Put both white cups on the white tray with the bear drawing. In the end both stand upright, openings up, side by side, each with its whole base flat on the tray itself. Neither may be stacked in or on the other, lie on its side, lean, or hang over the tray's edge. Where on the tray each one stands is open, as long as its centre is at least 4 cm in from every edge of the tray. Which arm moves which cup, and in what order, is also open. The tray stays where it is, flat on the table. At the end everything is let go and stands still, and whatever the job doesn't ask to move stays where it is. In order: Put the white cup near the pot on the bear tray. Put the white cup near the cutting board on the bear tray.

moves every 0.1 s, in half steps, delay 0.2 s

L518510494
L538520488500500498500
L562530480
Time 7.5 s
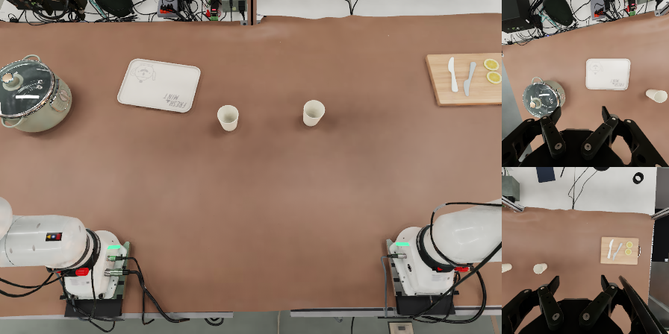C570 R644640422502600509600498507090e635597299 L369666421494600502599506484089e371597300

L582538475500500496500
L592540467
L572528469502498494500
L570524467502498494500
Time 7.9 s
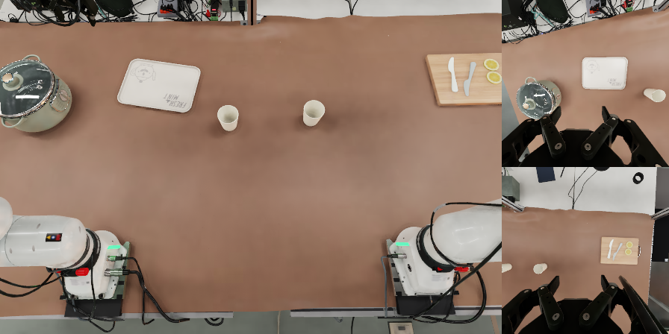C570 R644640422502600509600498507090e635597299 L376671419494600500598506483089e372597300

L572524463502498492500
L580528461502498492500
L570522465504498494500
L574524463504496494500
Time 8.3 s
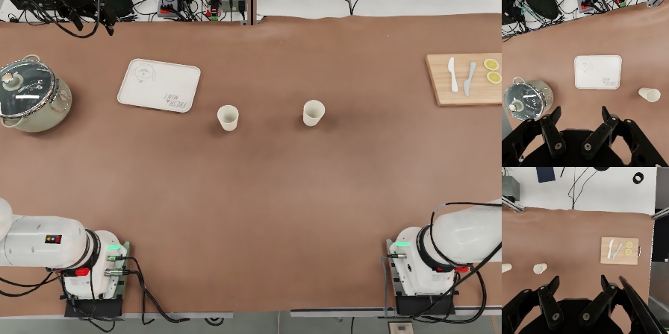C570 R644640422502600509600498507090e635597299 L385676417495600499598504483089e374597299

L576526463502496492500
L584528459502496492500
L570522465502498492500
L572524465502498492500
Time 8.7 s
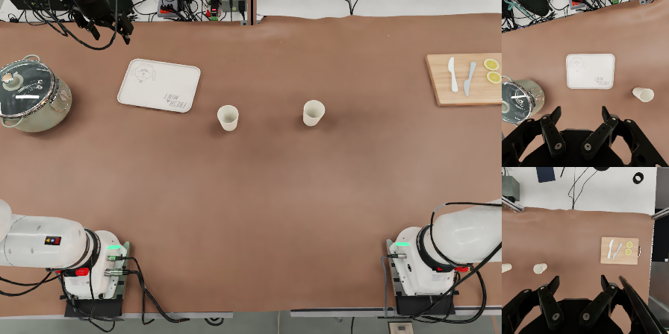C570 R644640422502600509600498507090e635597299 L397682413498600499599502483089e375596297

L574526465502498492500
L582528463502496492500
L570522467502496492500
L572524465502498492500
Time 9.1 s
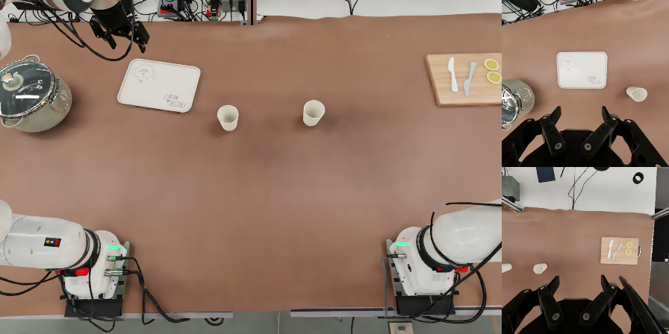C570 R644640422502600509600498507090e635597299 L408687409500600499599500483089e377596296

L574526465502498492500
L582530463500498492500
L570524469500496492500
L574526469500496492492
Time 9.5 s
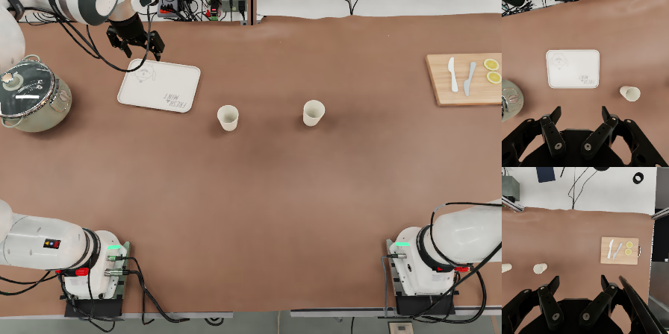C570 R644640422502600509600498507090e635597299 L418692405502600499598498483089e378596296

L578530473500496492492
L586536471500496490493
L574532477500498492500
L574538477500498492493
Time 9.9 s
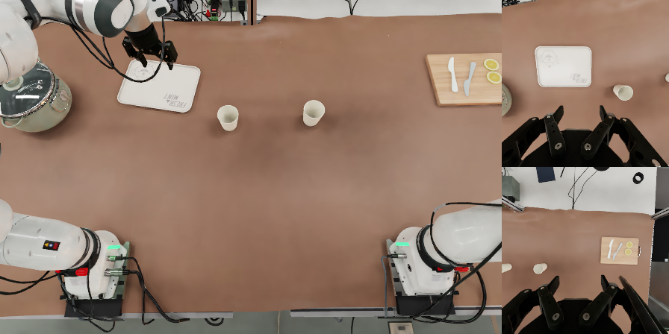C570 R644640422502600509600498507090e635597299 L428697401504600499598496483081e380596295

L576542477500498492493
L584546475500496490493
L572538479498496492500
L572544479498496492492
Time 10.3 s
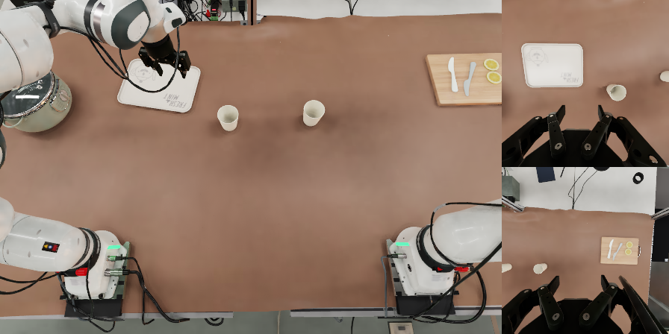C570 R644640422502600509600498507090e635597299 L438702397506600499598494483074e382597297

L574548481498496492492
L580554479500498492493
L568546481498498492500
L566554481498498492492
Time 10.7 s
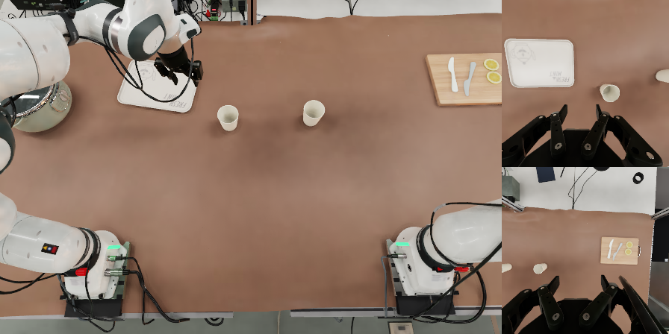C570 R644640422502600509600498507090e635597299 L447709394508600498598492483066e384598300

L562558482500496494492
L564564483500496494493
L554556484500496494500
L544554488500498496492
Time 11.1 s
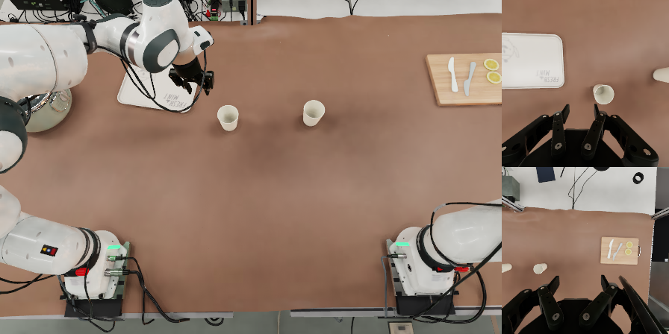C570 R644640422502600509600498507090e635597299 L456717392511599498598489483058e387601304

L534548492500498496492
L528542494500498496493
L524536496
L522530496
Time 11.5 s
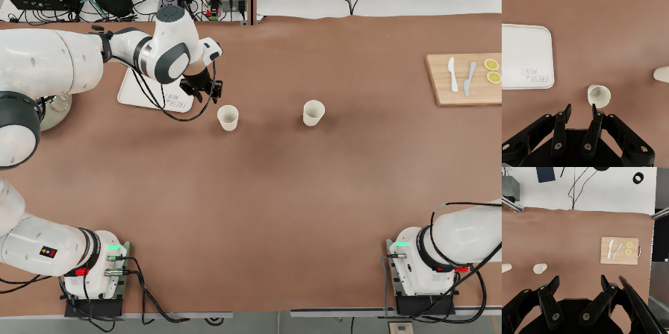C570 R644640422502600509600498507090e635597299 L462726390513599497598487483050e390604308

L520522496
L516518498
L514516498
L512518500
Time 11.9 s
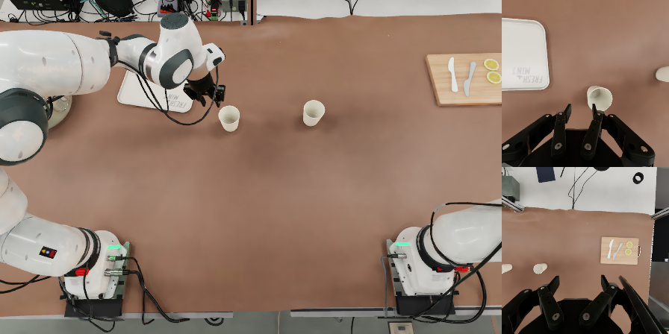C570 R644640422502600509600498507090e635597299 L464731389513599496598486484050e391606310

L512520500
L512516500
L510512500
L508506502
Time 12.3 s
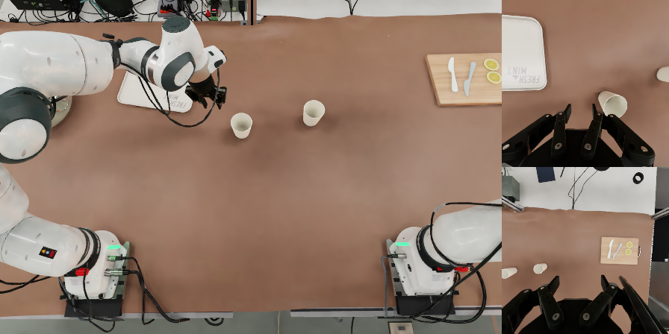C570 R644640422502600509600498507090e635597299 L465733389514599496598486484050e392606311

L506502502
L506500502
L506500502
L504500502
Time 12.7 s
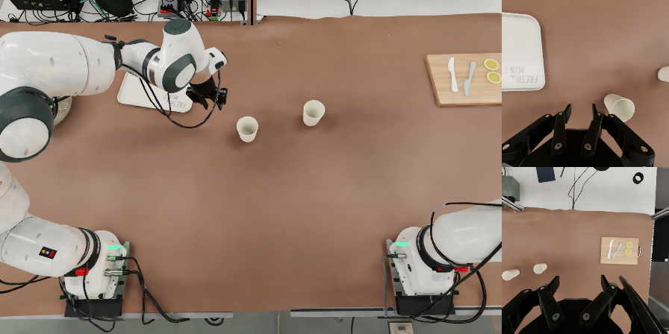C570 R644640422502600509600498507090e635597299 L465734388514599496598485484050e392607312

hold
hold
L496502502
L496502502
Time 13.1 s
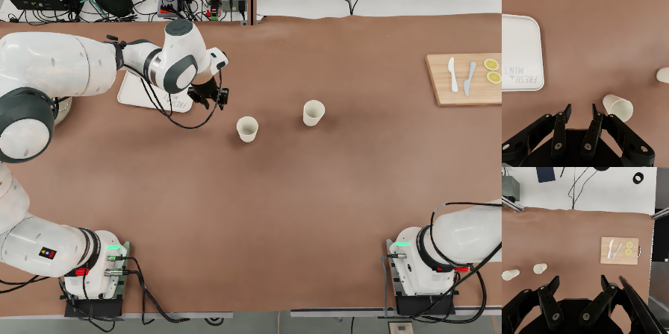C570 R644640422502600509600498507090e635597299 L466734388514599497598486484050e392607312

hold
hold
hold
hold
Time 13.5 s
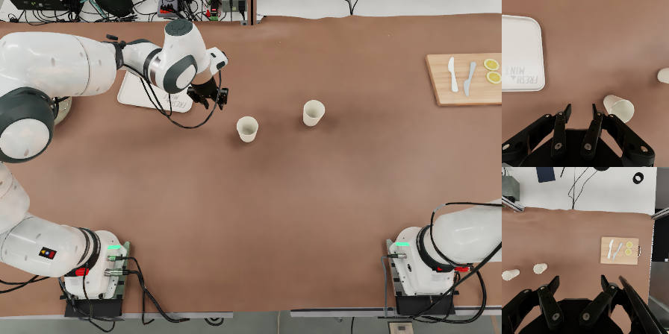C570 R644640422502600509600498507090e635597299 L466734389514599497598486484050e392607312

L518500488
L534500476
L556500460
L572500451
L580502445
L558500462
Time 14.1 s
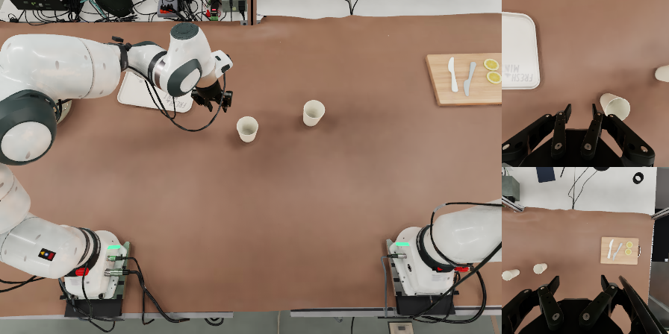C570 R644640422502600509600498507090e635597299 L471734385513599498598486484050e394607311

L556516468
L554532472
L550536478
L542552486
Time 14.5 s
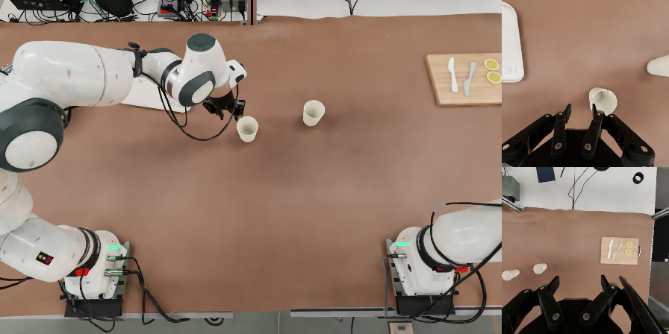C570 R644640422502600509600498507090e635597299 L480735378513599498598487484050e398608310

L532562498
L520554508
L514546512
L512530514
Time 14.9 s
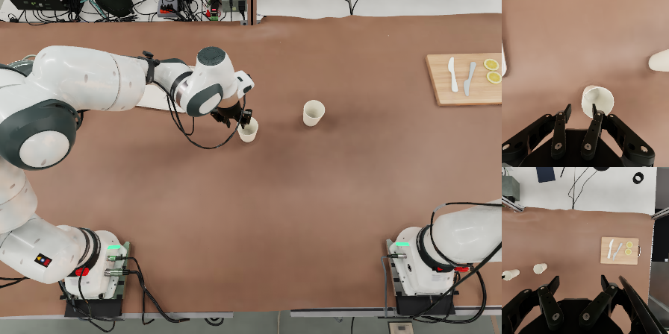C570 R644640422502600509600498507090e635597299 L485743374513599498598487484050e401611312

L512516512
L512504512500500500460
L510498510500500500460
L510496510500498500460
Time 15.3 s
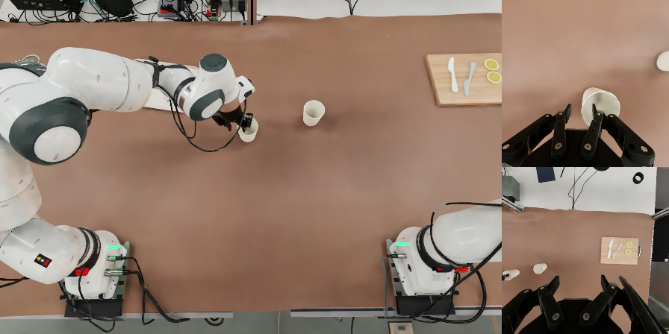C570 R644640422502600509600498507090e635597299 L486749374513599497598486484050e403614315

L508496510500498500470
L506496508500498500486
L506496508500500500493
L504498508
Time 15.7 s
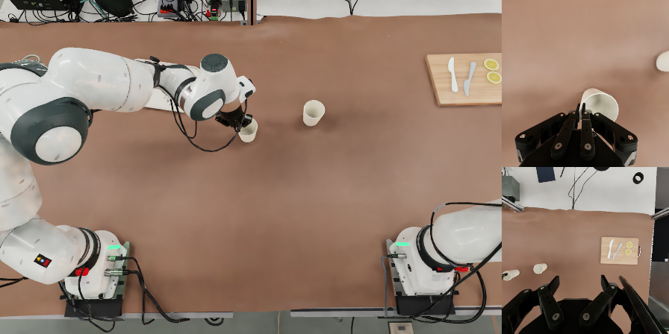C570 R644640422502600509600498507090e635597299 L486749374514599498598486484006e403614315

L504498506
hold
hold
hold
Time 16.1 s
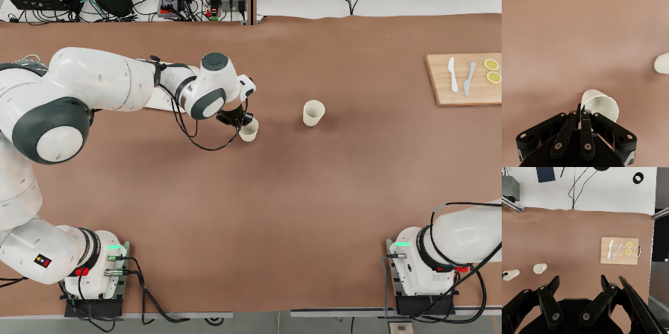C570 R644640422502600509600498507090e635597299 L487749376514599498598486484005e404615315

hold
hold
L498488498
L498476498
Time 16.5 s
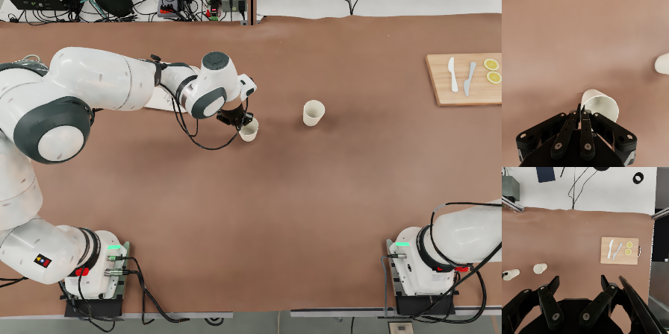C570 R644640422502600509600498507090e635597299 L487749376514599498598486484005e404615316

L494454500
L488434502
L478426504
L470428506
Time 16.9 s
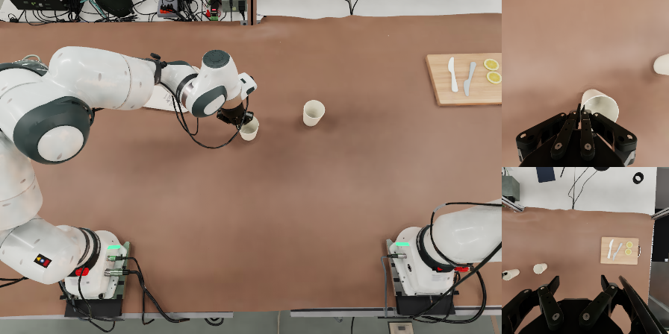C570 R644640422502600509600498507090e635597299 L487747377513599498598487484005e403614315

L472446500
L478466494
L486484486
L490492480496502496496
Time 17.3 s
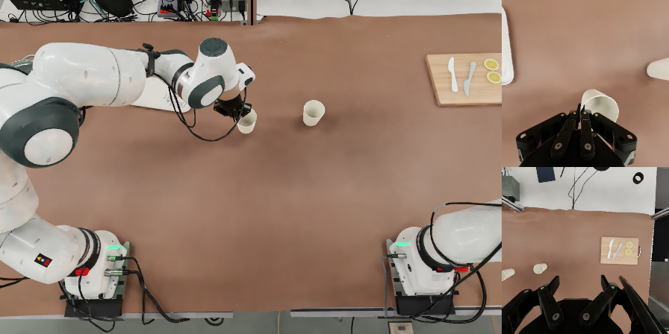C570 R644640422502600509600498507090e635597299 L485739380512599499598488485005e401611313

L492494480496502496496
L492492482
L492490488
L494490494
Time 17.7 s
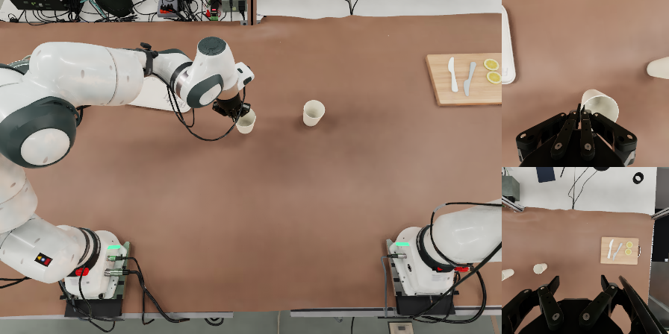C570 R644640422502600509600498507090e635597299 L484738379512599498598488484004e400611312

L498492498
hold
L506502502
L506504502
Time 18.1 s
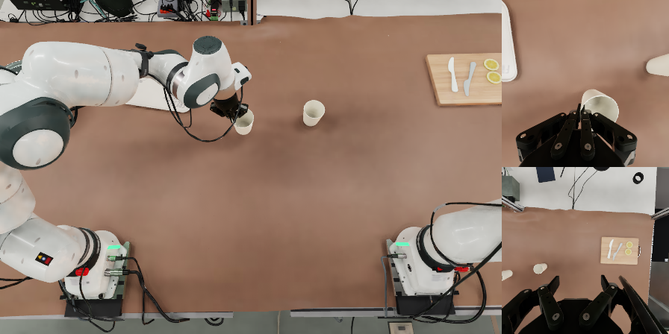C570 R644640422502600509600498507090e635597299 L483737377513599497598487484004e399609311

L504506502
L504504502
L504504502
L504504502
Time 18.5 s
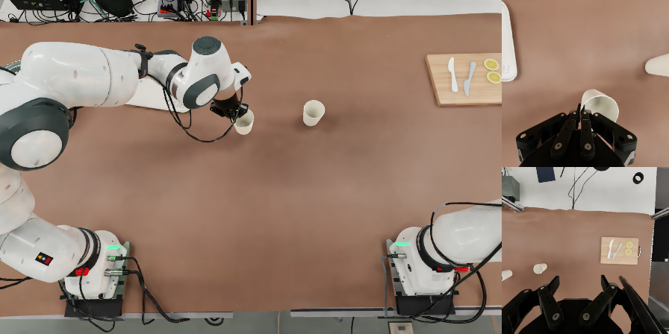C570 R644640422502600509600498507090e635597299 L483737377513599498598486484004e399609311

L504504502
L504504502
L504504502
L504504502
L504504502
L504504502
L504502504
L504500504
L504498504
L504498504
hold
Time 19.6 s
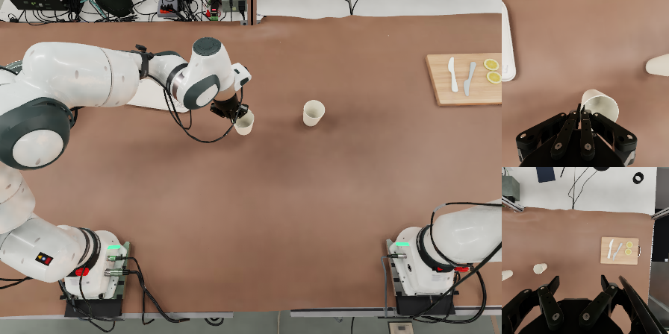C570 R644640422502600509600498507090e635597299 L483737377514599498598486484004e399609311

hold
hold
hold
hold
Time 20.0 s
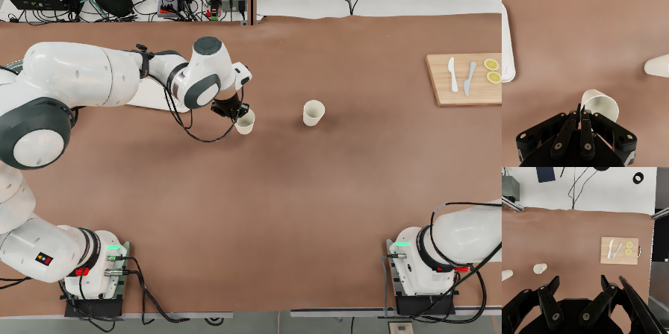C570 R644640422502600509600498507090e635597299 L484737378514599498598486484004e399609311

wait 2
L478500510
L458498520
L434498533
L416496541
L406496543
L422494529
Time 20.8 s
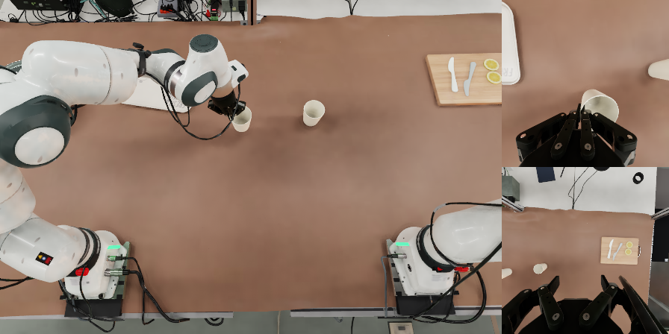C570 R644640422502600509600498507090e635597299 L480738381513599498598486485004e398609312

L422492523
L420490519
L410488523
L420488515
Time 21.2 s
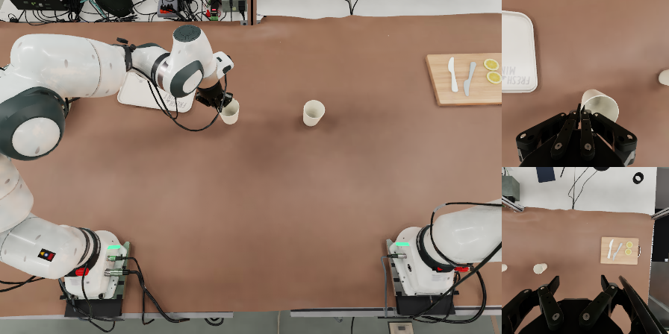C570 R644640422502600509600498507090e635597299 L469738389514599498598486485004e394610314

L414486517
L412484517
L406484521
L420484513
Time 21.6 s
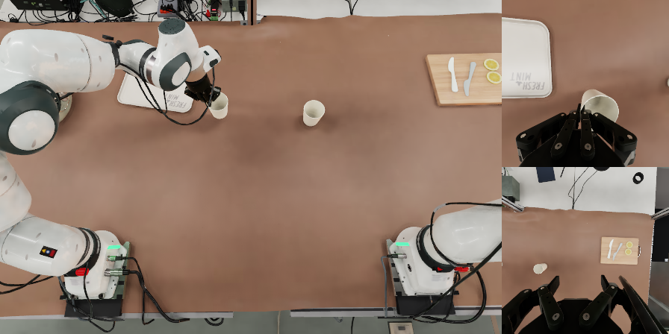C570 R644640422502600509600498507090e635597299 L459739395514599498598486485004e391609315

L418486515
L416486517
L410486521
L424486515
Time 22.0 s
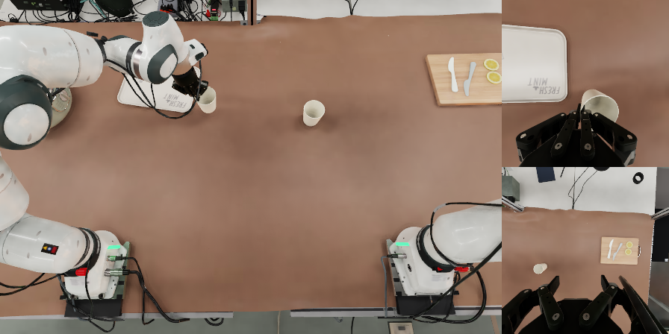C570 R644640422502600509600498507090e635597299 L449738401514599498598486485004e388609316

L422486519
L422484523
L414484529
L430484523
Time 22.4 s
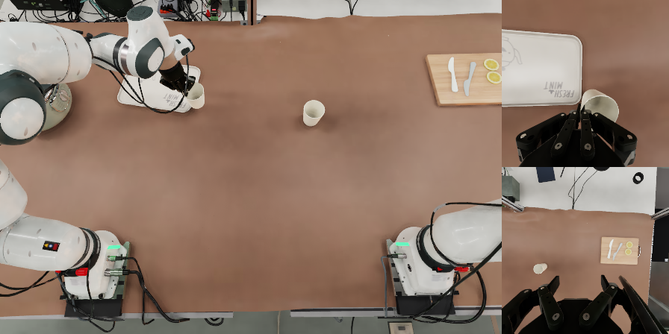C570 R644640422502600509600498507090e635597299 L437739406513599498598487485004e384609317

L428486527
L428488529
L420490535
L434492529
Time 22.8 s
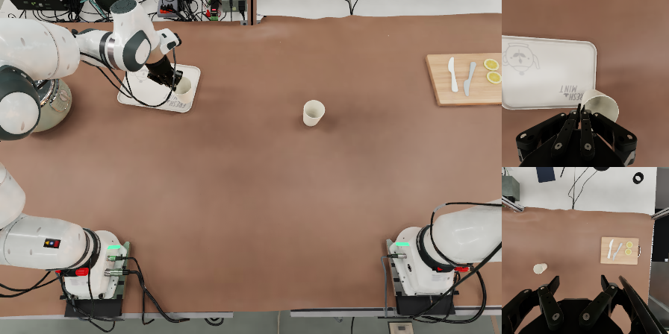C570 R644640422502600509600498507090e635597299 L425738412513599498598487485004e381609318

L432496533
L432500537
L424502543
L438502536
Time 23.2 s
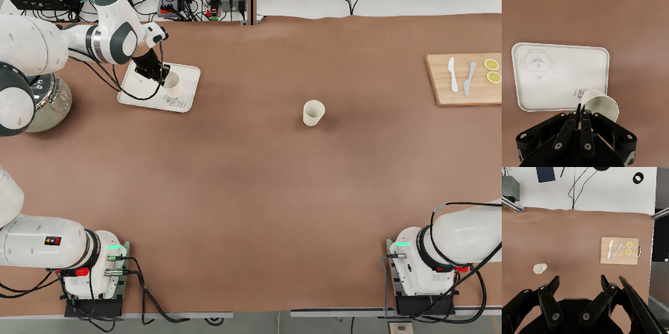C570 R644640422502600509600498507090e635597299 L415736417512599498598487485004e377609319

L434504537
L432502539
L424502545
L436500537
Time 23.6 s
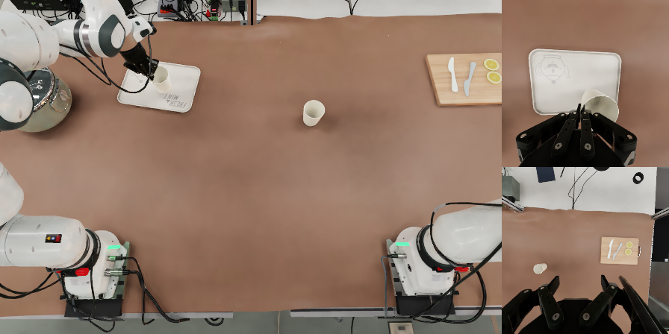C570 R644640422502600509600498507090e635597299 L405736422512599498598487485004e375611321

L434504539
L432508541
L424510545
L438510538
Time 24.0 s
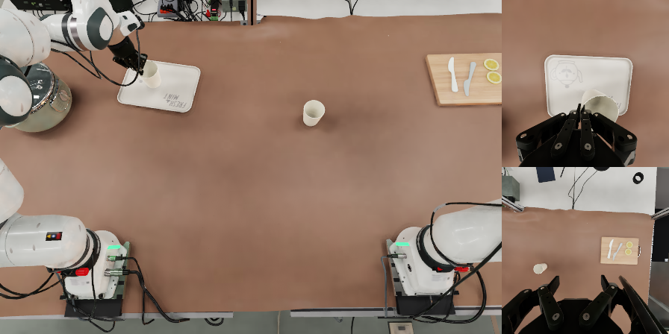C570 R644640422502600509600498507090e635597299 L394736428512599498598488485004e371614324

L440526538
L442540538
L452540532
L464546524
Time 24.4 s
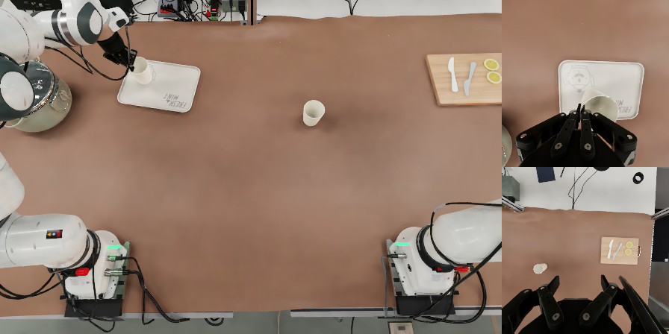C570 R644640422502600509600498507090e635597299 L384738434512599498598487485004e368618328

L476546516
L488536510
L492526508
L492516508
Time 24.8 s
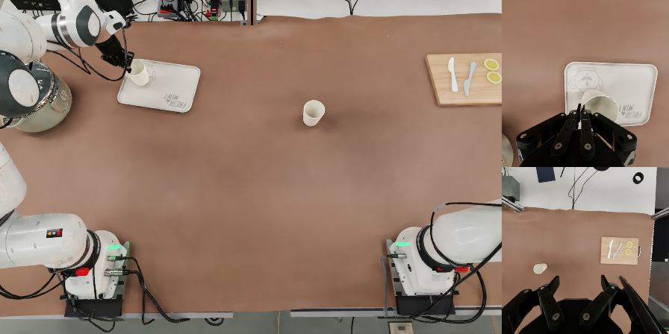C570 R644640422502600509600498507090e635597299 L379745437513599497598487485004e367623332

L492510508
L492506506504502498532
L492504506504502498532
L492502506504502498530
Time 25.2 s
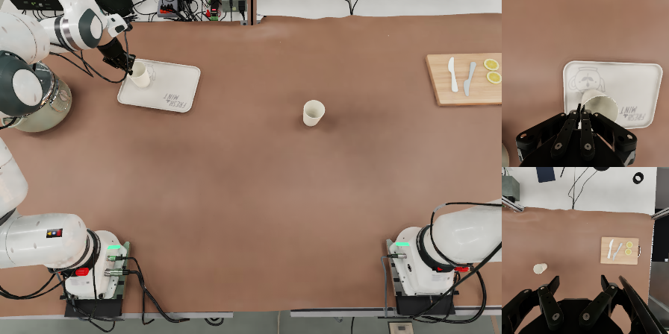C570 R644640422502600509600498507090e635597299 L379748437513599496598486485005e366625333

L492502504502502498517
L492502504
L494504504
L496504502
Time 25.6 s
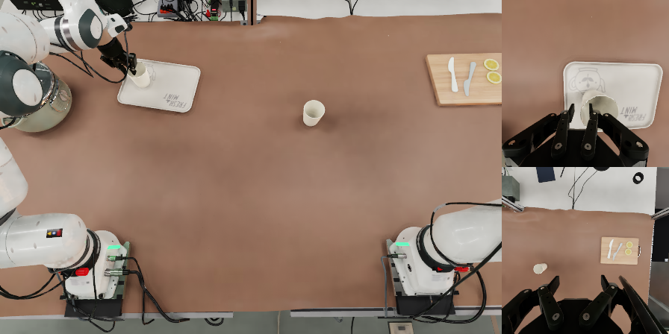C570 R644640422502600509600498507090e635597299 L379748437513599497598486485036e366625333

hold
L504500500
L506500500
L506498500
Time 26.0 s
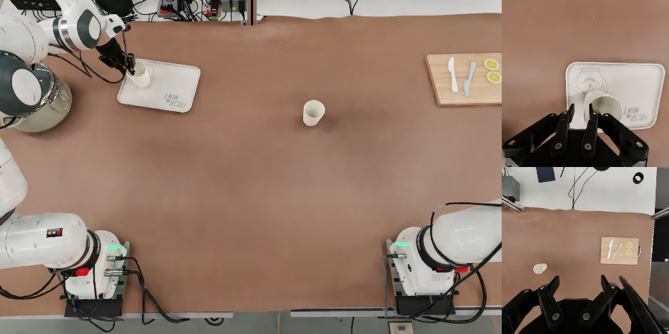C570 R644640422502600509600498507090e635597299 L377748437513599497598486484036e366625334

hold
L498480500500500500510
L494464500500500500510
L488428500500500500513
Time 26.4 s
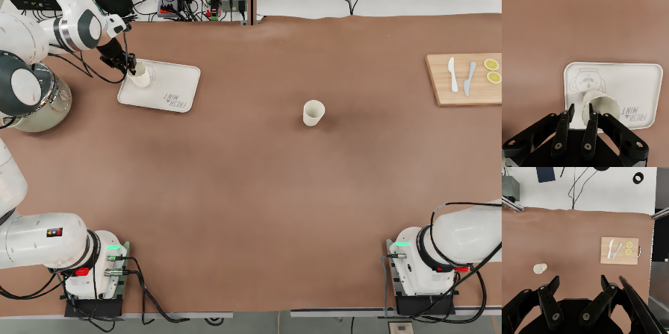C570 R644640422502600509600498507090e635597299 L378748437514599497598486484036e365625333

L484396496
L492378488
L500372480
L504408476
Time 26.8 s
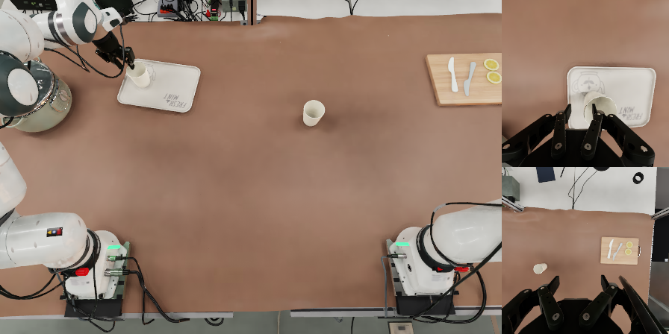C570 R644640422502600509600498507090e635597299 L377743440515599499598485484050e365624333

L504446476
L500480478
L500498478
L498502478
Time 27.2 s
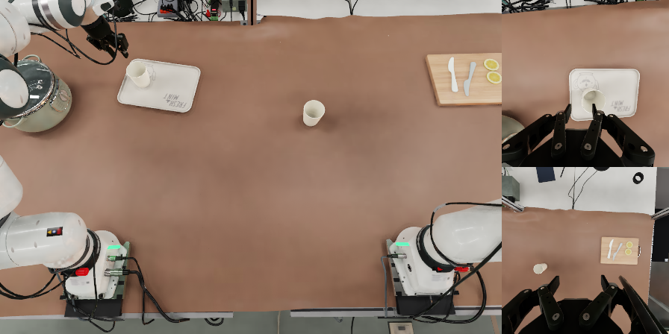C570 R644640422502600509600498507090e635597299 L378727440515599499597485483050e365618328

L498500480
L498498484
L498496488
L498494490
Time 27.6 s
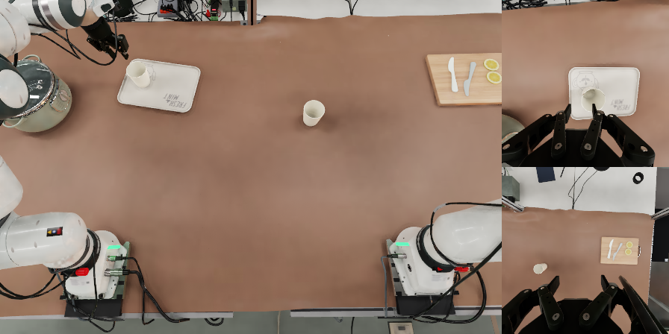C570 R644640422502600509600498507090e635597299 L378728439515599498597485483050e365618328

L498492492
L498492494
L498494496
L498498498
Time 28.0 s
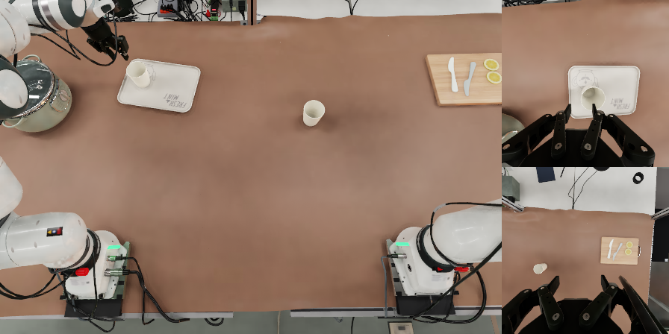C570 R644640422502600509600498507090e635597299 L378728438515599497597485483050e366617327

hold
hold
hold
L500502504
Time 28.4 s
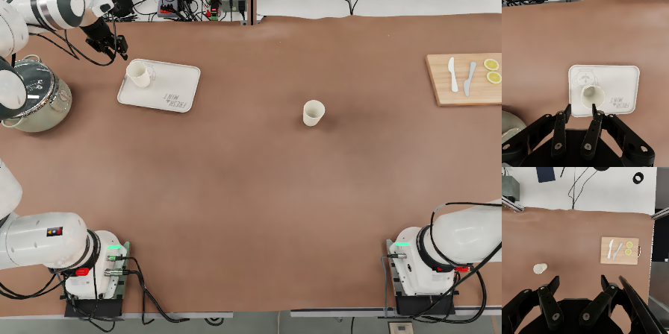C570 R644640422502600509600498507090e635597299 L378727437514599497598485484050e366617327

L500502504
L500502504
L500502504
L502502504
L502502504
L502500504
L500500504
L500500504
L498500504
L520500498
L542500492504500500500
L568500483
L586500473
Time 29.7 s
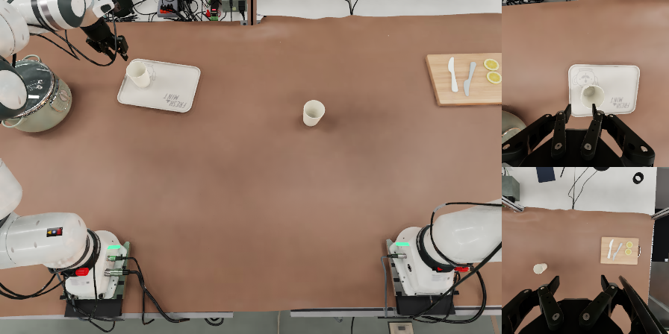C570 R644640422502600509600498507090e635597299 L378727437514599497598486484050e366616327

L596498463504500500500
L572494465
L570492463506500498500
L568492461
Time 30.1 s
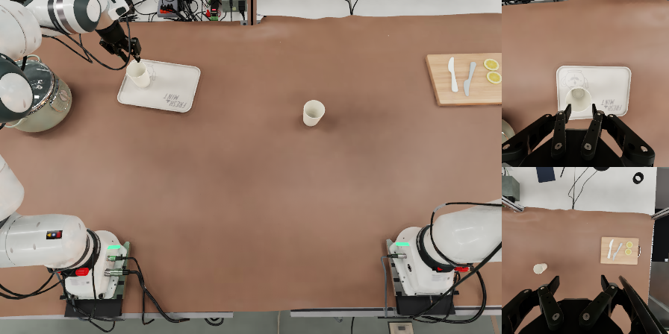C570 R644640422502600509600498507090e635597299 L391728435514599499598486484050e370615326

L578492459506500498500
L566492463
L572492463
L576492461504502498500
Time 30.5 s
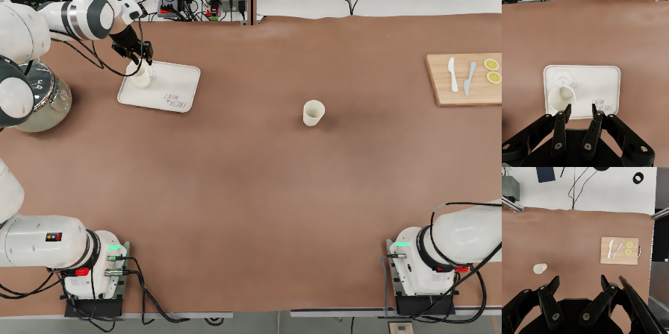C570 R644640422502600509600498507090e635597299 L402728432514599501598486483050e373613323

L584494461
L568494465506502498500
L570494465
L572494465506502500500
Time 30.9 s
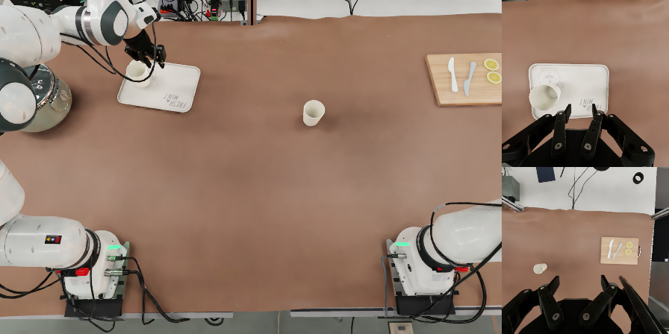C570 R644640422502600509600498507090e635597299 L414728428515599503597486483050e377611321

L580492461506502500500
L566492467
L568492465506502500500
L568492465506502502500
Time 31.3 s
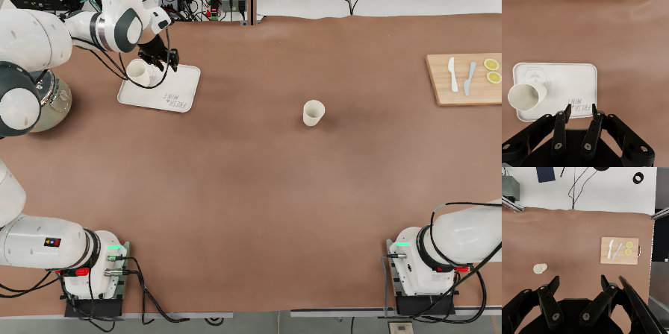C570 R644640422502600509600498507090e635597299 L426728424516599505597485482050e380610320

L576494465508502502500
L562494468508502502500
L564494469508502504500
L564494469508504504500
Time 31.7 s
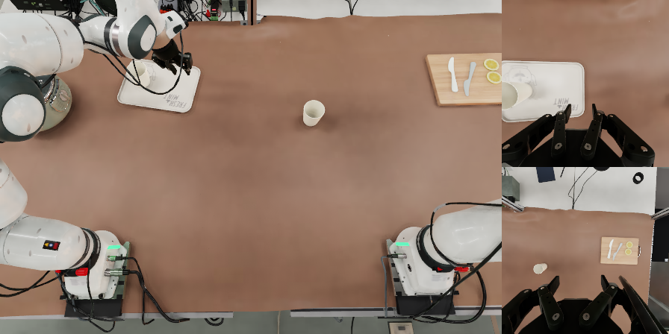C570 R644640422502600509600498507090e635597299 L438728421518598507597484482050e384610318

L572494467508504504500
L558494472508504504500
L562494470508504504500
L564496473510504504500
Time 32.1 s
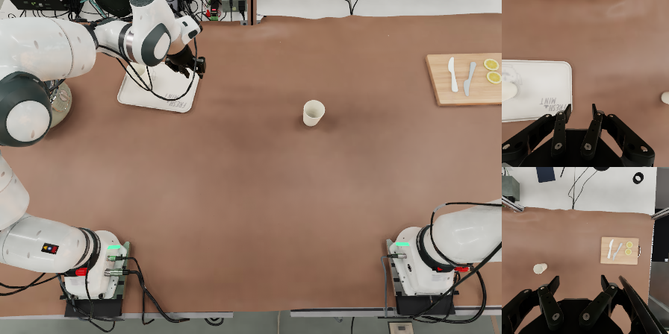C570 R644640422502600509600498507090e635597299 L450728417518598509597483482050e387609317

L574496471510504504500
L562498474508504502500
L566500475508504502500
L568502479508504502500
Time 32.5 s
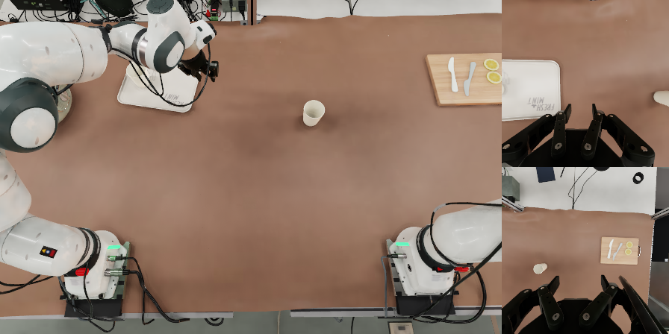C570 R644640422502600509600498507090e635597299 L461727413518598511597484481050e391609316

L578504477510502502500
L566506483508502502500
L572508485508504502500
L576508489508504502500
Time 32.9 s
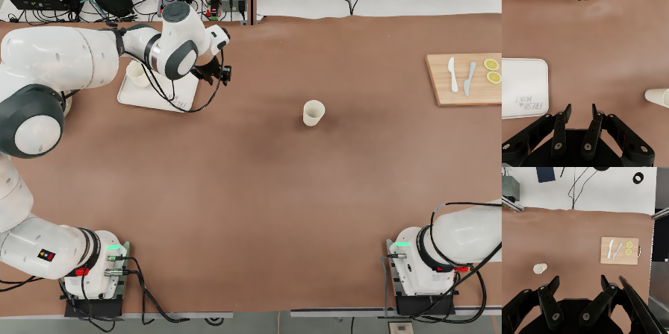C570 R644640422502600509600498507090e635597299 L472726408519597514597484480050e395610314

L584506491510504502500
L572506499508504502500
L578508497508502502500
L580508499510502502500
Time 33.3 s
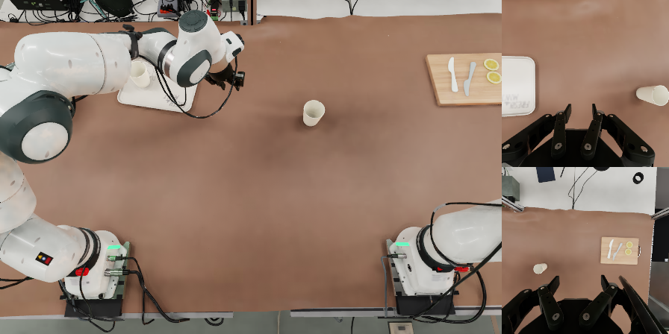C570 R644640422502600509600498507090e635597299 L483726403519597516597484480050e399611313

L588508495510502502500
L576506499508504502500
L578506497508504502500
L580506499510502502500
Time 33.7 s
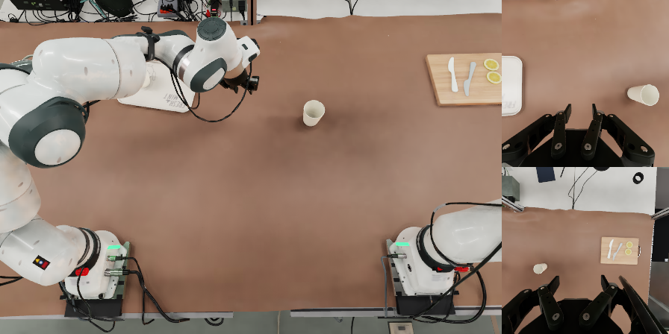C570 R644640422502600509600498507090e635597299 L494726399520596518596484479050e404613313

L586508497510502504500
L574508499508502504500
L578508497508502504500
L580510497508502504500
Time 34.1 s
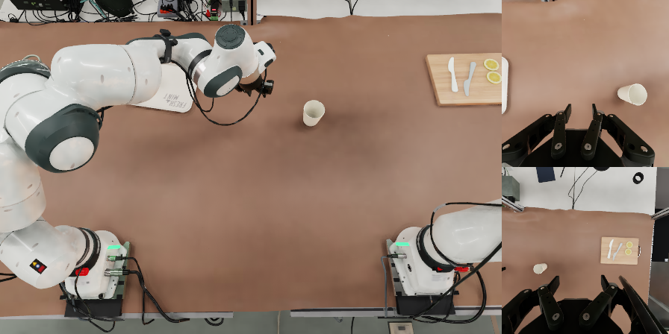C570 R644640422502600509600498507090e635597299 L504726397521596520596484478050e408615313

L586510497508502504500
L572510499506502504500
L576512499506502504500
L578514501508502504500
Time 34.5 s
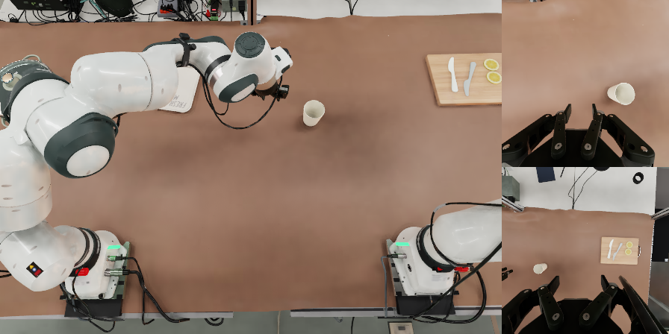C570 R644640422502600509600498507090e635597299 L518726392521595522596484477050e415620312

L584516501508502504500
L574514503508502504500
L566518507508500504500
L556520512508500504500
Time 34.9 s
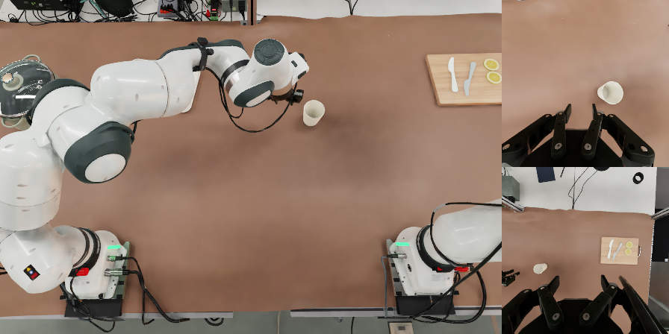C570 R644640422502600509600498507090e635597299 L529727389522595523596484476050e421625312

L548520516506500504500
L540520518506500504500
L534516518506500504500
L528514518506500504500
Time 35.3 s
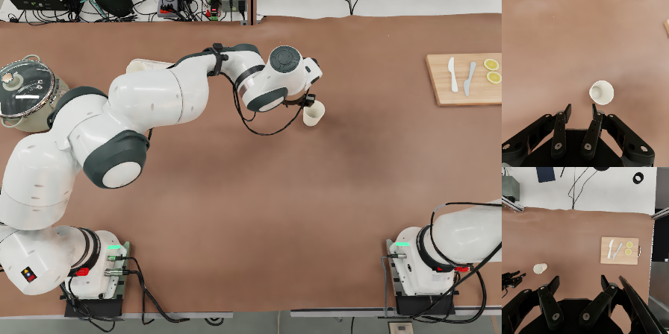C570 R644640422502600509600498507090e635597299 L537729387522595524596484476050e426631311

L520514520506500504500
L516516520506500504500
L514518522506498504500
L512520522506498504500
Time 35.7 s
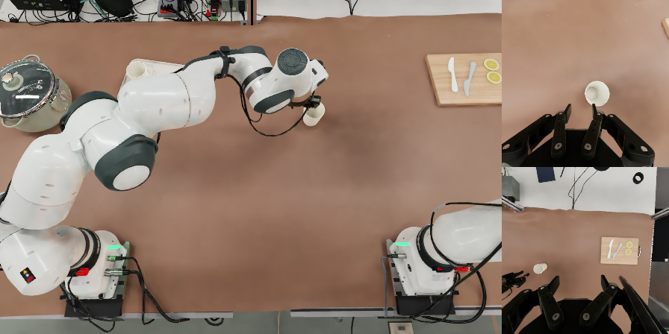C570 R644640422502600509600498507090e635597299 L542731387522595524596484475050e429636312

L510518520506498504500
L506514518506500504500
L502510518506500504500
L500506518506500504500
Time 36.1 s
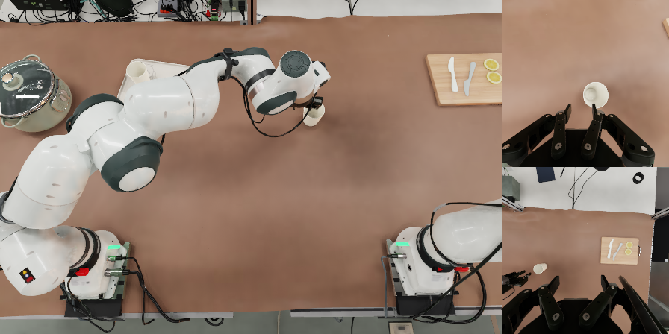C570 R644640422502600509600498507090e635597299 L544733387522594524596484476050e430638312

L498504520504500504500
L498504518504500504500
L498504516
L500504510
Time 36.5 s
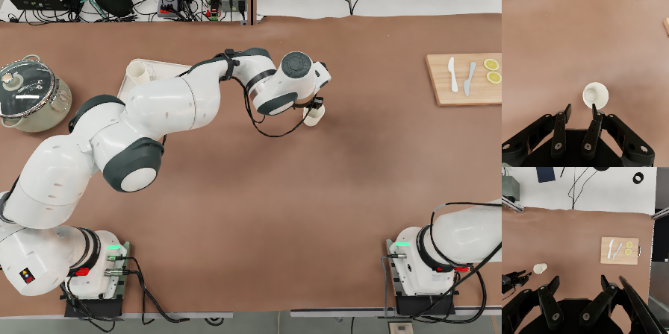C570 R644640422502600509600498507090e635597299 L544733388521594525596485475050e431639312

L500504506
hold
hold
hold
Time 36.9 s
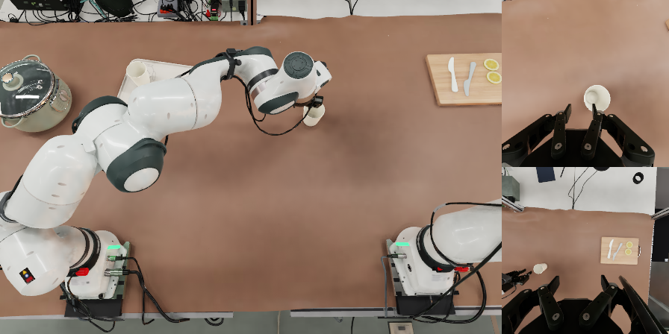C570 R644640422502600509600498507090e635597299 L544734390520594527596486475050e431641312

L500498496
L500498496
L500498496
hold
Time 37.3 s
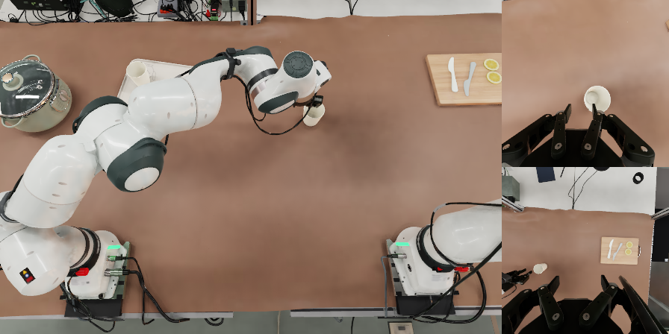C570 R644640422502600509600498507090e635597299 L544734390520594527596486476050e431641313

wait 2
L504510504
L512522508
L520546516
L530568522
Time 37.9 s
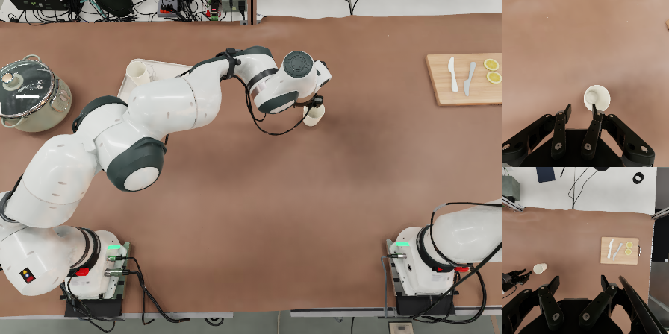C570 R644640422502600509600498507090e635597299 L544734390520594526596486476050e432642313

L532576524
L532576524
L530560518
L526540514
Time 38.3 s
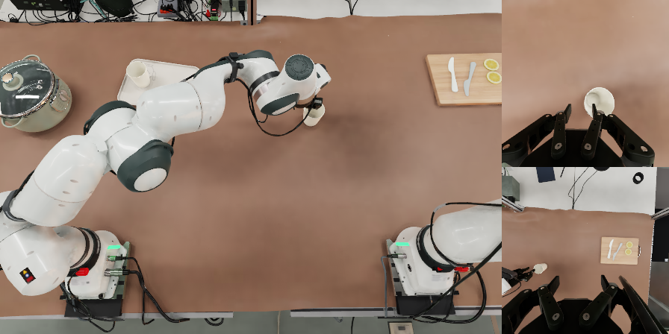C570 R644640422502600509600498507090e635597299 L545742392519595525596486477050e433649314

L522518506504504500460
L518504502504504500460
L514498500504504500460
L510496498504504500470
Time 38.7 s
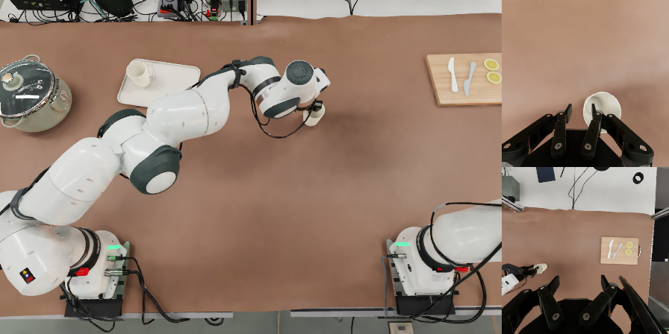C570 R644640422502600509600498507090e635597299 L547749394520595526596486478039e435658315

L508500498502504500487
L506500498502504502493
L506500498502504502493
L506500500502504500493
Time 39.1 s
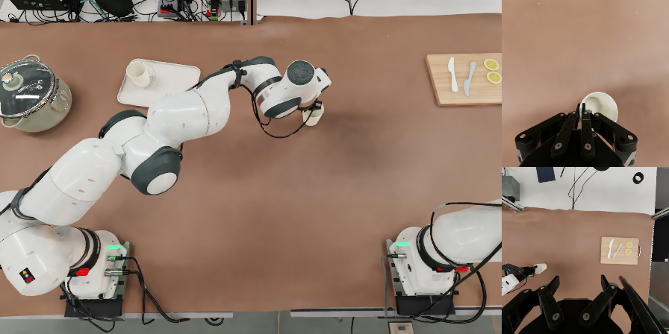C570 R644640422502600509600498507090e635597299 L548748394520594526596485478007e436659315

L504502502
hold
hold
hold
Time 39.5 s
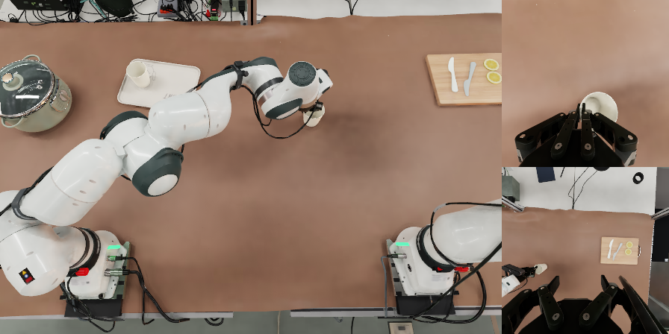C570 R644640422502600509600498507090e635597299 L548748394520594526596487475007e436659315

L502490500
L504478500
L498456500
L490436500
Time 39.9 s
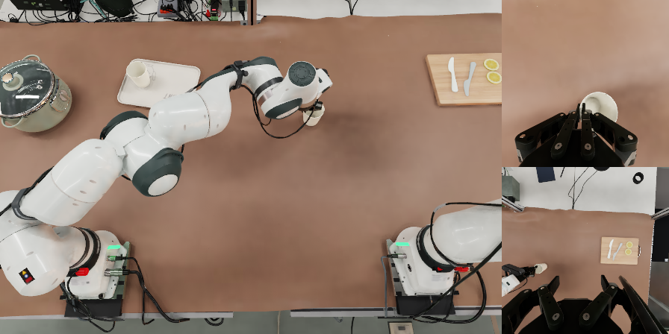C570 R644640422502600509600498507090e635597299 L548748394520594527596487475007e436659315

L478432500
L464434500
L460454494494498504493
L462474486494498504493
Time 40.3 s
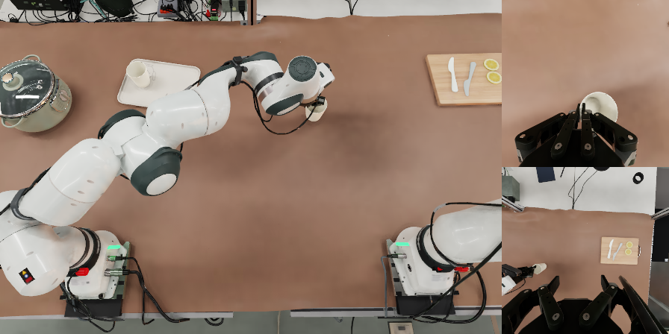C570 R644640422502600509600498507090e635597299 L550743396522593529596485475007e436658315

L470490480494500504493
L476498478494500504493
L480498480494500504493
L482494482494500502493
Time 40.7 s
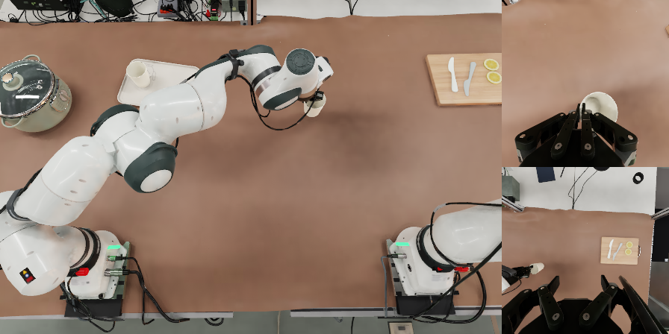C570 R644640422502600509600498507090e635597299 L547737397521593529596486475007e434652315

L482494484
L482502484494500502493
L484514482494500502493
L488522484494500502493
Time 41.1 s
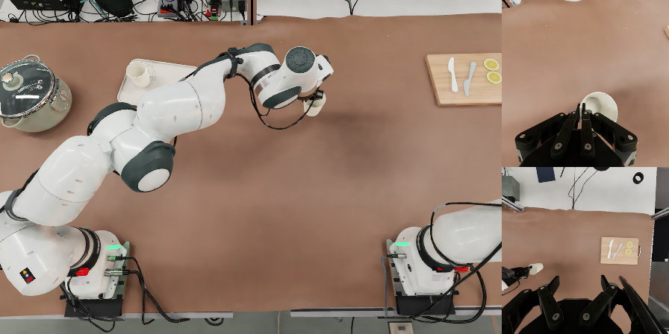C570 R644640422502600509600498507090e635597299 L546735397521593529596486475007e434650315

L496522488
L504516494
L508506500
L508500504
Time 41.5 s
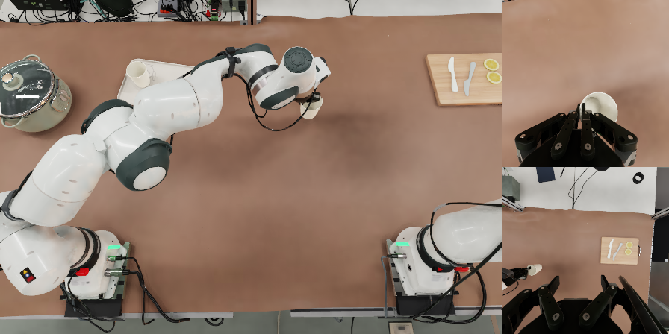C570 R644640422502600509600498507090e635597299 L544736395520594526596487476007e433647315

L508498506
L506500506
L506500506
L506500504
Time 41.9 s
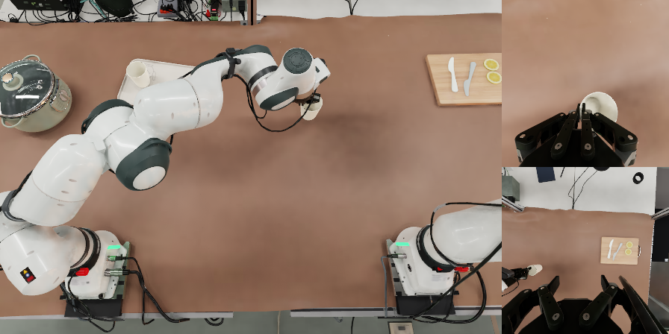C570 R644640422502600509600498507090e635597299 L544737395520594526596486476007e433647315

L506500504
L506502504
L504504504
L502504502
L502504500
hold
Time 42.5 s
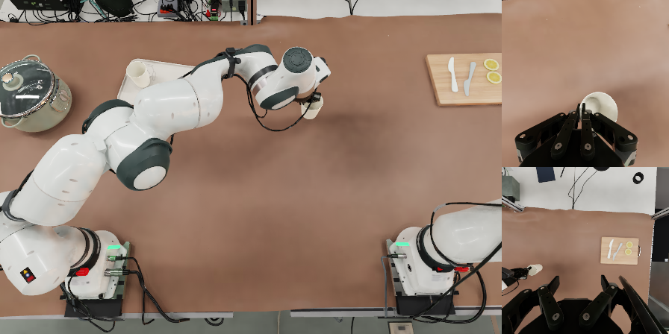C570 R644640422502600509600498507090e635597299 L545736395521594526596486476007e433648315

hold
hold
hold
hold
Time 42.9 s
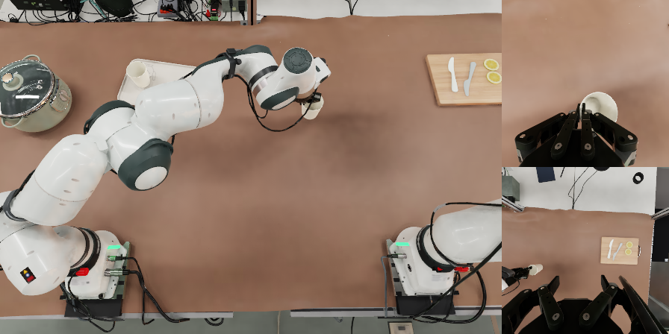C570 R644640422502600509600498507090e635597299 L545737395521594526596485476007e433649315

L496500498
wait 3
L478498504
L458498512
L428498519
L404496525
L388492525
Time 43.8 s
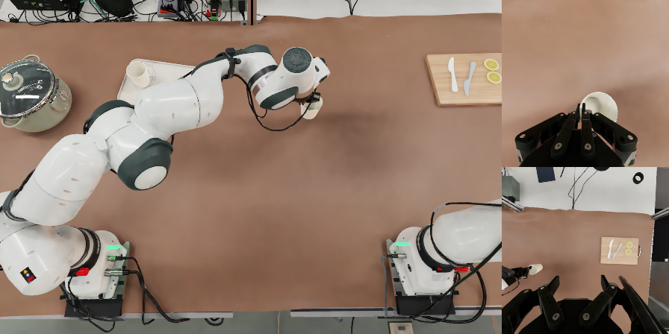C570 R644640422502600509600498507090e635597299 L544738396521594526596486476007e432648316

L404490511
L404488503
L404488499
L396490501
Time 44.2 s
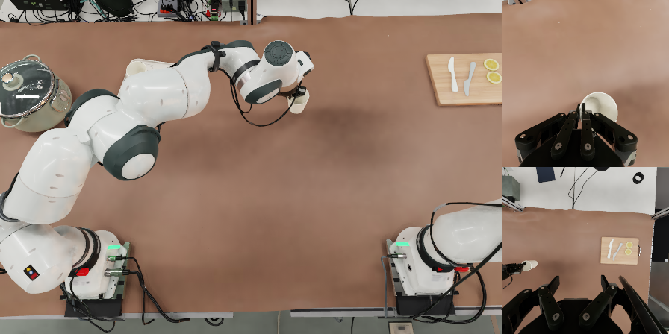C570 R644640422502600509600498507090e635597299 L532738403520594527596486476007e426640318

L410492499
L406492501
L406492499
L400492501
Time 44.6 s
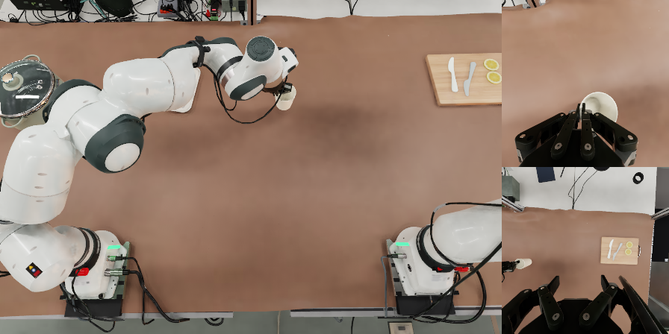C570 R644640422502600509600498507090e635597299 L520737406520594527596487476007e420633319

L414492497
L412492497
L408490497
L402490499
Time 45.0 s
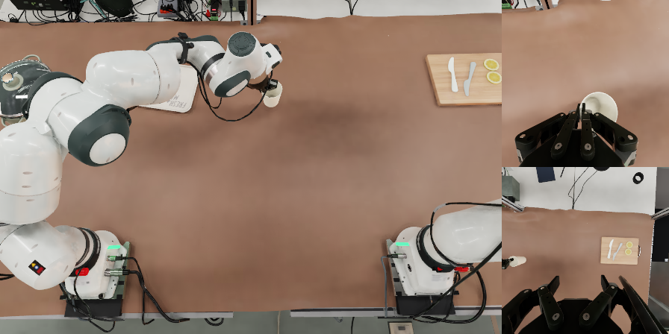C570 R644640422502600509600498507090e635597299 L508738409519594527596487476007e415628320

L416490495
L412490497
L410490497
L404490499
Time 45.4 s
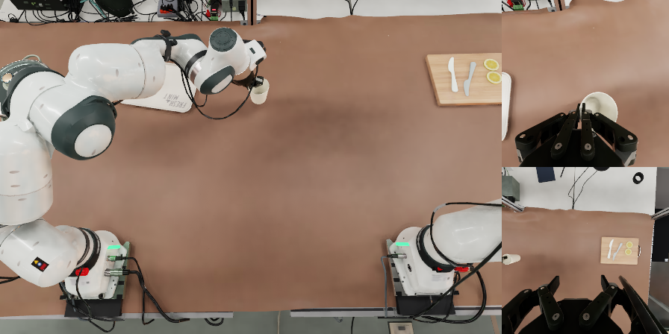C570 R644640422502600509600498507090e635597299 L496737413519594527596487476007e409623321

L418490495
L416488497
L414488497
L406488499
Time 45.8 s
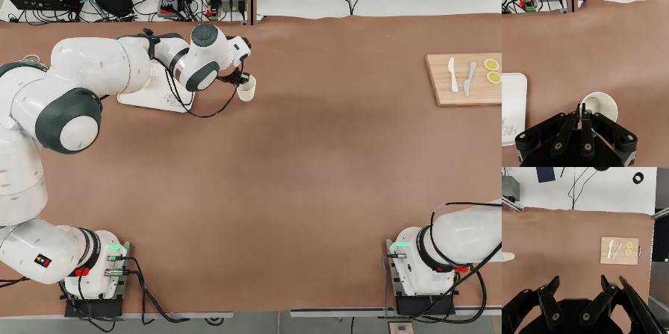C570 R644640422502600509600498507090e635597299 L484737416519595526596487476007e403620321

L420490495
L416490497
L414490497
L408488499
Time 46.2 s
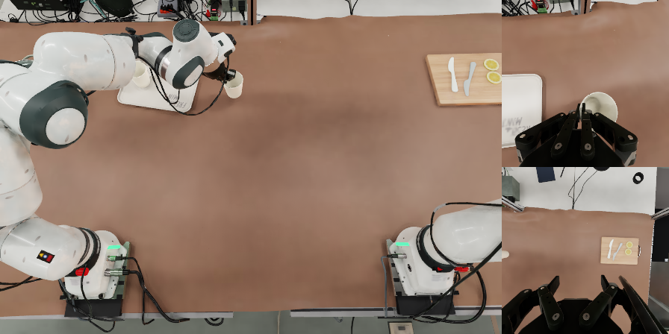C570 R644640422502600509600498507090e635597299 L472737420519595526596487476007e397618322

L422488497
L418488497
L416488497
L410488499
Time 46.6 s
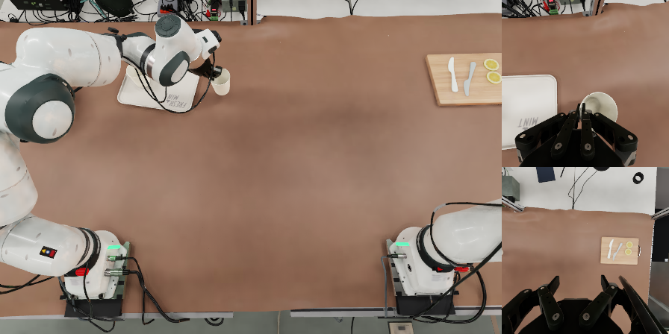C570 R644640422502600509600498507090e635597299 L462737423520595526596487476007e393616322

L424490495
L420490497
L420490499
L412488501
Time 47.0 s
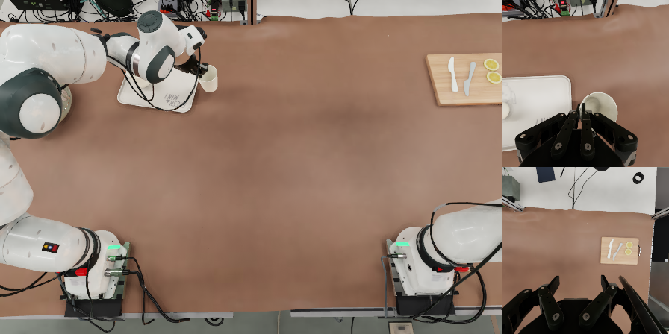C570 R644640422502600509600498507090e635597299 L449737426520595525596486476007e386614323

L426488497
L422490497
L420494497
L412496501
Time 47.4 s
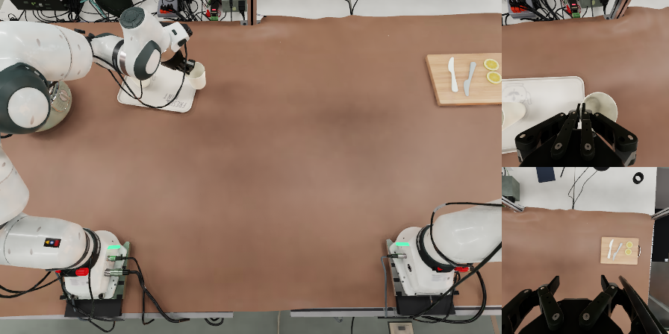C570 R644640422502600509600498507090e635597299 L437737430520595525596486476007e381614323

L428496497
L430510497
L434526497
L446530496
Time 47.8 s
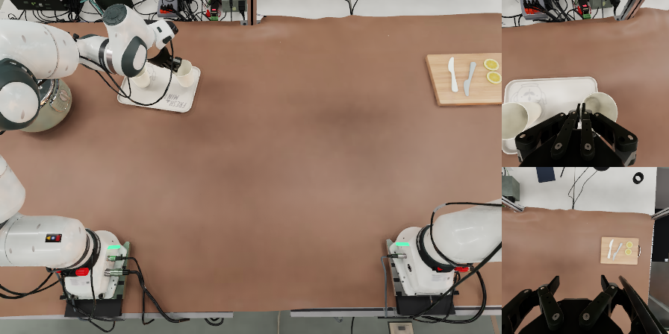C570 R644640422502600509600498507090e635597299 L425738433520595525596486475007e376614324

L464542494
L480550494
L496544492
L502536492
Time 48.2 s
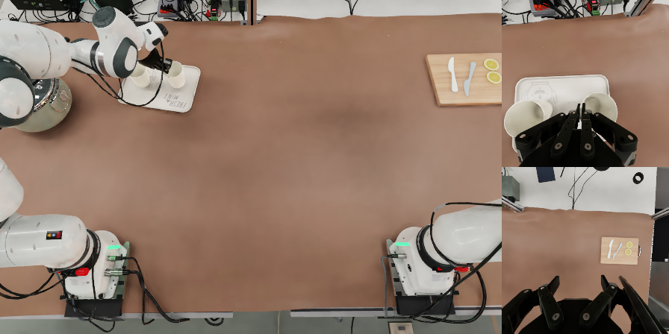C570 R644640422502600509600498507090e635597299 L417741434520595525596487476007e373615325

L500524494
L500514496
L498506496504500500530
L498504496504500500530
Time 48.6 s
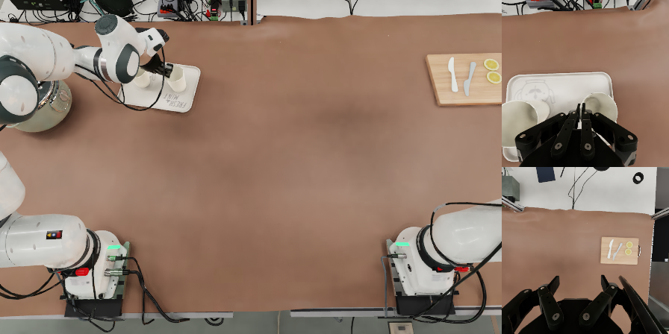C570 R644640422502600509600498507090e635597299 L417747433520595525596486476007e373617327

L498504496504500500529
L498504496504500500516
L498504496
L498506494
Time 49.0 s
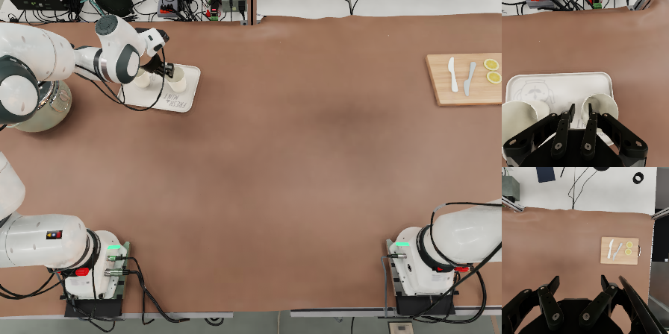C570 R644640422502600509600498507090e635597299 L417747433521595525596486476035e373617327

L496506492
L496504494
L496500496
L496498500
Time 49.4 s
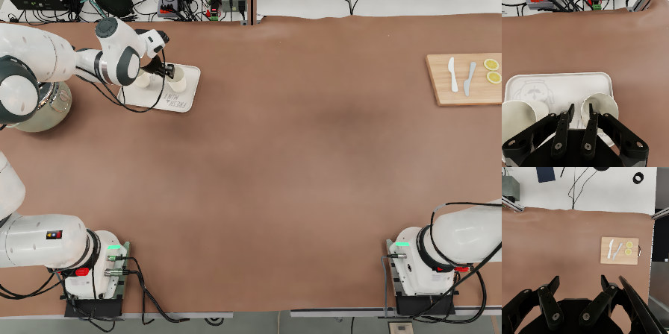C570 R644640422502600509600498507090e635597299 L417748433521594526596486475036e373617327

L498496500
L498496500
L496480496500500500510
L492462490500500500510
L484428480500500500519
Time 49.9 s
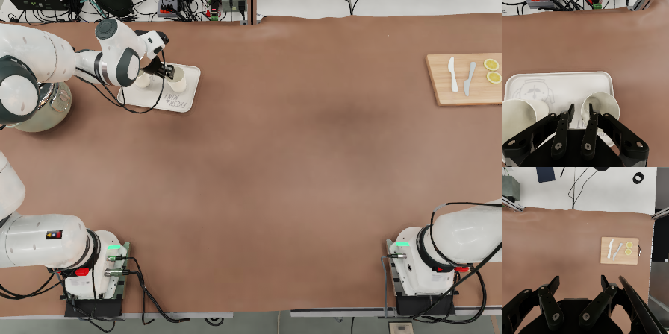C570 R644640422502600509600498507090e635597299 L417748433521594526596486475036e373617327

L476398468498500500510
L472380454496500500540
L470372446496500500533
L478406450496500500532
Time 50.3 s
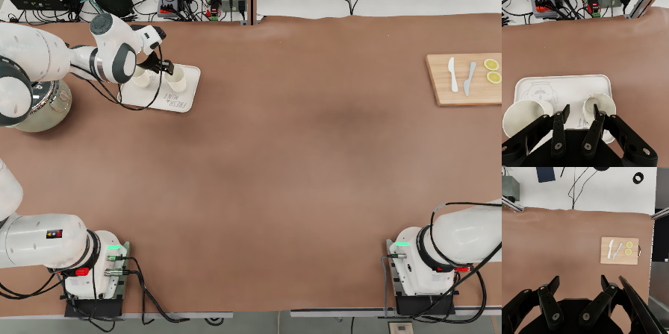C570 R644640422502600509600498507090e635597299 L415740433521594528596486475057e372613323

L488444458496500500518
L496480468494500500505
L502500478494500498500
L504504484494498496500
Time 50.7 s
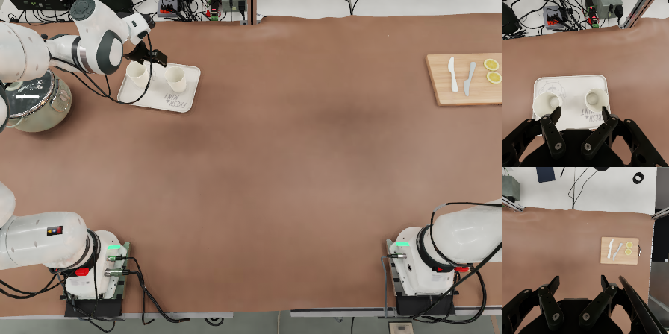C570 R644640422502600509600498507090e635597299 L411726429519594529596488475089e371605314

L506502488496498496500
L504498492
L502498496
L500496498
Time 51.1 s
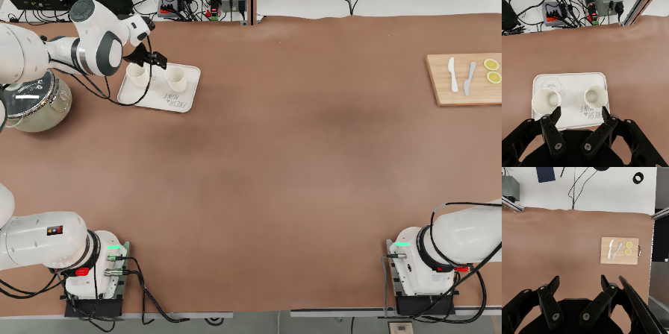C570 R644640422502600509600498507090e635597299 L412727427520594527596487476089e371604313

hold
hold
hold
hold
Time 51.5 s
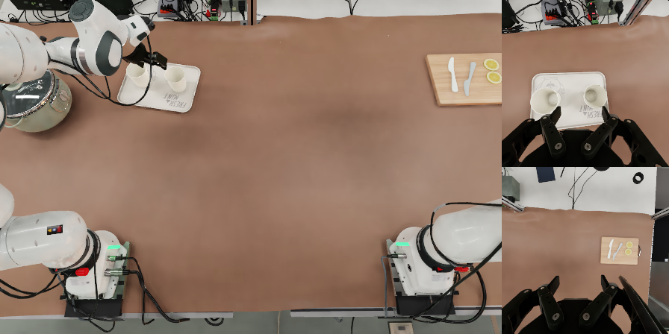C570 R644640422502600509600498507090e635597299 L412726427521594527596486476089e371604313

hold
hold
hold
hold
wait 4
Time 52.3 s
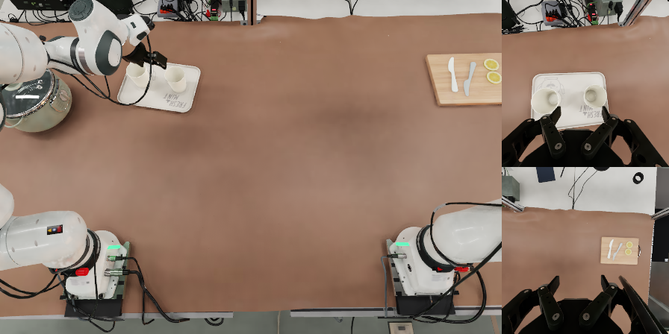C570 R644640422502600509600498507090e635597299 L412726427521594527596486476089e371604312

hold
hold
hold
hold
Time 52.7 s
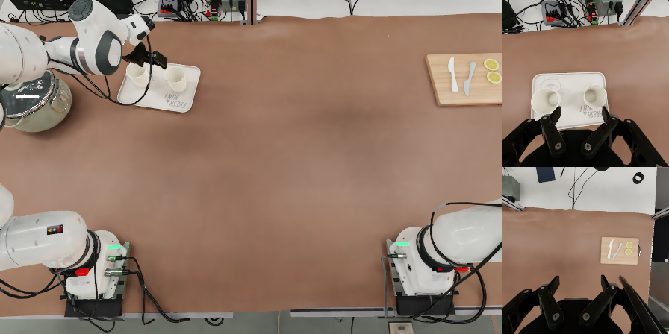C570 R644640422502600509600498507090e635597299 L412726427521594527596486476089e371604312

hold
hold
hold
hold
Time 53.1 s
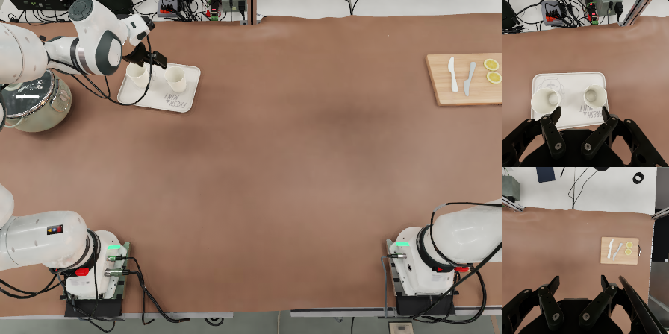C570 R644640422502600509600498507090e635597299 L412726427521594527596486476089e371604312

hold
hold
hold
hold
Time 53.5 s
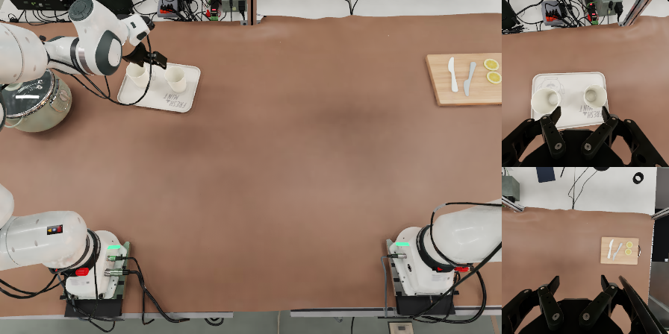C570 R644640422502600509600498507090e635597299 L412726427521594527596486476089e371604312

done
